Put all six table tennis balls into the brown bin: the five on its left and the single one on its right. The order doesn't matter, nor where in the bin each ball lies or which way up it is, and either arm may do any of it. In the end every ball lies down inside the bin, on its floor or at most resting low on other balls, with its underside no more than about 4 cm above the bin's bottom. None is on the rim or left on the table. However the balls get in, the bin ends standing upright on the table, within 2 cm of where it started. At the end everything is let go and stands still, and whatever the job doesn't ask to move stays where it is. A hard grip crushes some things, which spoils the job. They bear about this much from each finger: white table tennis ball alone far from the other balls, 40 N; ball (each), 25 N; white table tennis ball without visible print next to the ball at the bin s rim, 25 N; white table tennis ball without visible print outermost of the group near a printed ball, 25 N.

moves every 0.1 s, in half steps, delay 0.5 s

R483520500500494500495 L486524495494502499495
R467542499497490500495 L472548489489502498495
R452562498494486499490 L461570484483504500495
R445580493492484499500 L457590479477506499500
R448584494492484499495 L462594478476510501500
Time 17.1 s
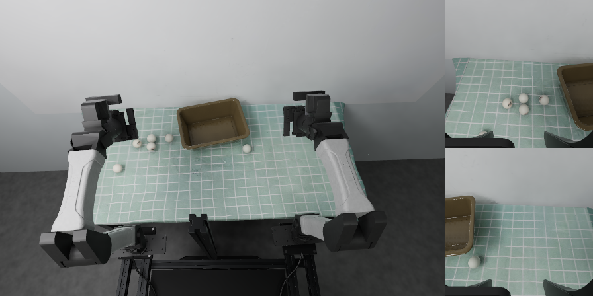C561 R563681375495569572600499508073 L412674367493566575599499510072

R450584497493486498500 L463596483476510498500
R450582500493486498500 L463598483476512498500
R450582502493486498500 L463596483476512498500
R451586501493486498500 L461596481477512499500
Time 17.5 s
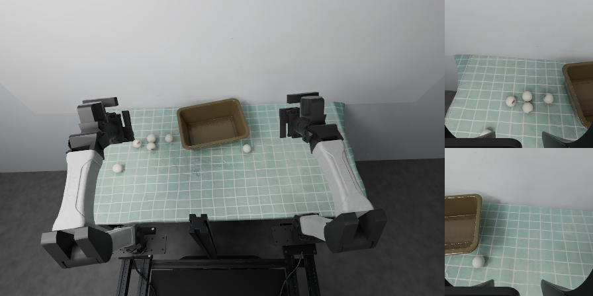C561 R558684375491569572599499514062 L407679366492568573599499512067

R453588500493488498500 L461594481477512499500
R452588498493488498500 L461594481479512498500
R452586498493486498500 L460594480479512498500
R467566499494492499500 L475570483483510497500
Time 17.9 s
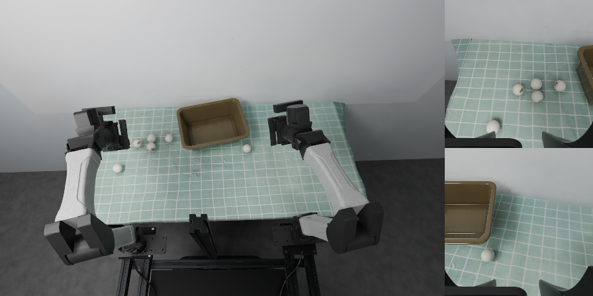C561 R549694374484570569597499523061 L401690363494576565599500510067

R470562497494494499500 L478564484484510499500
R472556496494494499500 L482558486486508498500
R470562493493492498500 L480564483486508498500
R480558490490494497500 L486558481485506496500
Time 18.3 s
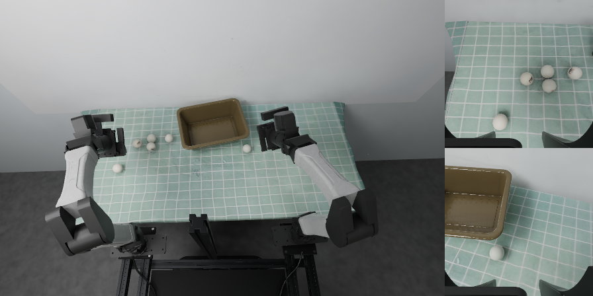C561 R541705374478572566595499532061 L394702361496582557600500507067

R484554489490496497500 L489552481486506495500
R486548488492496499500 L491546484488506497500
R485550486492496499500 L491544484490504497500
R487552482490496497500 L493544483490504497500
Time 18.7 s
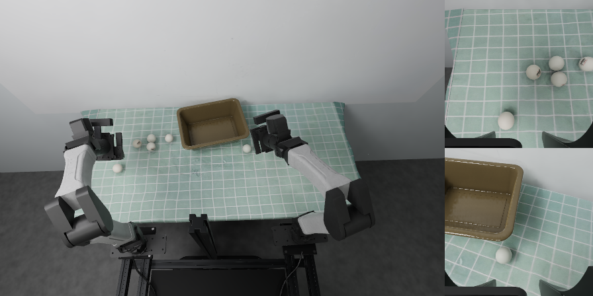C561 R536710375475572565593499537061 L389709360497585553600501505067

R490552483490496497500 L493542483489504496500
R490548483490496497500 L493542483489504496500
R490548483490496497500 L495542484488504497500
R490546483490496497500 L497538485490504497500
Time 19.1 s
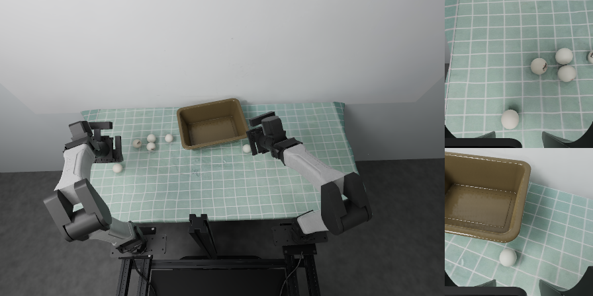C561 R533714375473572564592499539061 L387714359498587550600501503067

R494544482490498497500 L499532486490504497500
R499540481489498496500 L499528486492502496500
R501536482489500496500 L501528484492502496500
R501536482489500496500 L501526484492502496500
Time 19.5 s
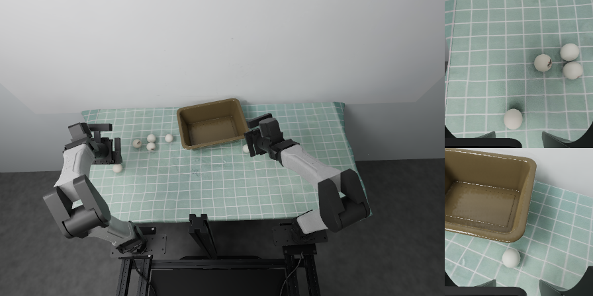C561 R531716375472572564591499541061 L385717358498588548600501503067

R501534482490498497500 L504526485492502496500
R501534482490500497500 L504526485492502496500
R501532482490500497500 L505522486494500495500
R502522486493500498500 L504516489
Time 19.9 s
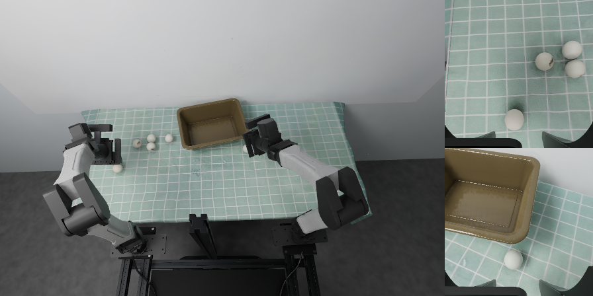C561 R530717376471572563591499542061 L384718358498588547600501502067

R502510493 L502506496
R503502498
hold
hold
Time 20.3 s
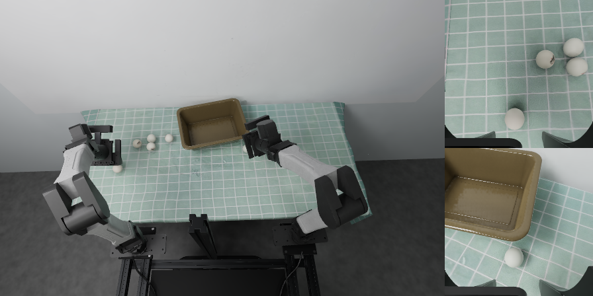C561 R530720374472574562591499542061 L384720357499589545600500501067

hold
R492512509 L489508486
R481528519 L480518473
R475540531 L481536484
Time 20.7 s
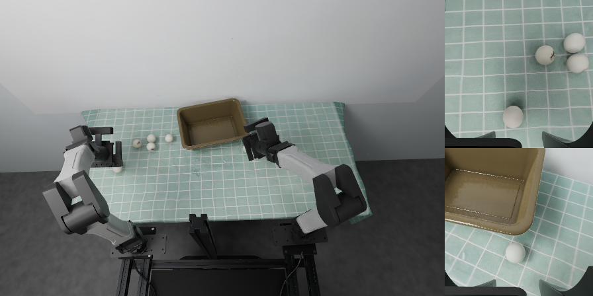C561 R530722373472575560591499543061 L385721356500590544600499502067

R476540538 L488542504
R482518536506500501500 L497530522504504505500
R480502544510500503500 L497528530505504504500
R478494548514500505500 L500524530505504504500
R478496551512500503500 L500524530505504504500
R480498547511500504500 L503524525
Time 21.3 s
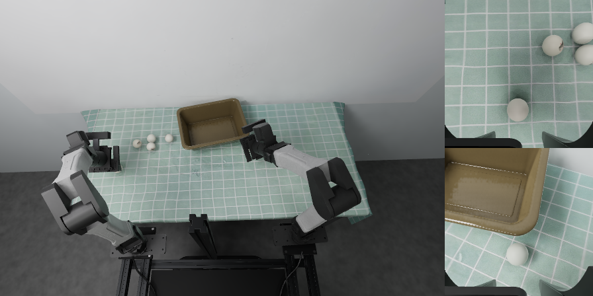C561 R529728374473577557590500543061 L382725352501591542600497504067

R482494543510500503500 L504518522
R484492539510500503500 L504514519
R484490539510500503500 L503512518
R484492536510500503500 L503514518
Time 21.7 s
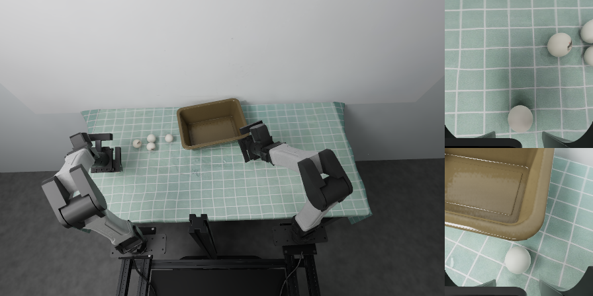C561 R527733376473578556590500543061 L381730355501590543600498503067

R487490532510500503500 L505512514
R489488528510500503500 L506508511
R489484528507500502500 L506504508
R489486526507500502500 L504502509
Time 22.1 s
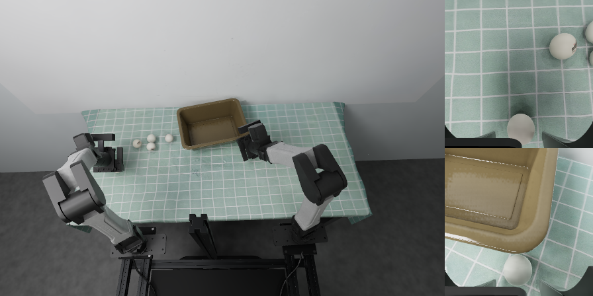C561 R526736379473578557590500543061 L381734357501590543600498502067

R491486524507500502500 L506502508
R493488520506500501495 L508502507500498503495
R491488522506500501495 L508502507500498503495
R493488520506500501490 L506502505498498501490
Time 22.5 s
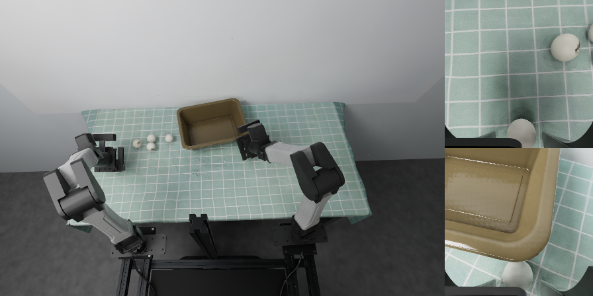C561 R525737380473577557590500543061 L381736358501590544600498501067

R494490519506500501490 L502502503500498500490
R497492512504500502490 L498502501500498500490
R499496506503500500490 L497500500501498502490
R501498504502500499490 L497500500500498500490
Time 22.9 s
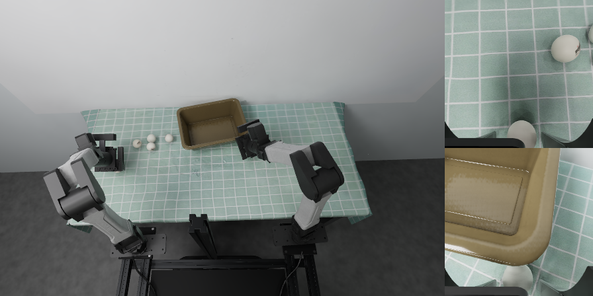C561 R525737381472577558590500543056 L381736359501590544600499501061

R501500502500500500490 L499500498500500500490
R501500502500502500490 L500500500500500500490
R503500500500502500495 L499500498500500500495
R503500500500502500495 L500500500500500500490
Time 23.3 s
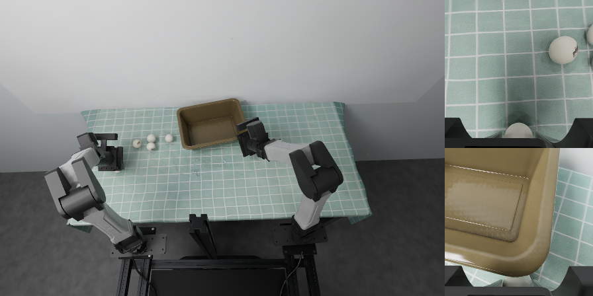C561 R524736383472575559590500543040 L382736359500590544600499501044

R502500499500500500495 L500500500500500500495
R502500499500500500505 L516476508500502500495
L533454518500504500495
L550432528502506499505
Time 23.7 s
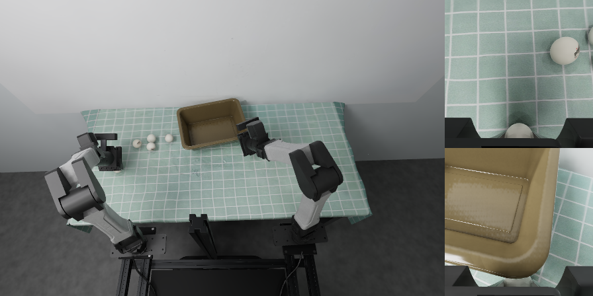C561 R524736384472575560590500543036 L382736359500590544600499502036

L542430526
L541422532508504501500
L544424530506504501500
L557422533504506499500
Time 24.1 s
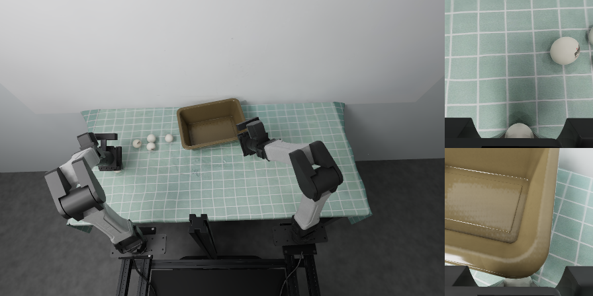C561 R524736384472575560590500543036 L382736359500590544600499502036

L547434527504504499500
L549434526506504501500
L551436525504504499500
L558432532504506499500
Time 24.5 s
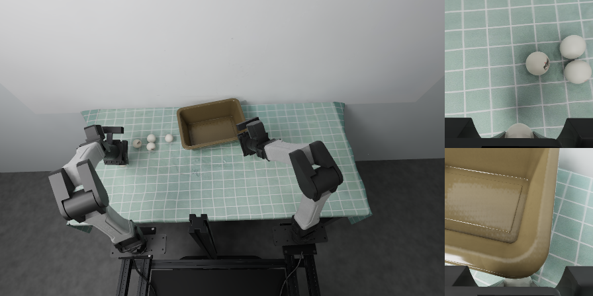C561 R524736384472575560590500543036 L390729364502590544600499497036

L570428541507508500500
L571434539507508500500
L571442535506506498500
L569450533503506498500
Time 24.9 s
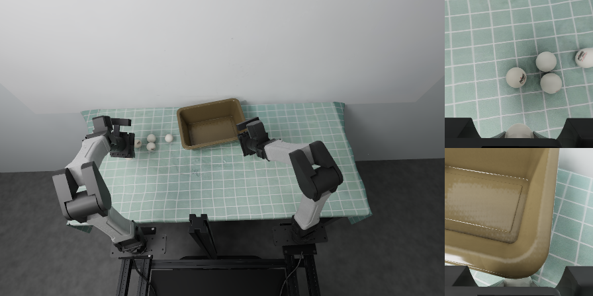C561 R524735384472575560590500543036 L398723368505589545600498493036

L571456535502504499500
L572462537500506497500
L573468535499506498500
L573472535499506498500
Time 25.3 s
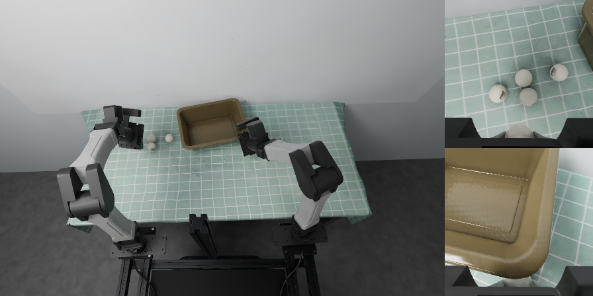C561 R524735384472575560590500543036 L409714375508587548599499486036

L574474537499506498500
L573476535502506499500
L573480535502506499500
L573482535502506499500
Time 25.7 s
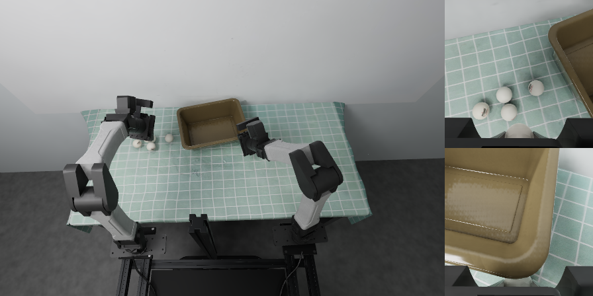C561 R524735384472575560590500543036 L421708382511586550598499481036

L573482538500506500500
L576488539500506500500
L577492537502508499500
L576496536500508500500
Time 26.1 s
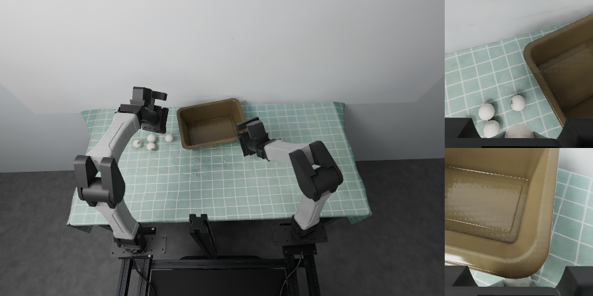C561 R524736384472575560590500543036 L434705389514585551597498475036

L574502537500508500500
L576506539500508500500
L573508535502508499500
L571518532500508500500
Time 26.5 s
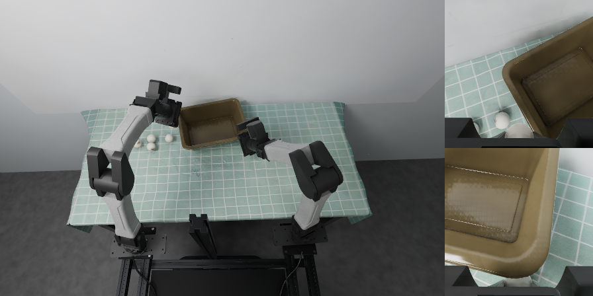C561 R524736384472575560590500543036 L447703396517584552596499470036

L571524532500508500500
L569528533500508500500
L565538531502508499500
L563546528502508499500
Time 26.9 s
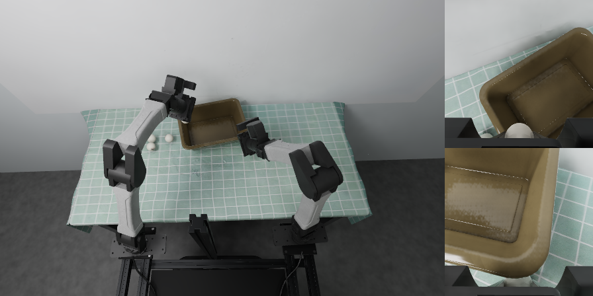C561 R524736384472575560590500543036 L459705403521583552594499465036

L561548529502508499500
L559552536506510498500
L556554538508510497500
L548552532508510497500
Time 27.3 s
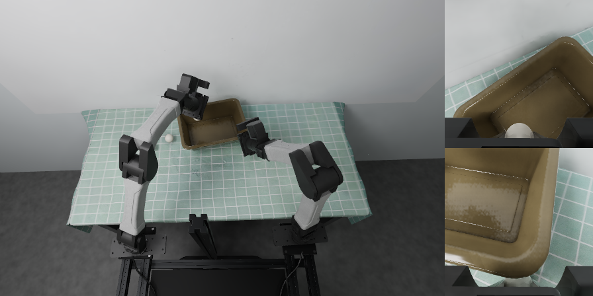C561 R524736384472575560590500543036 L471709409524582552592499460036

L544554532509510496500
L543558531510510497500
L535544527510508497500
L527534520509506498500
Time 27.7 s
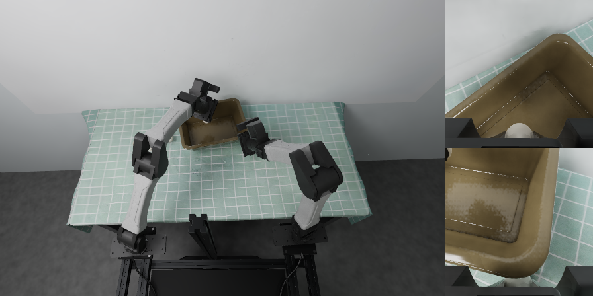C561 R524736384472575560590500543036 L480720413526583550590499456036

R511474492 L521516515508506497500
R520446483 L515504514508506497500
R527424475 L512504509506504498500
R529412479 L508508504503504500519
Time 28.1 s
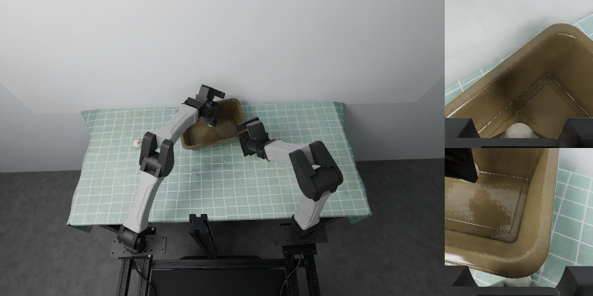C561 R524736384472575560590500543036 L484731416527582550589499454036

R529418476 L504508499501504502519
R528424474491498494500 L506506498500504500514
R518416484488500494500 L506506498
R511408492485502493500 L506506498
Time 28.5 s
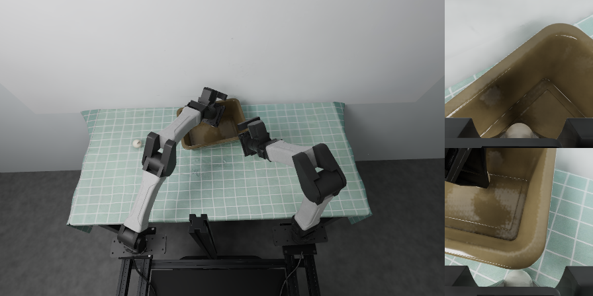C561 R525731382472574560591500542036 L487734418529580552588499453036

R505406494484504492500 L504504499
R484412509478506491500 L490462493498502501500
R461420521473508490500 L476418488497498502500
R454458529472510489500 L463394483496492501500
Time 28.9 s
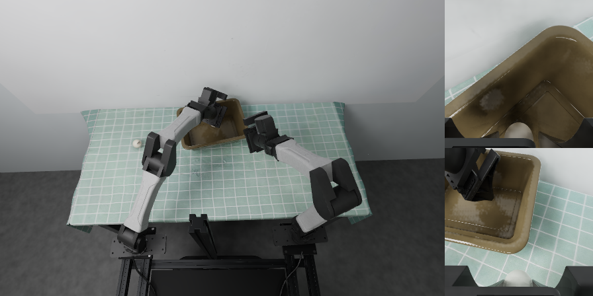C561 R529718379472574561591500541036 L487734418529580553588499453055

R456504518472508489500 L455368483497488500500
R470536503471508487500 L447358482500486500500
R488536497476508488500 L452374488503486498500
R482526509483508490500 L439380485503484498500
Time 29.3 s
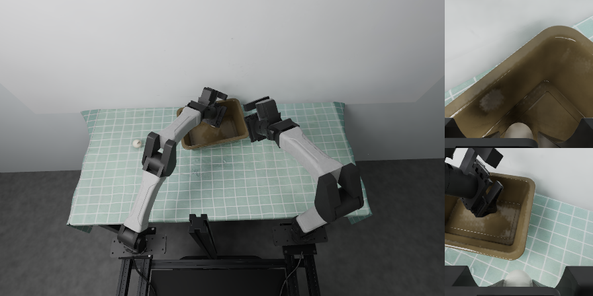C561 R527700383473576560591500540036 L487734418529580552588500453054

R475520516487506492500 L429390481500482497500
R464520529490506493500 L417396472497480500500
R471522521491506494500 L432416475497482500500
R469538523488506494500 L426428470497482500509
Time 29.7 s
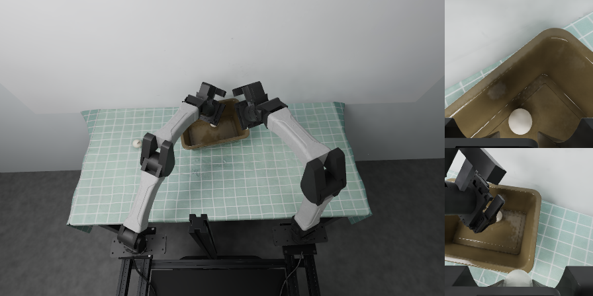C561 R519696388477581553592501538036 L484725415526583549588499453054

R463548527485508493500 L420438462497484500509
R454554539487508492500 L414442457494482499505
R452568536485508493500 L404438464499482498500
R456576528484508492500 L403436470503480498500
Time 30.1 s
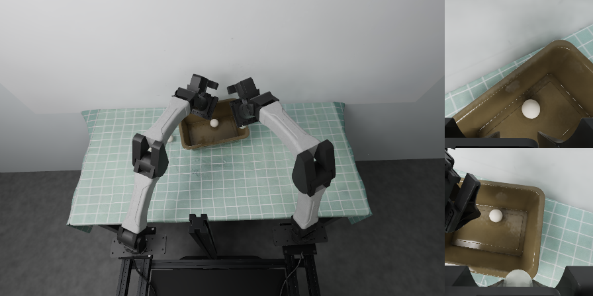C561 R516698392480584550593501537036 L476713413524583551591499458054

R462572526484508492500 L408444466503482498500
R475550516490508493500 L413454470505484496500
R488530507494506495500 L415462476508484497500
R498512497495504496500 L418466476508486497500
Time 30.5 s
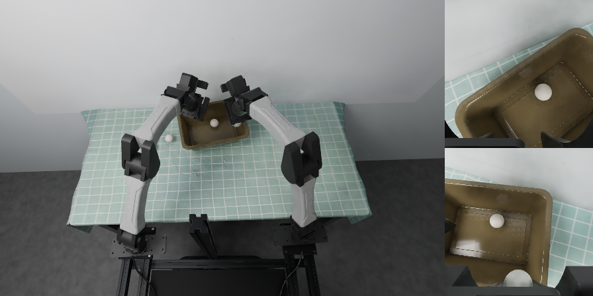C561 R510704397482587546594501534036 L465710408519586548593499464063

R496506501 L416472477508486497500
R495506504 L417472479508488497500
R495506504 L420474479510488497500
R495508504 L420478479510488497500
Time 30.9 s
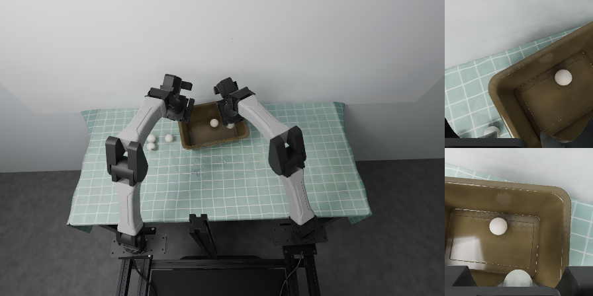C561 R505713401486590541595501532036 L451709402514588546596499473062

R497514500 L420482479509488498500
R498514497 L425484483509490498500
R498506497 L423488483509490498500
R499500498 L421490481509490498500
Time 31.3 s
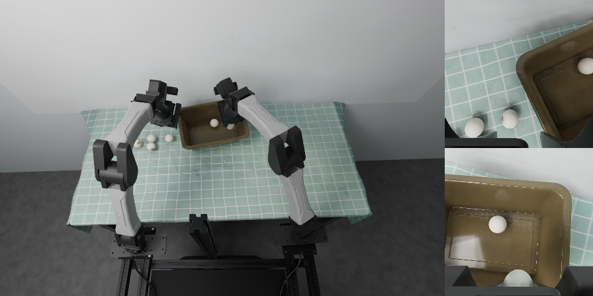C561 R505713400486591540595501531036 L438711397510589544598499480062

R501496502 L424490481509490498500
R501496502 L423490483510488500500
R501496502 L428490483510490500500
R501496502 L434488484510492500500
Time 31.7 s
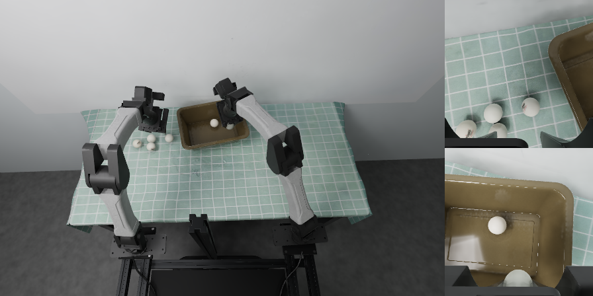C561 R504715400487591539595500530036 L426715392507590543599499487062

R501496502 L447480492511494502500
R501496502 L455476496511494502500
R501496502 L464472499513496501500
R501496502 L466472498513496501500
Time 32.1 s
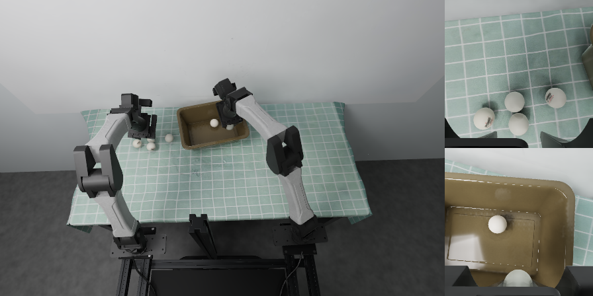C561 R504715400488591539595500531036 L414721387504591541600499494062

R501496502 L468472497510496500500
L472470499510496500500
L476470501510496500500
L477472499510496500500
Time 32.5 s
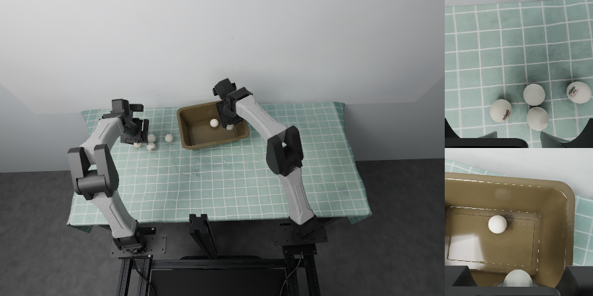C561 R504715400488591539595500531036 L406724384502592540600499498062

L476474498508496501500
L476472498508496501500
L481470501508498501500
L487470502510498500500
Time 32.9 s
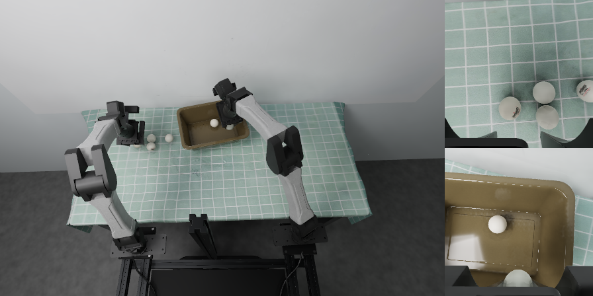C561 R504715400488591539595500531036 L402725383501591540600499499062

L490470503510498500500
L491468502509498498500
L491466502507498500500
L490466503508498501500
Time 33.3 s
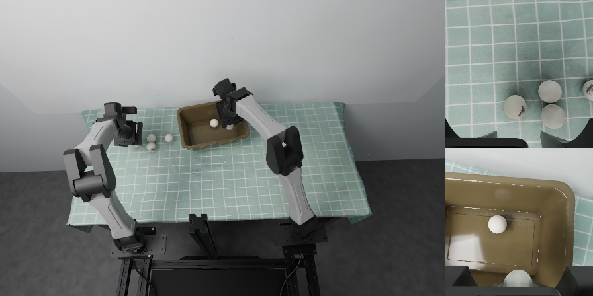C561 R504715400488591539595500531036 L399726382500592540600500500062

L492468503508498501500
L496478501
L500490500
hold
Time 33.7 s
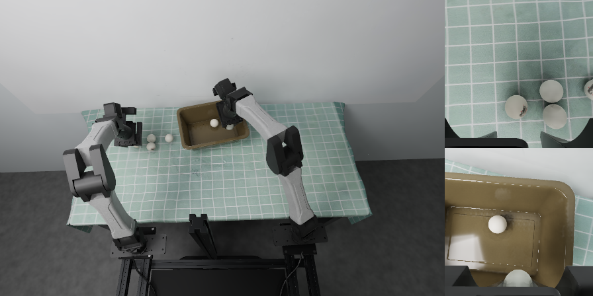C561 R504715400488591539595500531036 L399726382500591541600499500062

L500506497
L500506497
L500506497
L500506497
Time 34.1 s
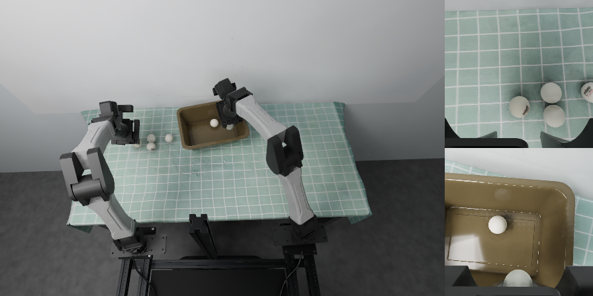C561 R504715400487591539595500531036 L398721382499589545600500501062

L500506497
L500506497
L500506497
L500506497
L500506497
L500506497
R486512511 L502532513
R473522520 L501558529
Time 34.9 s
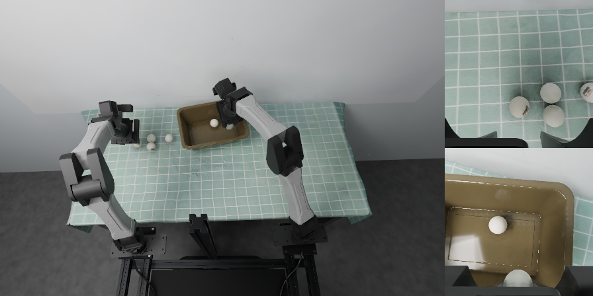C561 R504714400487591539595500531036 L398721382499589545600500501062

R474522522 L501556529
R473548520 L501558539
R476576508492500493500 L501550549507500502500
R479574505492500493500 L500532547510500503500
R478578507494500495500 L501522542510500503500
R480574510 L501506539511500502500
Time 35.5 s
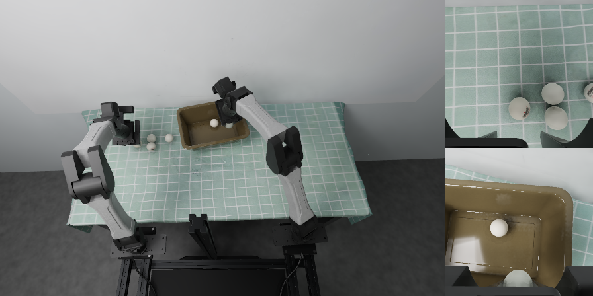C561 R503712402486590542595501531036 L398726383500591542600499501062

R484564512 L502494540512500503500
R486572508 L502496536511500502500
R491578502495502496500 L504496532510500503500
R492580499494502495500 L504494529508500501500
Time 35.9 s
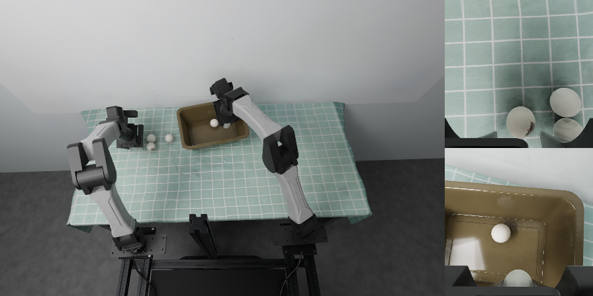C561 R500718404487591540595500531036 L397736385501592539600499501062

R492576496494502495500 L505494526508500501500
R492566499494500495500 L505494526508500501500
R492564499495500496500 L505494524507500502500
R493566498494500495500 L505496516
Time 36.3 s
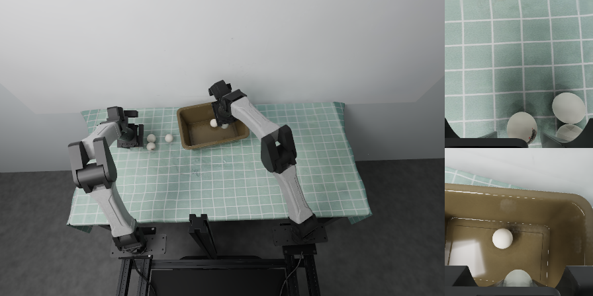C561 R499721406485589542595501531036 L397737386501591540600499501062

R494562495494500495500 L502498509
R495560494494500495500
R497558492494500495500 L496502498
R497554492492500493518 L496504498500498500495
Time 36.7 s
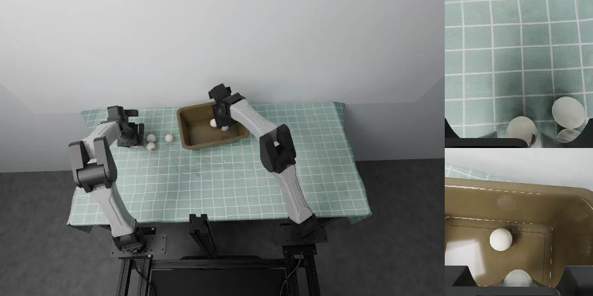C561 R498725406486590542595501531036 L397736388500591542600499501062

R495546494494500495518 L496504498500498500495
R495544494494500495512 L496502498500498500490
R495542494494500495500 L498504497498500501490
R495542494494500495500 L499504496497500500490
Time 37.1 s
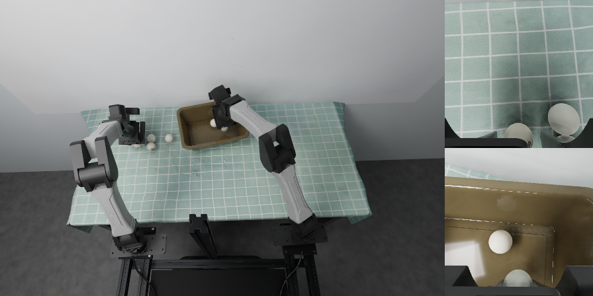C561 R498727406485589542595501531036 L398736390500590544600499501062

R495538494494500495500 L499504496497500500490
R498524497 L499502496499500498490
L500500497500500500490
R499486506 L503500498500500500490
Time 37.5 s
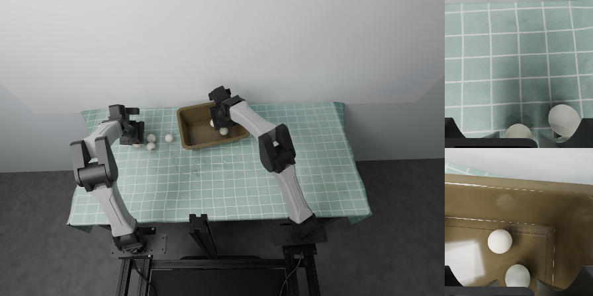C561 R498728406485589542595501531054 L398736390500589545600499501047

R499482506 L500500497500500500495
R500488503 L500500497499500498495
R502492499 L500500497499500498495
R502492499 L502500496500500500505
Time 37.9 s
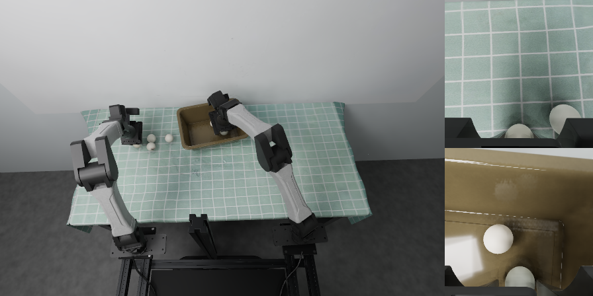C561 R498735405488592538595499531053 L398736390500590544600500501036

R502494499
R502494499
R500494500
R501494502
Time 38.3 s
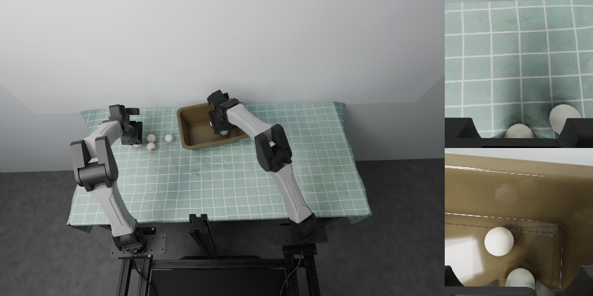C561 R497734405488591540595499531053 L398736390500590544600500501036

R504450499 L498454497500504500500
R506406498 L492408496500510500500
R516368495 L513366501500518500500
R527354490 L532332513507526500500
R530398480 L531362512510522500500
R549410466493500498500 L565388507504526499500
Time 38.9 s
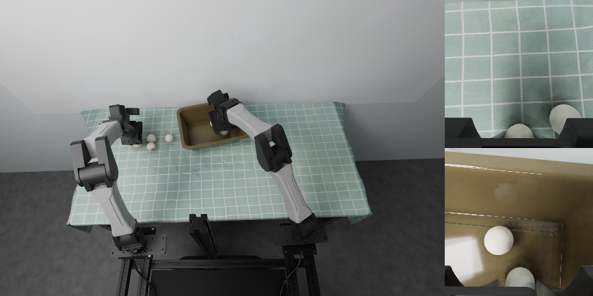C561 R498734405488591539595499531053 L398736390500590544600500501036

R569416459492500496500 L596414499496530498500
R584424456491500494508 L600434498493530498500
R587426456495498496508 L588446502496526498500
R581440455496496498506 L566464499496520498500
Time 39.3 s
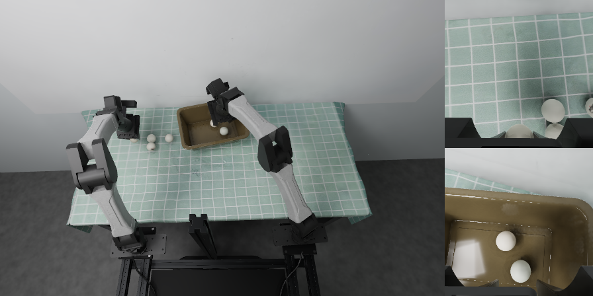C561 R497716406486590542595500531053 L399722392502590544600500497036

R578464455494494499500 L562470499497516500500
R574482458494492499500 L570470508497518500500
R575496460494492499500 L585474514500520500500
R572498467498492501500 L596480516500522500500
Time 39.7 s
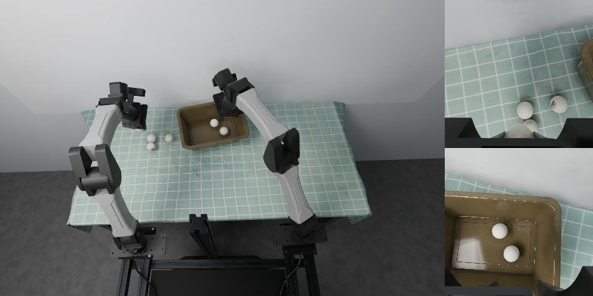C561 R505703402488590542596500529059 L412708394508588546599500483036

R571498472502492503500 L594492513497520500500
R568498475505492504500 L587496513497516500500
R568504477506492505500 L583500516497514500500
R565510477506492505500 L584502513498514501500
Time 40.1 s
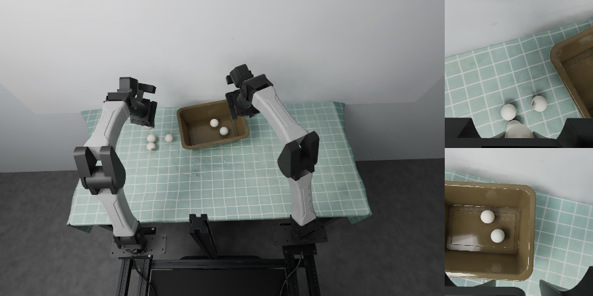C561 R519695395489591540596499528062 L422703395512589545597499475036

R562518479505492504500 L585504514498516501500
R559520482505492504500 L588508515498516501500
R534516492505492504500 L586514516500516500500
R516510501505492504500 L583518516500516500500
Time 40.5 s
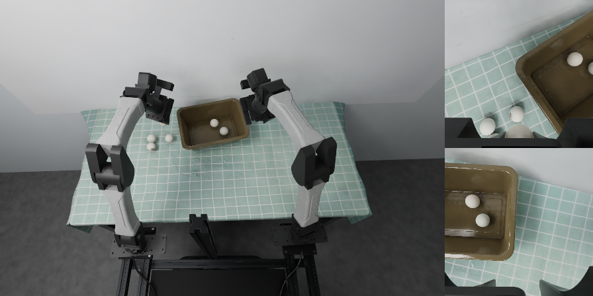C561 R532695388490592538596499527062 L437702397518588544593499463036

R499504508505492504500 L582524514498516501500
R495504506505492504500 L581526519500516500500
R497506502504492502500 L580532518501516502500
R497506502504494502500 L577538513501516502500
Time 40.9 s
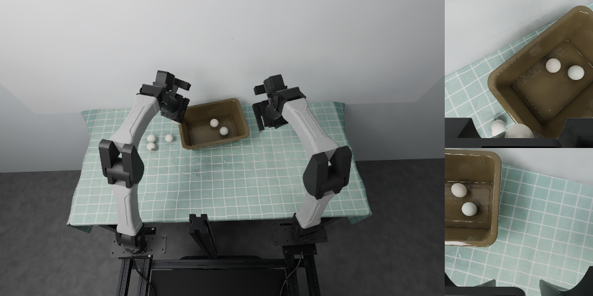C561 R543697383490592537596499527062 L452703399523588542589499454036

R498504501 L574546513501518502500
L573550518503518500500
L568556522504518499500
L563562525506520498500
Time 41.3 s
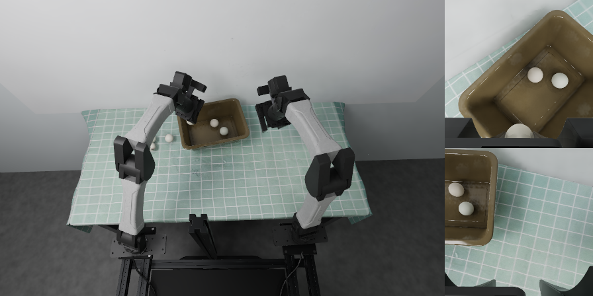C561 R544697384489592539596500528062 L465707402527588540584499446036

L552560524508520497500
L545558524509520496500
L537550523509516496500
L530554517508514497500
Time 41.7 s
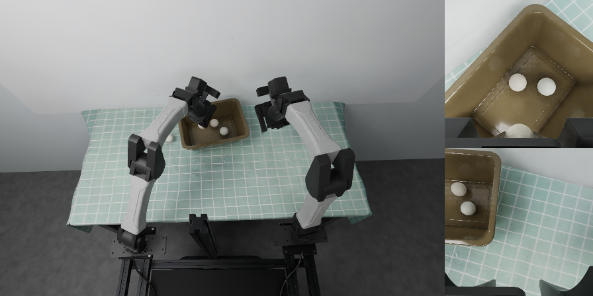C561 R544697384488591540595500530062 L476715402529589535580498440036

L524554512506510498500
L519552506503510498500
L516540505502508499500
L516526508503508498500
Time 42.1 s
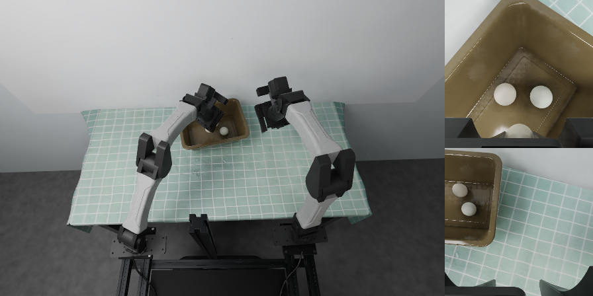C561 R544697384487591540595500531062 L483725403531589534576498435036

L516516508503506498519
L515510507503506498519
L512510503502506499514
L511508502502506499500
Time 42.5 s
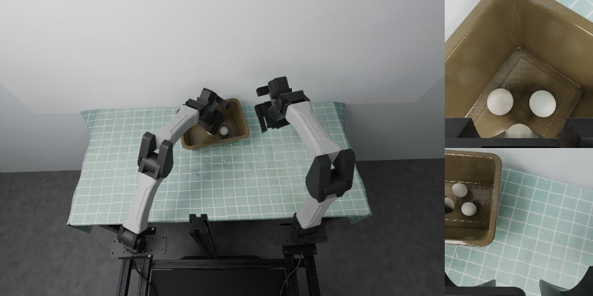C561 R544697384487591540595500531062 L484732404532588534574499433036

L503480498500502500500
L496452495500498500500
L487424492500496500500
L489418496
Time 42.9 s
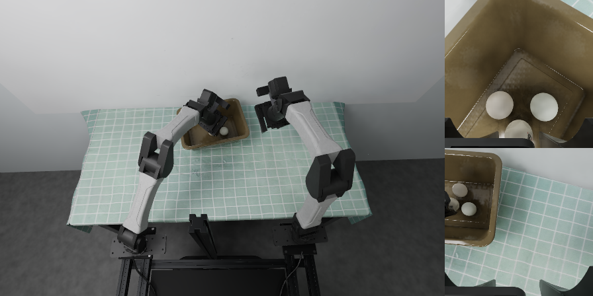C561 R544697384487591540595500531062 L485733405533588535574499433056

L476400495504488499500
L468384491504482499500
L456368488504476499500
L460378497506478498500
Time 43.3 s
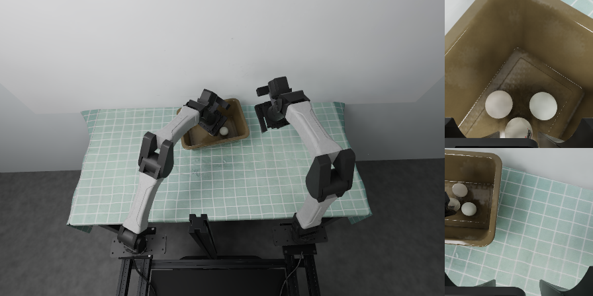C561 R544697384487591540595500531062 L485732404533588534574499432054

L445386493506476498500
L432398485504474499500
L419406475501472502500
L431422477501476502500
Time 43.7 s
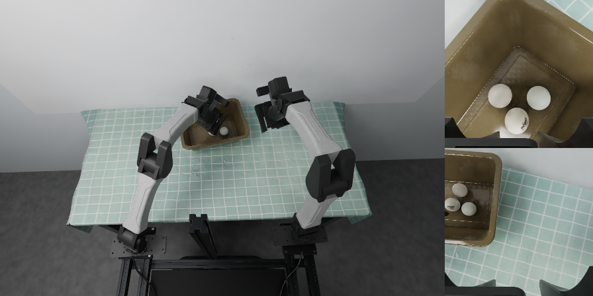C561 R544697384487591540595500531062 L483725402531589532576498435054

L427436475501476502508
L423448470501476502508
L411460464500474503506
L404460471503472500500
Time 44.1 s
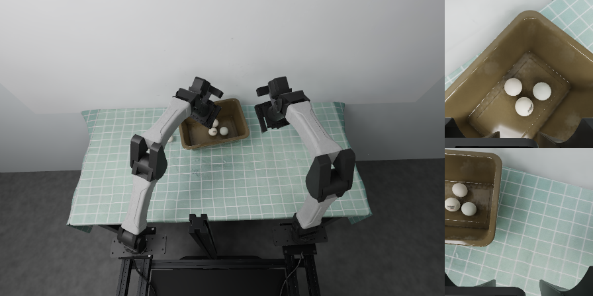C561 R544697384487591540595500531062 L477712401528588537582498442054

L405464478507472500500
L408470483512472499500
L412480485512474499500
L415488486512474499500
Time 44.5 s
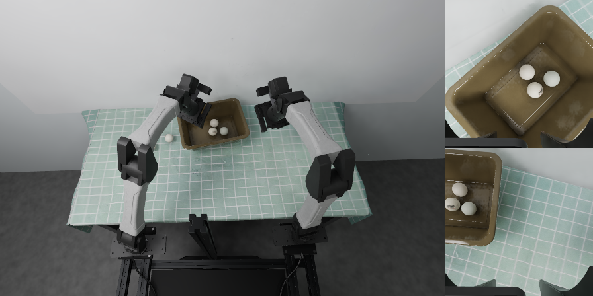C561 R544697384487591540595500531062 L467707396523590537587498451062

L417492489512474499500
L417498489513474501500
L418500491513474501500
L421502491513474501500
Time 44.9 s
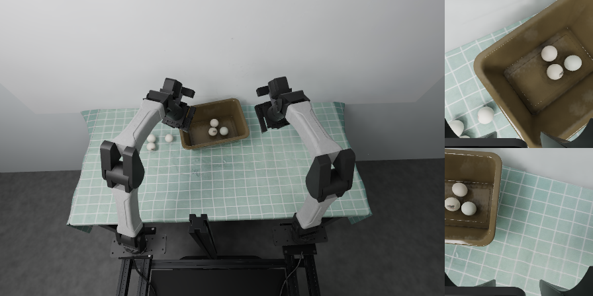C561 R544697384487591540595500531062 L452707390517591537593498463062

L421506494514474499500
L425508496514476502500
L430506497514478502500
L448498504514482502500
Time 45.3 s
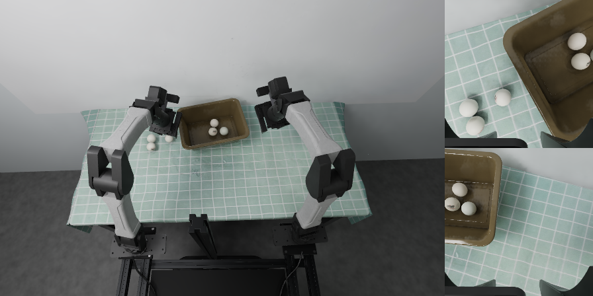C561 R544697384487591540595500531062 L439711385512592538597498475062

L456492508516484501500
L463490510516486501500
L464488509513488501500
L468488507511488502500
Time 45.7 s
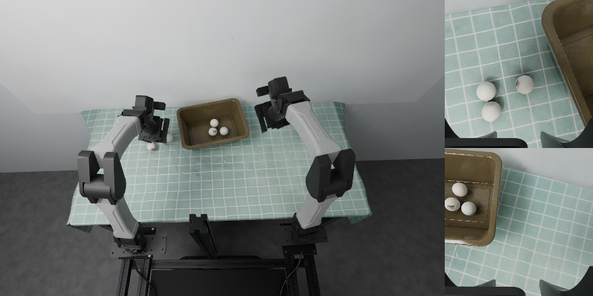C561 R544697384487591540595500531062 L427717380507592538599498487062

L472486509511490502500
L476486505511490502500
L476484505510490503500
L475482506510490503500
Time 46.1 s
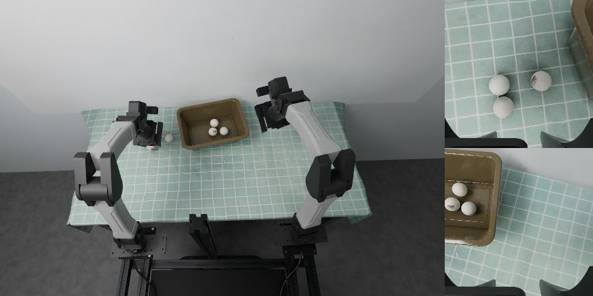C561 R544697384487591540595500531062 L421721379504592539600499493062

L475482506510490503500
L478482507510492503500
L482480506508494501500
L487476509508494501500
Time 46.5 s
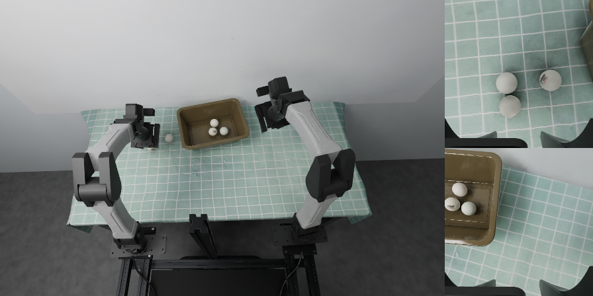C561 R544697384487591540595500531062 L418724378503592540600499496062

L490474510510496500500
L490474510508496501500
L490474510508496501500
L492478509508496501500
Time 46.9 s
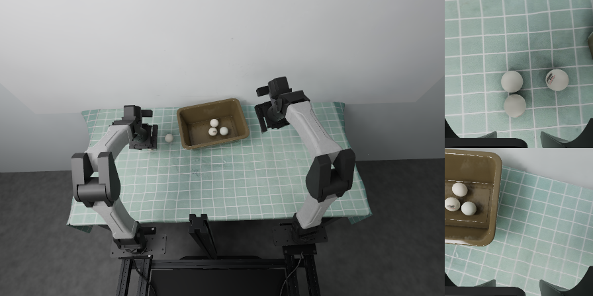C561 R544697384487591540595500531062 L416725377501592540600499499062

L493484508506498501500
L496490505
hold
hold
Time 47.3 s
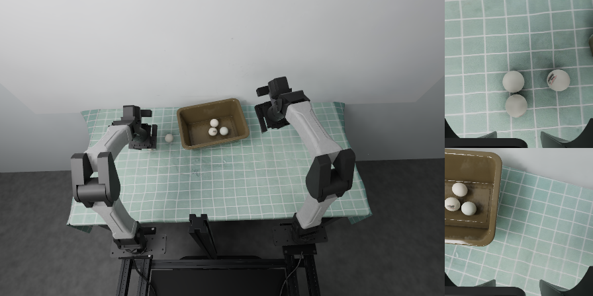C561 R544697384487591540595500531062 L416724378501591541600499499062

hold
L501522514
L501540524
L501550529
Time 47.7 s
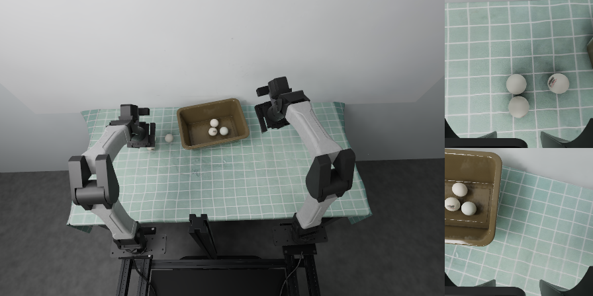C561 R544697384487591540595500531062 L415722378500590544600499501062

L501560529
L502556523
L502548523
L504540522
L503536518
L503534515
L503534515
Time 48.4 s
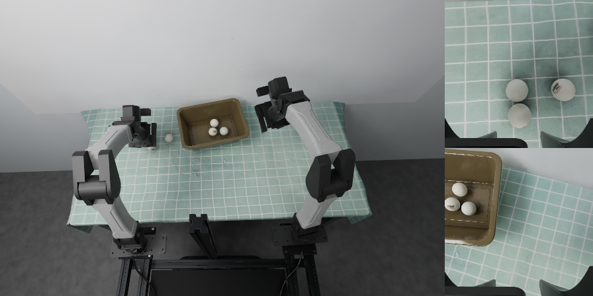C561 R544697384487591540595500531062 L414727381500590544600500501062

L503534515
L504532512
L504528509
L505522506
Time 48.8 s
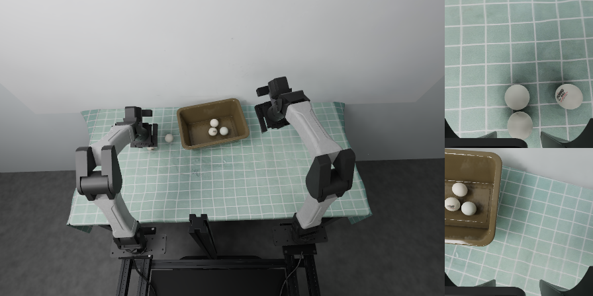C561 R544697384487591540595500531062 L414731384500590544600500501062

L505520506
L505522504
L505524504497500500495
L506522501497500500495
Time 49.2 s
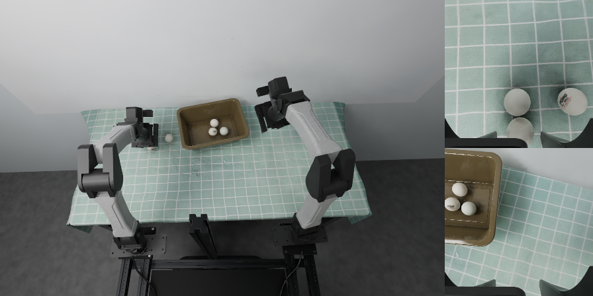C561 R544697384487591540595500531062 L414733385500589545600500501062

L502514499497500500490
L502506499500500500490
L502506499498500501490
L503506498498502501490
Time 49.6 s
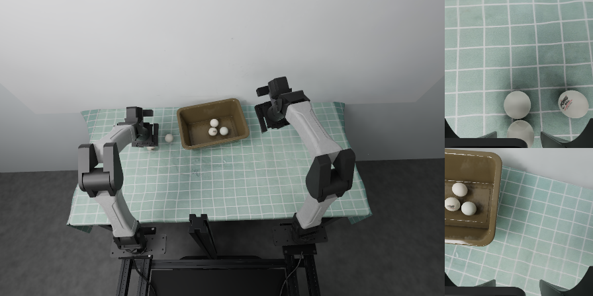C561 R544697384487591540595500531062 L414734386500589545600500501061

L502506496497500500490
L502506496497500500490
L503506498497500500490
L503506498497500500495
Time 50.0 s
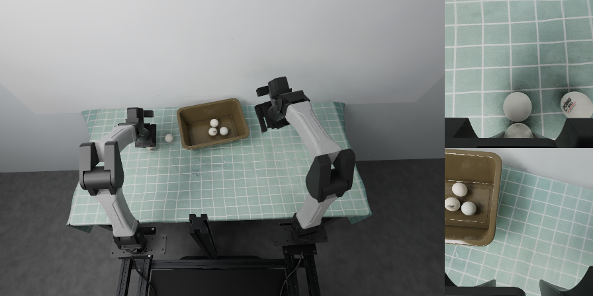C561 R544697384487591540595500531062 L414735386500590545600500502041

L503506498497502500495
L502506496497502500495
L504506495497502500505
L504506495
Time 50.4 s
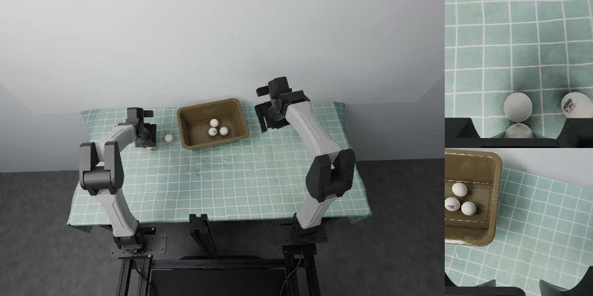C561 R544697384487591540595500531062 L414735386499589545600500502036

L504506495
L515462497497500500500
L524420499497498500500
L541382502497494500500
L548356507500490500500
L560348503500484500500
L568350495499482498500
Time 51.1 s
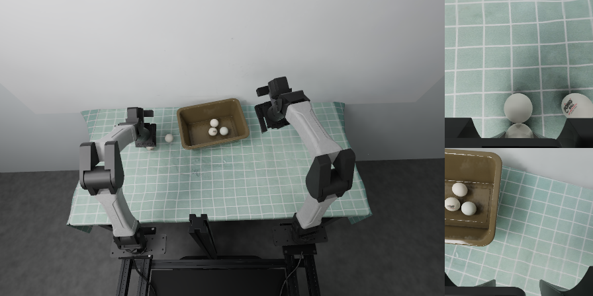C561 R544697384487591540595500531062 L414735387499590544600500502036

L581366488497480500500
L588386485493480500500
L581422482491480502500
L571458482487480502500
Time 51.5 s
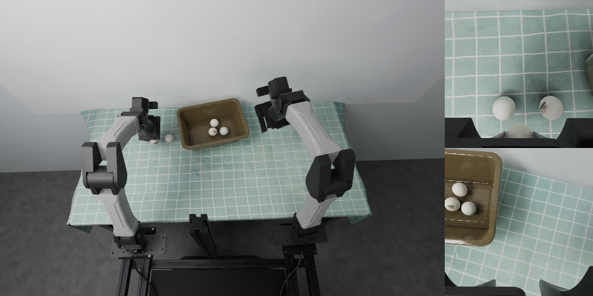C561 R544697384487591540595500531062 L422723390500591542600500502036

L558490477484480502500
L554496482485480503500
L557498490490482503500
L562496497494484502500
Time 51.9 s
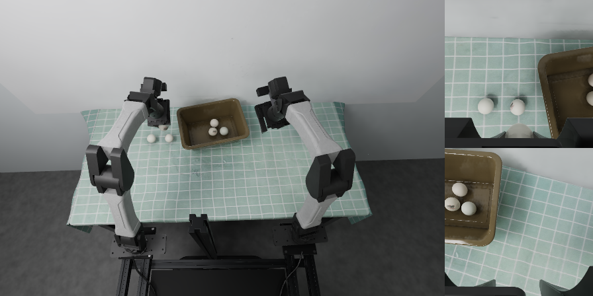C561 R544697384487591540595500531062 L437702394499589546600498506036

L562506499498484501500
L556516498498484501500
L550530500498484501500
L546536506498484501500
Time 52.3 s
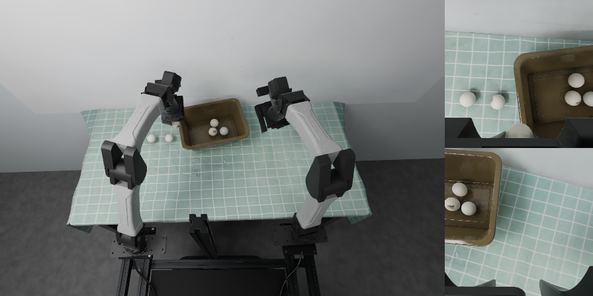C561 R544697384487591540595500531062 L451701394496592540599499511036

L540544508500484500500
L536548508502484499500
L530550510504486499500
L526558515506486498500
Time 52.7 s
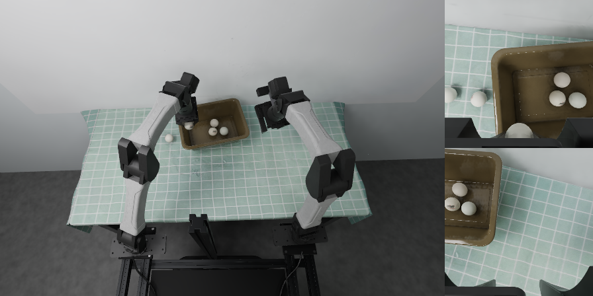C561 R544697384487591540595500531062 L463704394494593537599500515036

L519560516504488499500
L513558515504488499500
L508550514506490498500
L505544514508492497500
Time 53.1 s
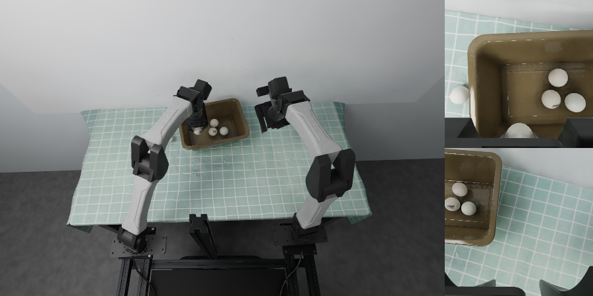C561 R544697384487591540595500531062 L470714394491594534598502520036

L505534516508494497500
L506524518510496497500
L506514518510496497500
L502508513509498498500
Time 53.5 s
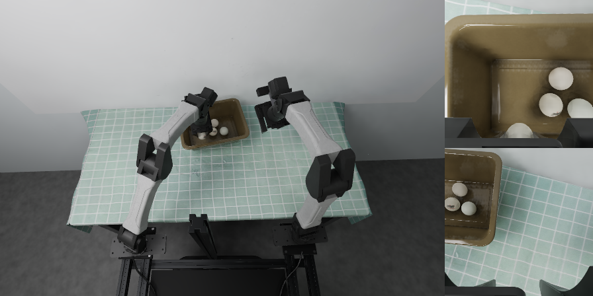C561 R544697384487591540595500531062 L474725394489594531597503524036

L501496512506498498519
L500492510506498498519
L499490508504498499514
L499490508504498499500
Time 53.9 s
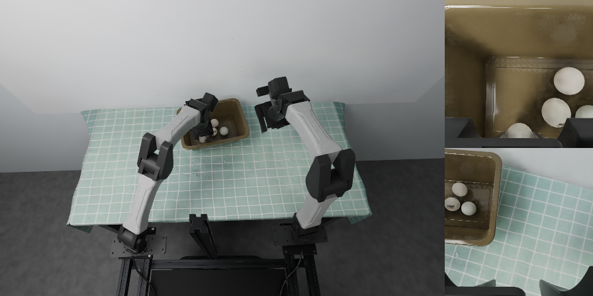C561 R544697384487591540595500531062 L474732394489594531597503526036

L500442510509500498500
L503396510513502498500
L497352510518504497500
L490324507522508496500
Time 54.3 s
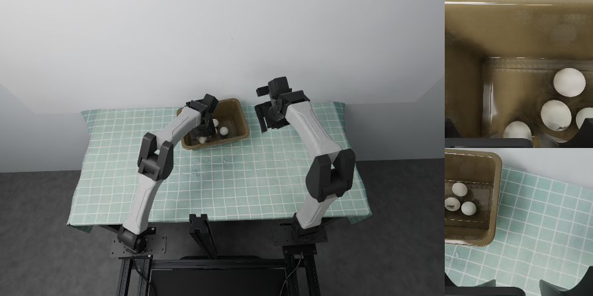C561 R544697384487591540595500531062 L474733395489594532597502526056

L483356497519508499500
L458352491517510500500
L433350487517510500500
L413372487514512502509
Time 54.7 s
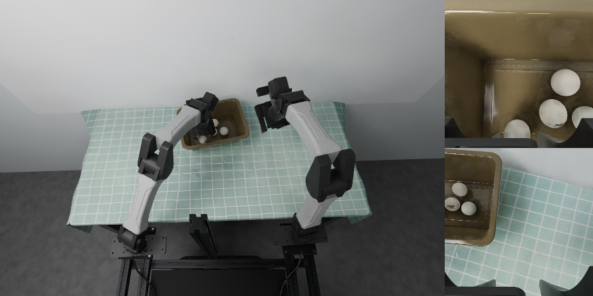C561 R544697384487591540595500531062 L475729396490594534597501526054

L400390489513510501509
L393424487510510500505
L399454488509510498500
L408476490510512497500
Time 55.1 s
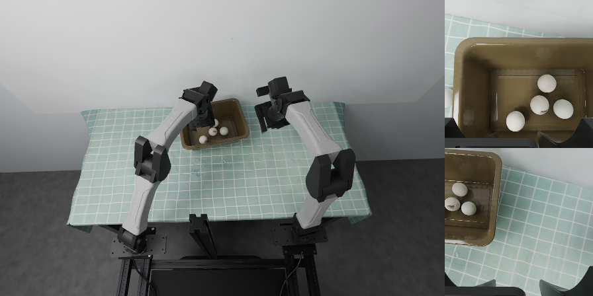C561 R544697384487591540595500531062 L475713396492591540598498522054

L416480497515514497500
L421480504518514494500
L423478510521514495500
L424480511521514495500
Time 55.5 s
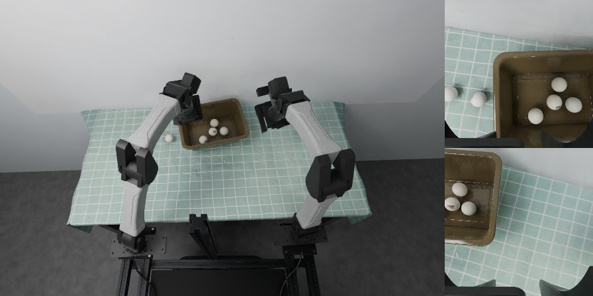C561 R544697384487591540595500531062 L460701394492590542598500519062

L424486511519516496500
L426492510518516497500
L426496507516516498500
L428500506514514499500
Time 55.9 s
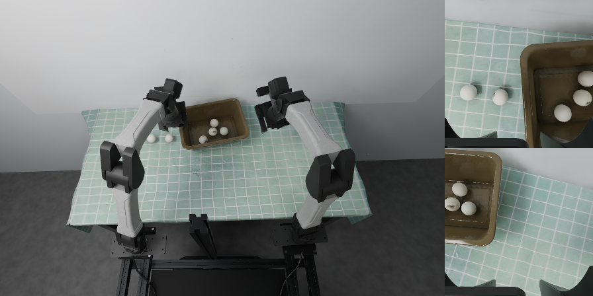C561 R544697384487591540595500531062 L446706390493592540599501516061

L430498507512514499500
L452484508514512499500
L457484509514512499500
L462488508513512501500
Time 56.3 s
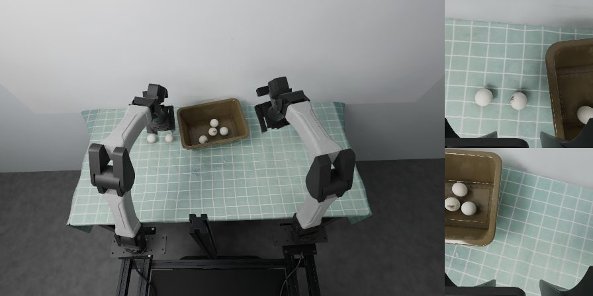C561 R544697384487591540595500531062 L434712389495591540599500512061

L461490504510510500500
L462486506510508500500
L465488503510506500500
L472490503510506500500
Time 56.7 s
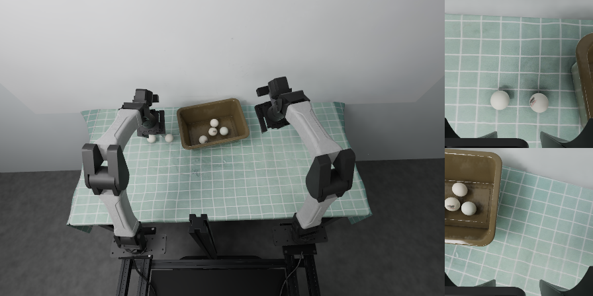C561 R544697384487591540595500531062 L424717389496592539600500508061

L476492501510506500500
L477490502510504500500
L476488505512504499500
L476486505512504499500
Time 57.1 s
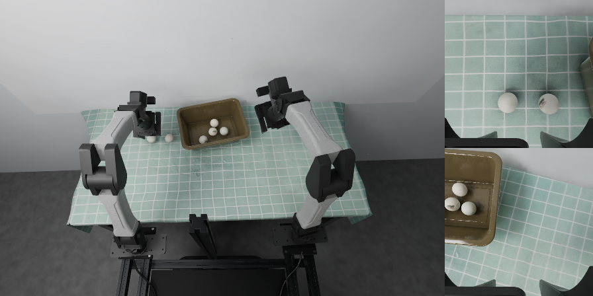C561 R544697384487591540595500531062 L419719389498592540600500505061

L476484505512504499500
L481482504510502500500
L486478505510502500500
L489476506510502500500
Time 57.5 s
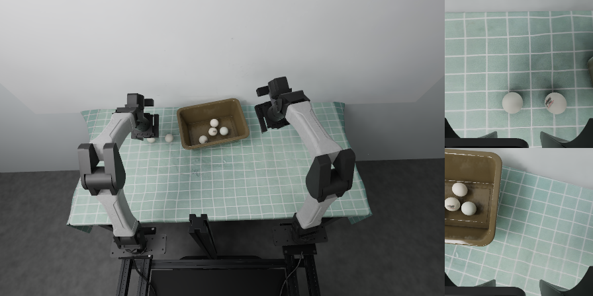C561 R544697384487591540595500531062 L417722388498592539600501503061

L491476504510502500500
L491476504509502498500
L490478503509502498500
L491478502507500500500
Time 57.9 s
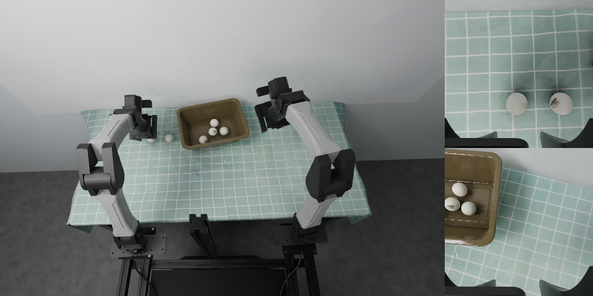C561 R544697384487591540595500531062 L415723388499592540600500502061

L492478503507500500500
L498480504506500501500
L501488504
hold
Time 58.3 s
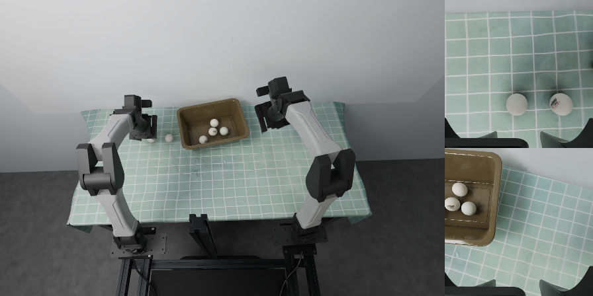C561 R544697384487591540595500531062 L414723388499591541600500501061

hold
hold
L502528513
L502548523
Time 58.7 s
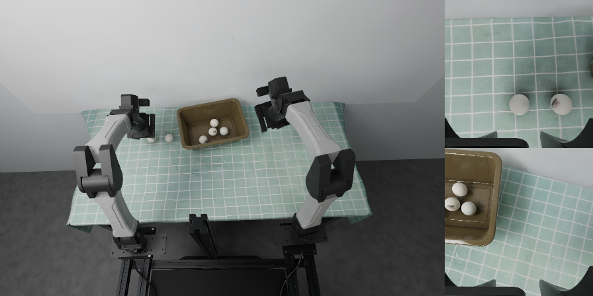C561 R544697384487591540595500531062 L413720389500590544600500501061

L502564533
L503564525
L502560523
L502546523
L502542526
L502542523
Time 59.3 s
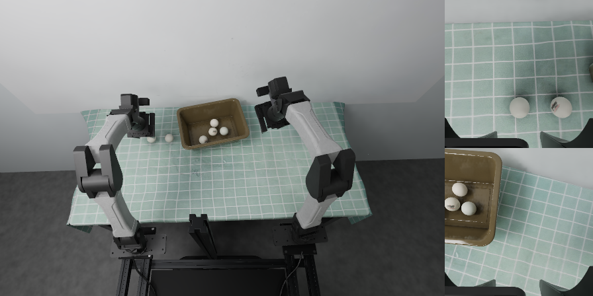C561 R544697384487591540595500531062 L413721390500589545600500501061

L503540520
L501534519
L501530522
L501530522
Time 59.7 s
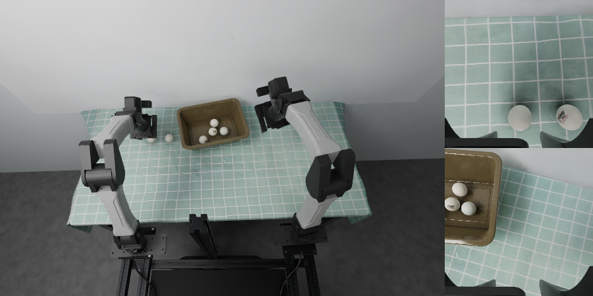C561 R544697384487591540595500531062 L413728393500590544600500501061

L501526519
L502524513
L503520510
L503520510
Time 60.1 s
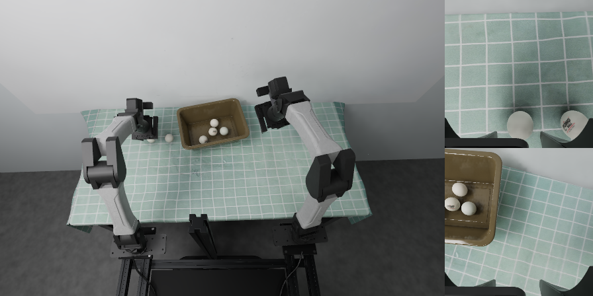C561 R544697384487591540595500531062 L413732394500590544600500501061

L502520509
L502522509498498501495
L502522509497498500495
L503522508497500500490
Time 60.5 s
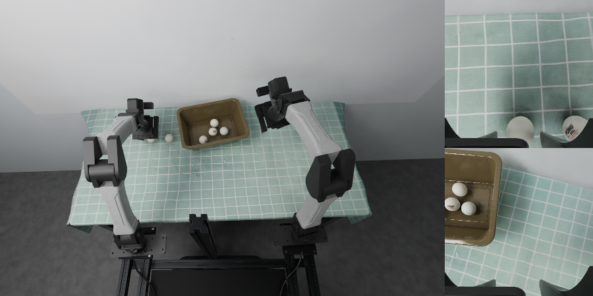C561 R544697384487591540595500531062 L413734395500590544600500501061

L502522506497500500490
L503520508497500500490
L502516506497498500490
L503514500497498500490
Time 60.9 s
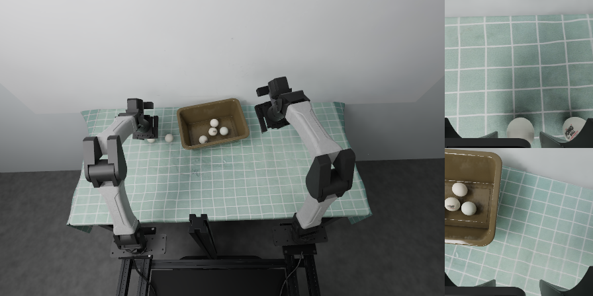C561 R544697384487591540595500531062 L413733396500589545600500501056

L502504499500500500490
L503504498500500500490
L503504498498500501495
L502504496497500500495
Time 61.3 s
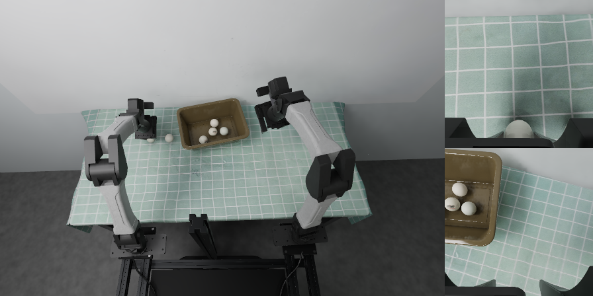C561 R544697384487591540595500531062 L413735397500590544600500501040

L502504496497500500495
L504504495497500500505
L502504496
L502504496
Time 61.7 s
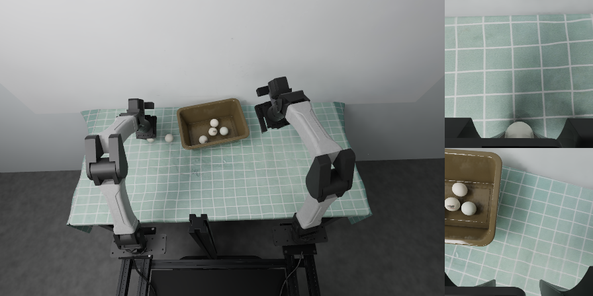C561 R544697384487591540595500531062 L413736397499590545600500501036

L502504496
L502504496
L513458498500498500500
L524412502500496500500
L540370510506492501500
L547340520511490502500
L557332517514486502500
L564332510514484502500
L580350511514480502500
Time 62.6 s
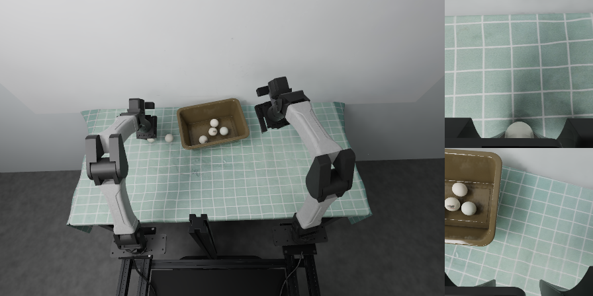C561 R544697384487591540595500531062 L414735397499590543600500502036

L592368510512480503500
L585408507508480504500
L572454507502482503500
L554504500494480505500
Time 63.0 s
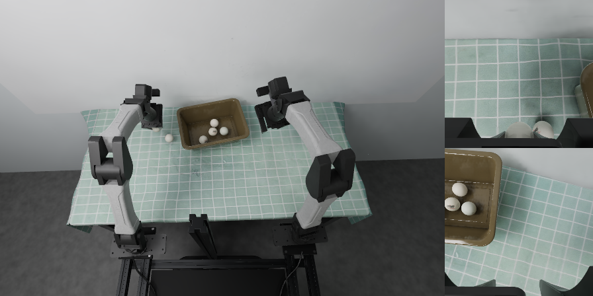C561 R544697384487591540595500531062 L424718402499589546600500504036

L550524500492480506500
L546528506496482505500
L550522510502484503500
L549524513507486502500
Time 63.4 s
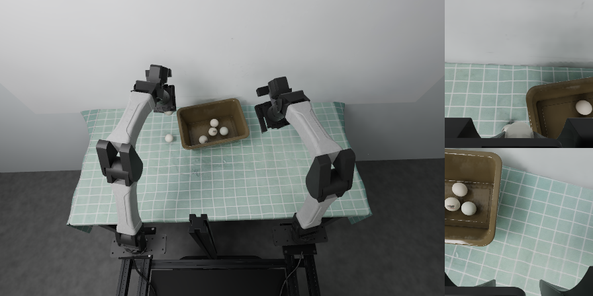C561 R544697384487591540595500531062 L442696408497583556600498508036

L547530520511486502500
L539542523511484502500
L536548528516484501500
L529560529514486502500
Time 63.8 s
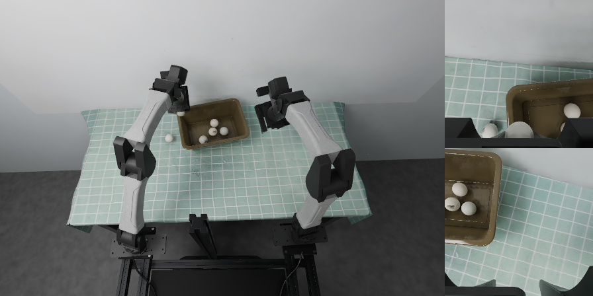C561 R544697384487591540595500531062 L453702409492585552599501514036

L523568525513486501500
L520572527514486499500
L517572527516486498500
L513560528516490498500
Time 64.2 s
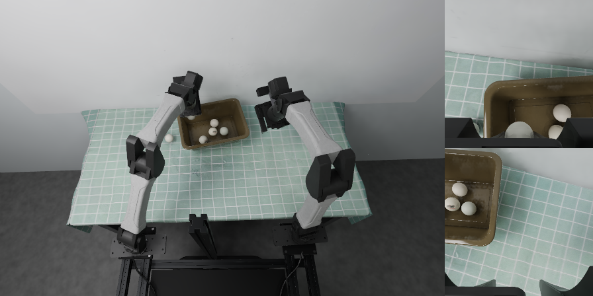C561 R544697384487591540595500531062 L463709410489584552598502518036

L511548529516492498500
L507530530516494498500
L503518528513496498500
L501508522512496499500
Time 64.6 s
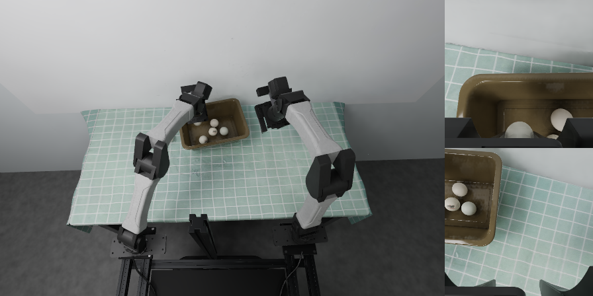C561 R544697384487591540595500531062 L468722410485584553597503523036

L499504518509498498500
L497498512507498500519
L494496509506498501519
L495496506506498501514
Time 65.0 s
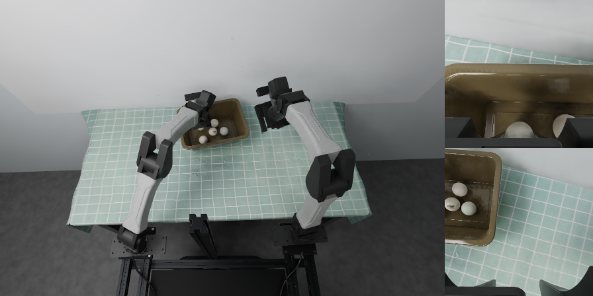C561 R544697384487591540595500531062 L470732411483582554597503526036

L495496506
L494450505506502501500
L491404504506506501500
L486362501507514500500
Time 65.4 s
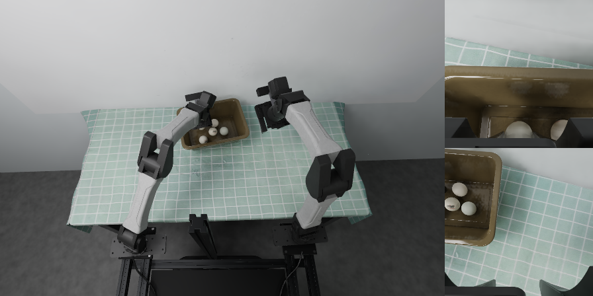C561 R544697384487591540595500531062 L471733413484581556596501526049

L483326500512522499500
L483350497510520497500
L472340489510522497500
L457338482510526497500
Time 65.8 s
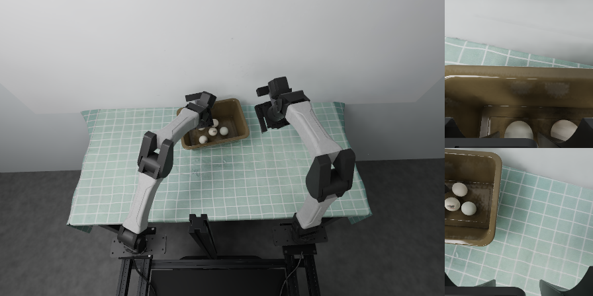C561 R544697384487591540595500531062 L470733413483581556596502526054

L427350462509528498508
L435378469509522498508
L421390457510524500506
L429426461512524499500
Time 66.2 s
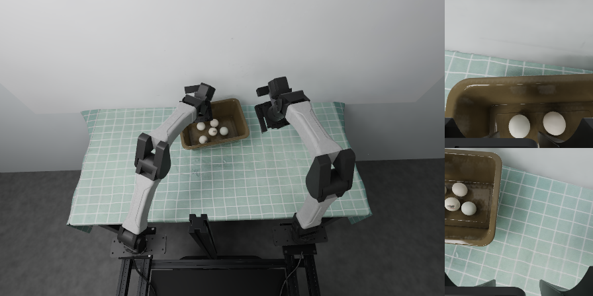C561 R544697384487591540595500531062 L471719412488580558598502519054

L426458450507526500500
L428474459510524497500
L433478473516524495500
L439484478519524496500
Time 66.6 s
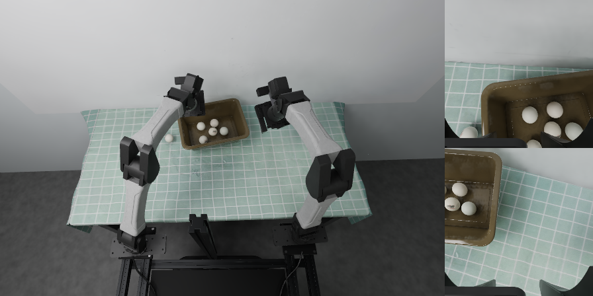C561 R544697384487591540595500531062 L463702408494580560600500509062

L446486480522524496500
L449490485524524495500
L451494487524526495500
L451500491525524497500
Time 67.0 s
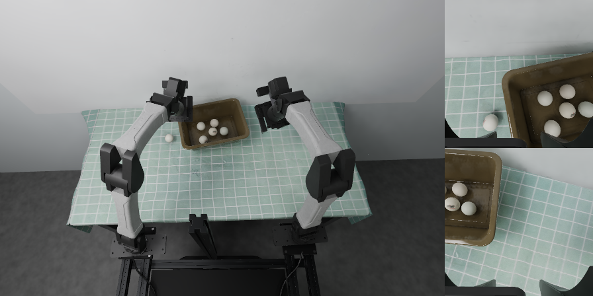C561 R544697384487591540595500531062 L452702398499582557600501500062

L454504492525524497500
L470488503525520497500
L475486506525520497500
L478482511526518498500
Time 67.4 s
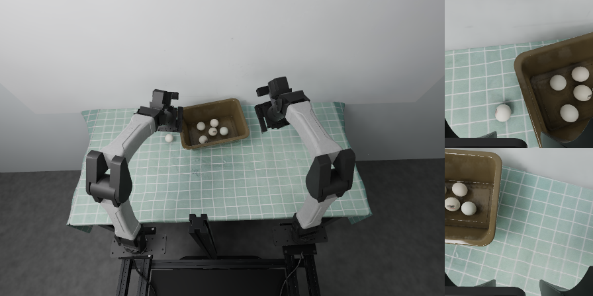C561 R544697384487591540595500531062 L443709391505582557600500491062

L475486506523516498500
L478480507520512500500
L479478508520510500500
L483476510520510500500
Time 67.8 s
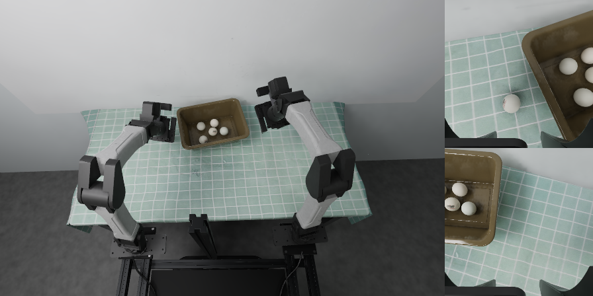C561 R544697384487591540595500531062 L436717386511582557599498483062

L482478506519510499500
L482478506517508500500
L482476506517508500500
L483476507517508500500
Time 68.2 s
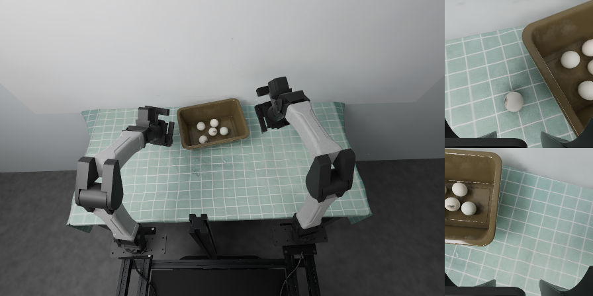C561 R544697384487591540595500531062 L434721385515580558598498478062

L483476507517508500500
L483474507517506500500
L486470508517504500500
L489468508516504501500
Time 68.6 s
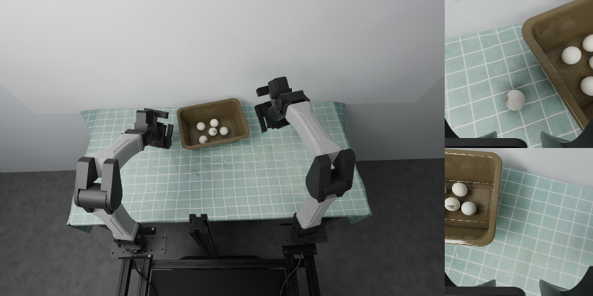C561 R544697384487591540595500531062 L433723384517579558597497475062

L490464510516502501500
L488462511516502501500
L488464511516502501500
L488464511516502501500
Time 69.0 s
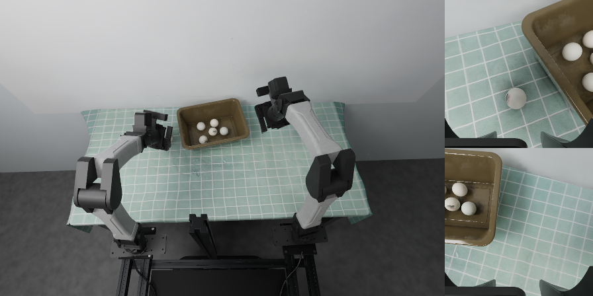C561 R544697384487591540595500531062 L432725384519579559596497473062

L490468510514502502500
L493478508510502500500
L498494501
L499506496
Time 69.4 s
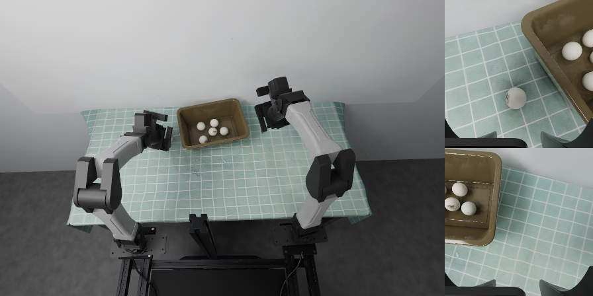C561 R544697384487591540595500531062 L432725384519578559596497472062

L500508493
L500506497
hold
hold
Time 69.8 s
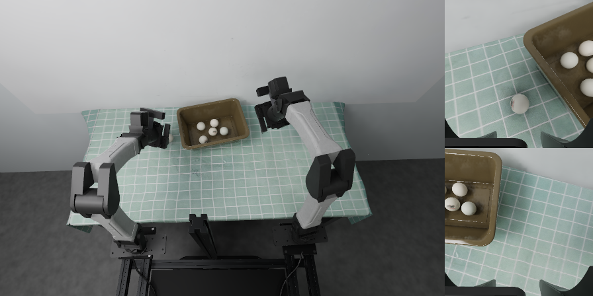C561 R544697384487591540595500531062 L430720385520574565596500471062

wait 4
L507520512
L513536528
L516550543
L517550550
L516526548
L518510551510498500500
L518504551510498500500
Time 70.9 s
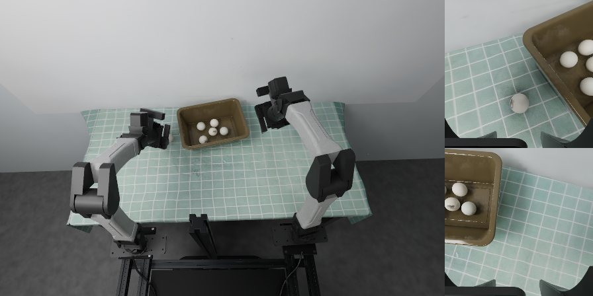C561 R544697384487591540595500531062 L430721385520574564596499471062

L517508550510498500500
L515512541507498500500
L512512533
L513508531
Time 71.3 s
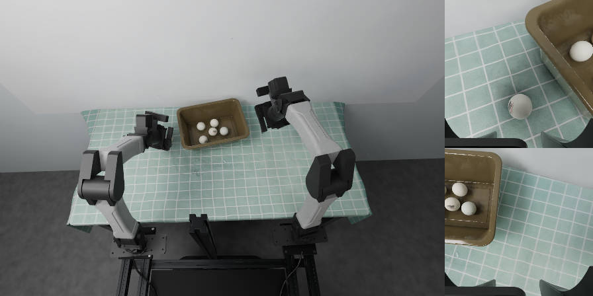C561 R544697384487591540595500531062 L431731388520577560596498471062

L514506532506496501500
L514506532506496501500
L513504528
L511502524
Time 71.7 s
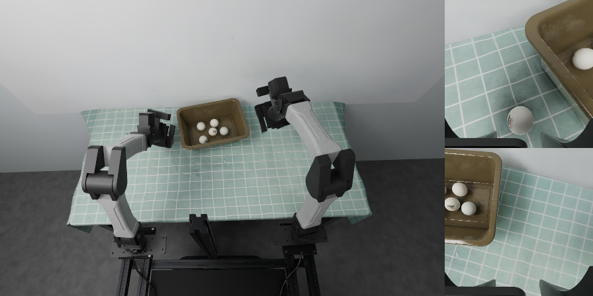C561 R544697384487591540595500531062 L432733393521576562595498470062

L508500521
L510498520
L510498520
L510500520503498500495
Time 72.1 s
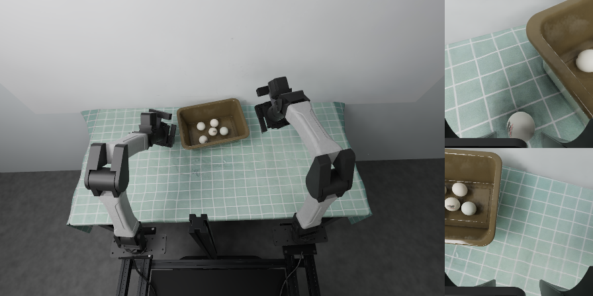C561 R544697384487591540595500531062 L433735395521575562595498470062

L510500520503498500495
L509500516503498500490
L507500510503498500490
L506500508503498500490
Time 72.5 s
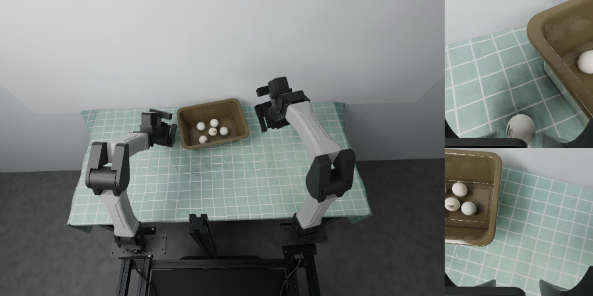C561 R544697384487591540595500531062 L433736395520575563596499471062

L505500506503500500490
L502500506502500499490
L501498504500500500490
L500498503500500500490
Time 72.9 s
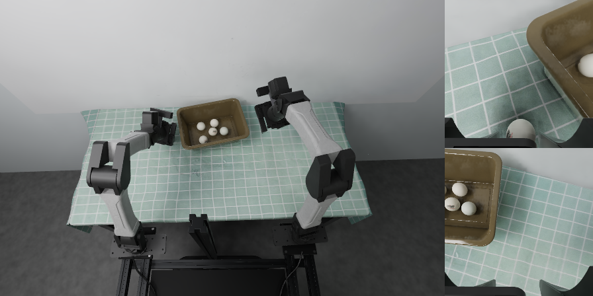C561 R544697384487591540595500531062 L434736397520575563596499471047

L500500500500500500495
L499502496500500500495
L499502496498500501495
L499502496498500501505
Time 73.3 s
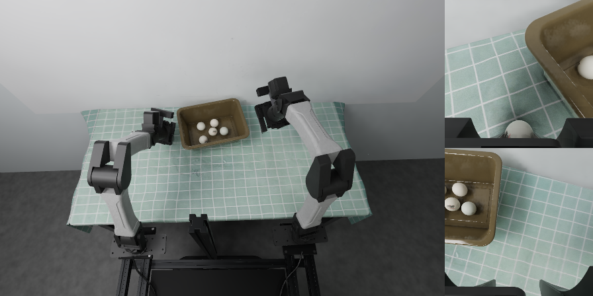C561 R544697384487591540595500531062 L434736398520574564596499471036

L499502496
L499502496
L499502496
L491456494
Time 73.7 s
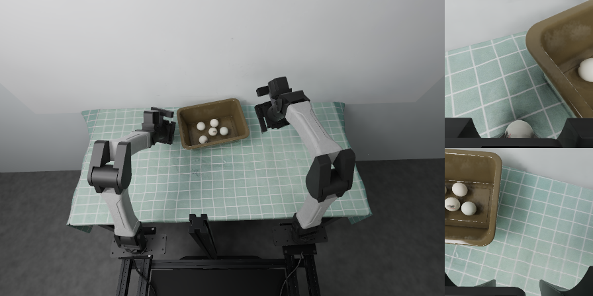C561 R544697384487591540595500531062 L434736398520574564596500471036

L480408493
L481362494499496498500
L485322503504494499500
L487358502504494499500
L501376492494480499500
L515400477482464499500
L545408477473452497500
L581408485475446496500
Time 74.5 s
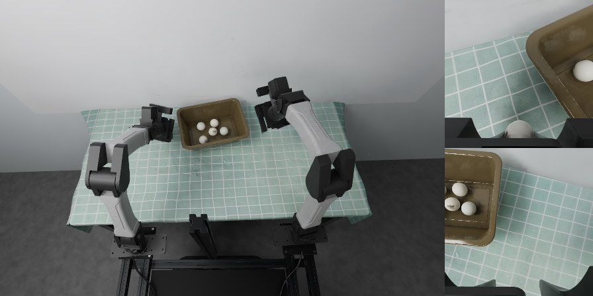C561 R544697384487591540595500531062 L434726398519576562596499472036

L588458485473450497500
L574514475469450498500
L551564468464452502500
L540580473468452504500
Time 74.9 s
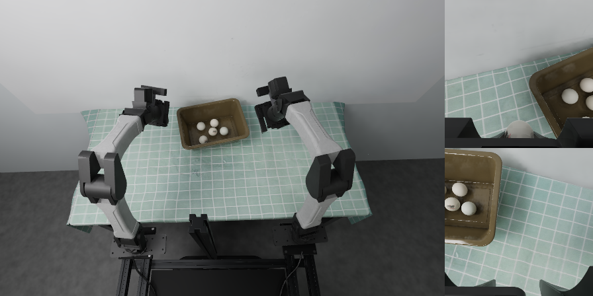C561 R544697384487591540595500531062 L435703402513573567598500482036

L534578482475454503500
L533570491482454503500
L534568495487458499500
L529570499490458500500
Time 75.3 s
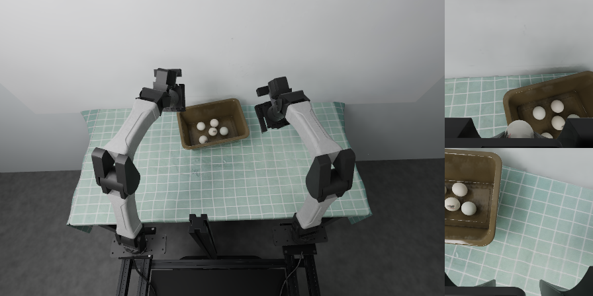C561 R544697384487591540595500531062 L454690404504575566600495499036

L520578497490458500500
L516582498488458501500
L512582499490462500500
L510580497490464500500
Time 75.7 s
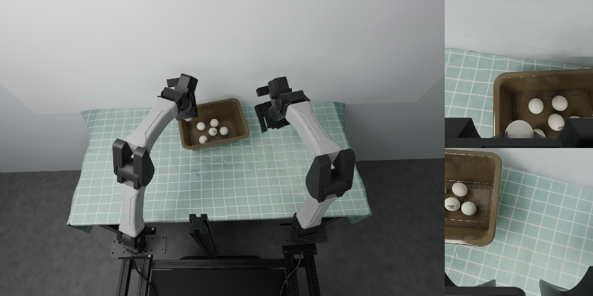C561 R544697384487591540595500531062 L461703403491583555598498520036

L505570496493472500500
L503560498497478500500
L502544499500486500500
L500536500500492500500
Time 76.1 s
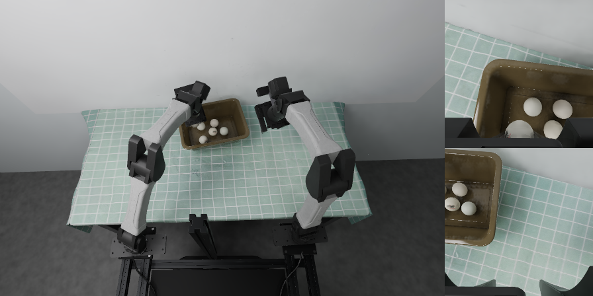C561 R544697384487591540595500531062 L467716403481586548593500537036

L501530502
L500530503
L497526500498498501519
L498522497498498501519
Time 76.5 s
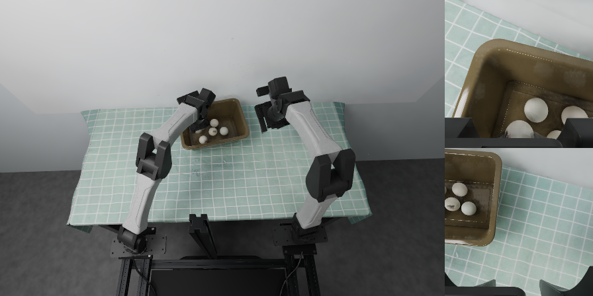C561 R544697384487591540595500531062 L468727403475587542587502549036

L498518497498498501514
L498514497
L505468494503500500500
L513424488506500498500
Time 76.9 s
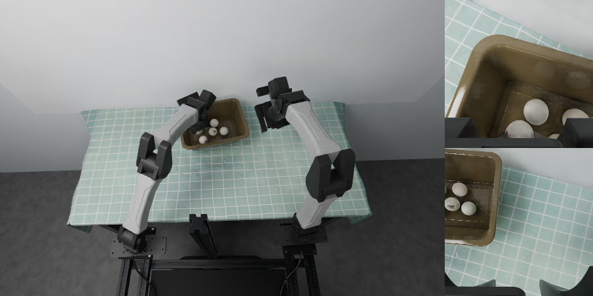C561 R544697384487591540595500531062 L468729403475587542586500551038

L534388475512500493500
L552356469522500486500
L571342458530498483500
L552370469527498485500
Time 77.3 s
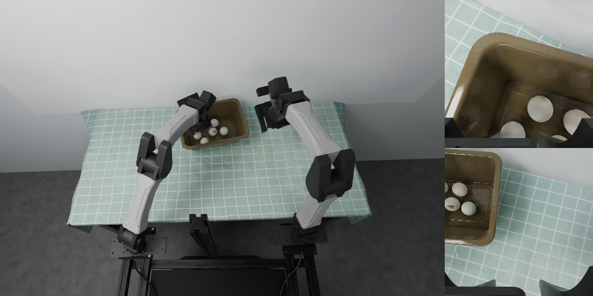C561 R544697384487591540595500531062 L468730403475587542586500551054

L553390461524496485500
L543426461517496490508
L542442459516494491508
L527452473512494493506
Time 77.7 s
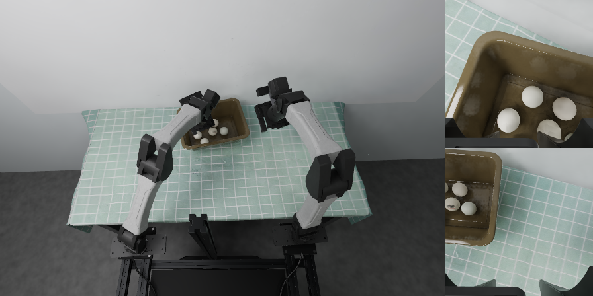C561 R544697384487591540595500531062 L474721400477586545586497550054

L514456485510496493500
L498460497508496494500
L487462502506494495500
L485462503506496495500
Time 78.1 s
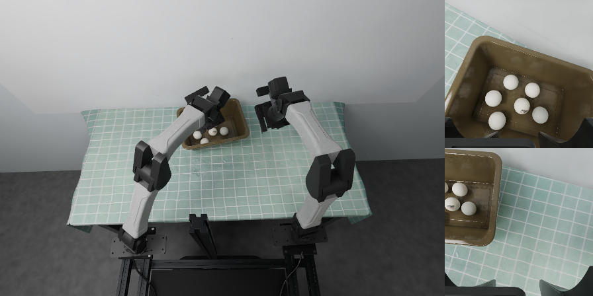C561 R544697384487591540595500531062 L485706394483581556586485548059

L486462501506496495500
L486466501505496496500
L488476501
L493494500
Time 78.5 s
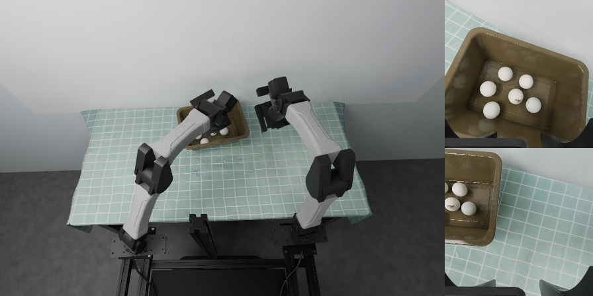C561 R544697384487591540595500531062 L490705391484581557586483548062

L499508498
L500510497
L502508499
L503508500
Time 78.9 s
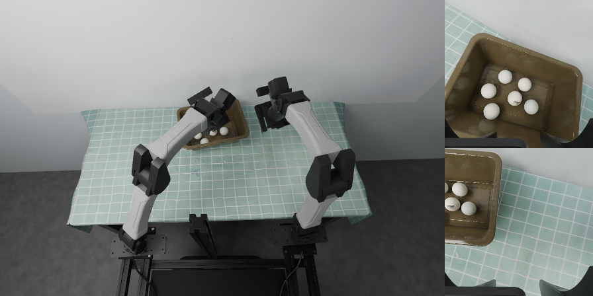C561 R544697384487591540595500531062 L489700391485579560585479549062

L504506502
L504506502
L504506502
L504510502
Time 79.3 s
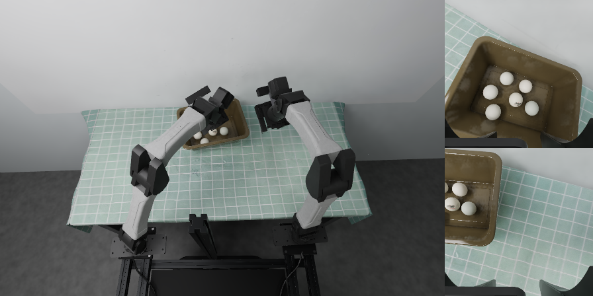C561 R544697384487591540595500531062 L488699391485579559585480549062

L504510502
L503510500
L503508500
L502504499
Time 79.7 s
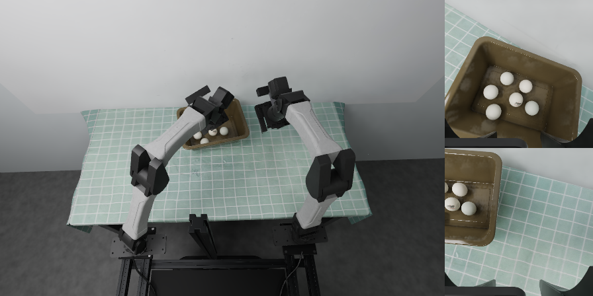C561 R544697384487591540595500531062 L487699391485579559585479549062

hold
hold
hold
hold
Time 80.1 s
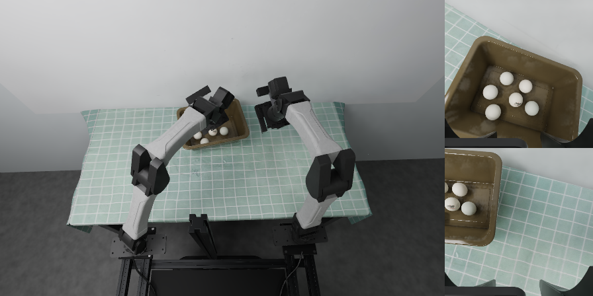C561 R544697384487591540595500531062 L488700391484579559585480549062

hold
hold
hold
hold
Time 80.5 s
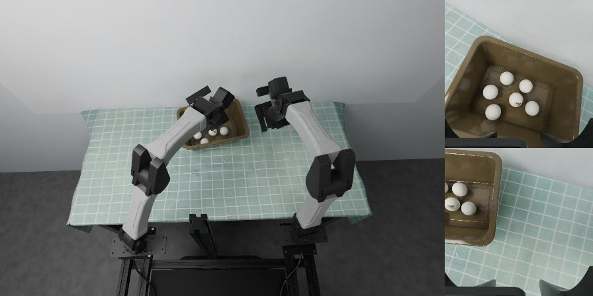C561 R544697384487591540595500531062 L488700391484579559585480549062

hold
hold
hold
hold
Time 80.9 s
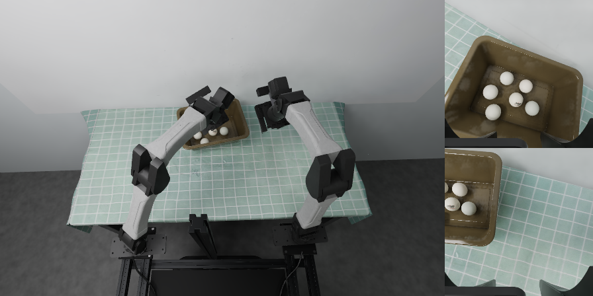C561 R544697384487591540595500531062 L488700391484579559585480549062

hold
hold
hold
hold
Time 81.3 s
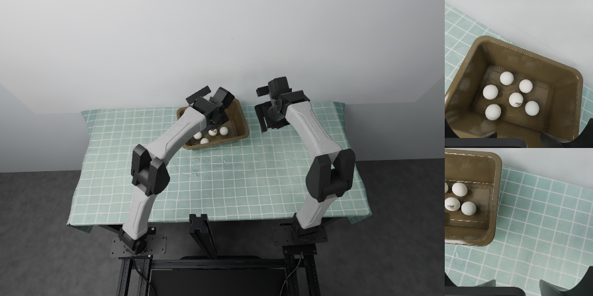C561 R544697384487591540595500531062 L488700391484579559585480549062

done
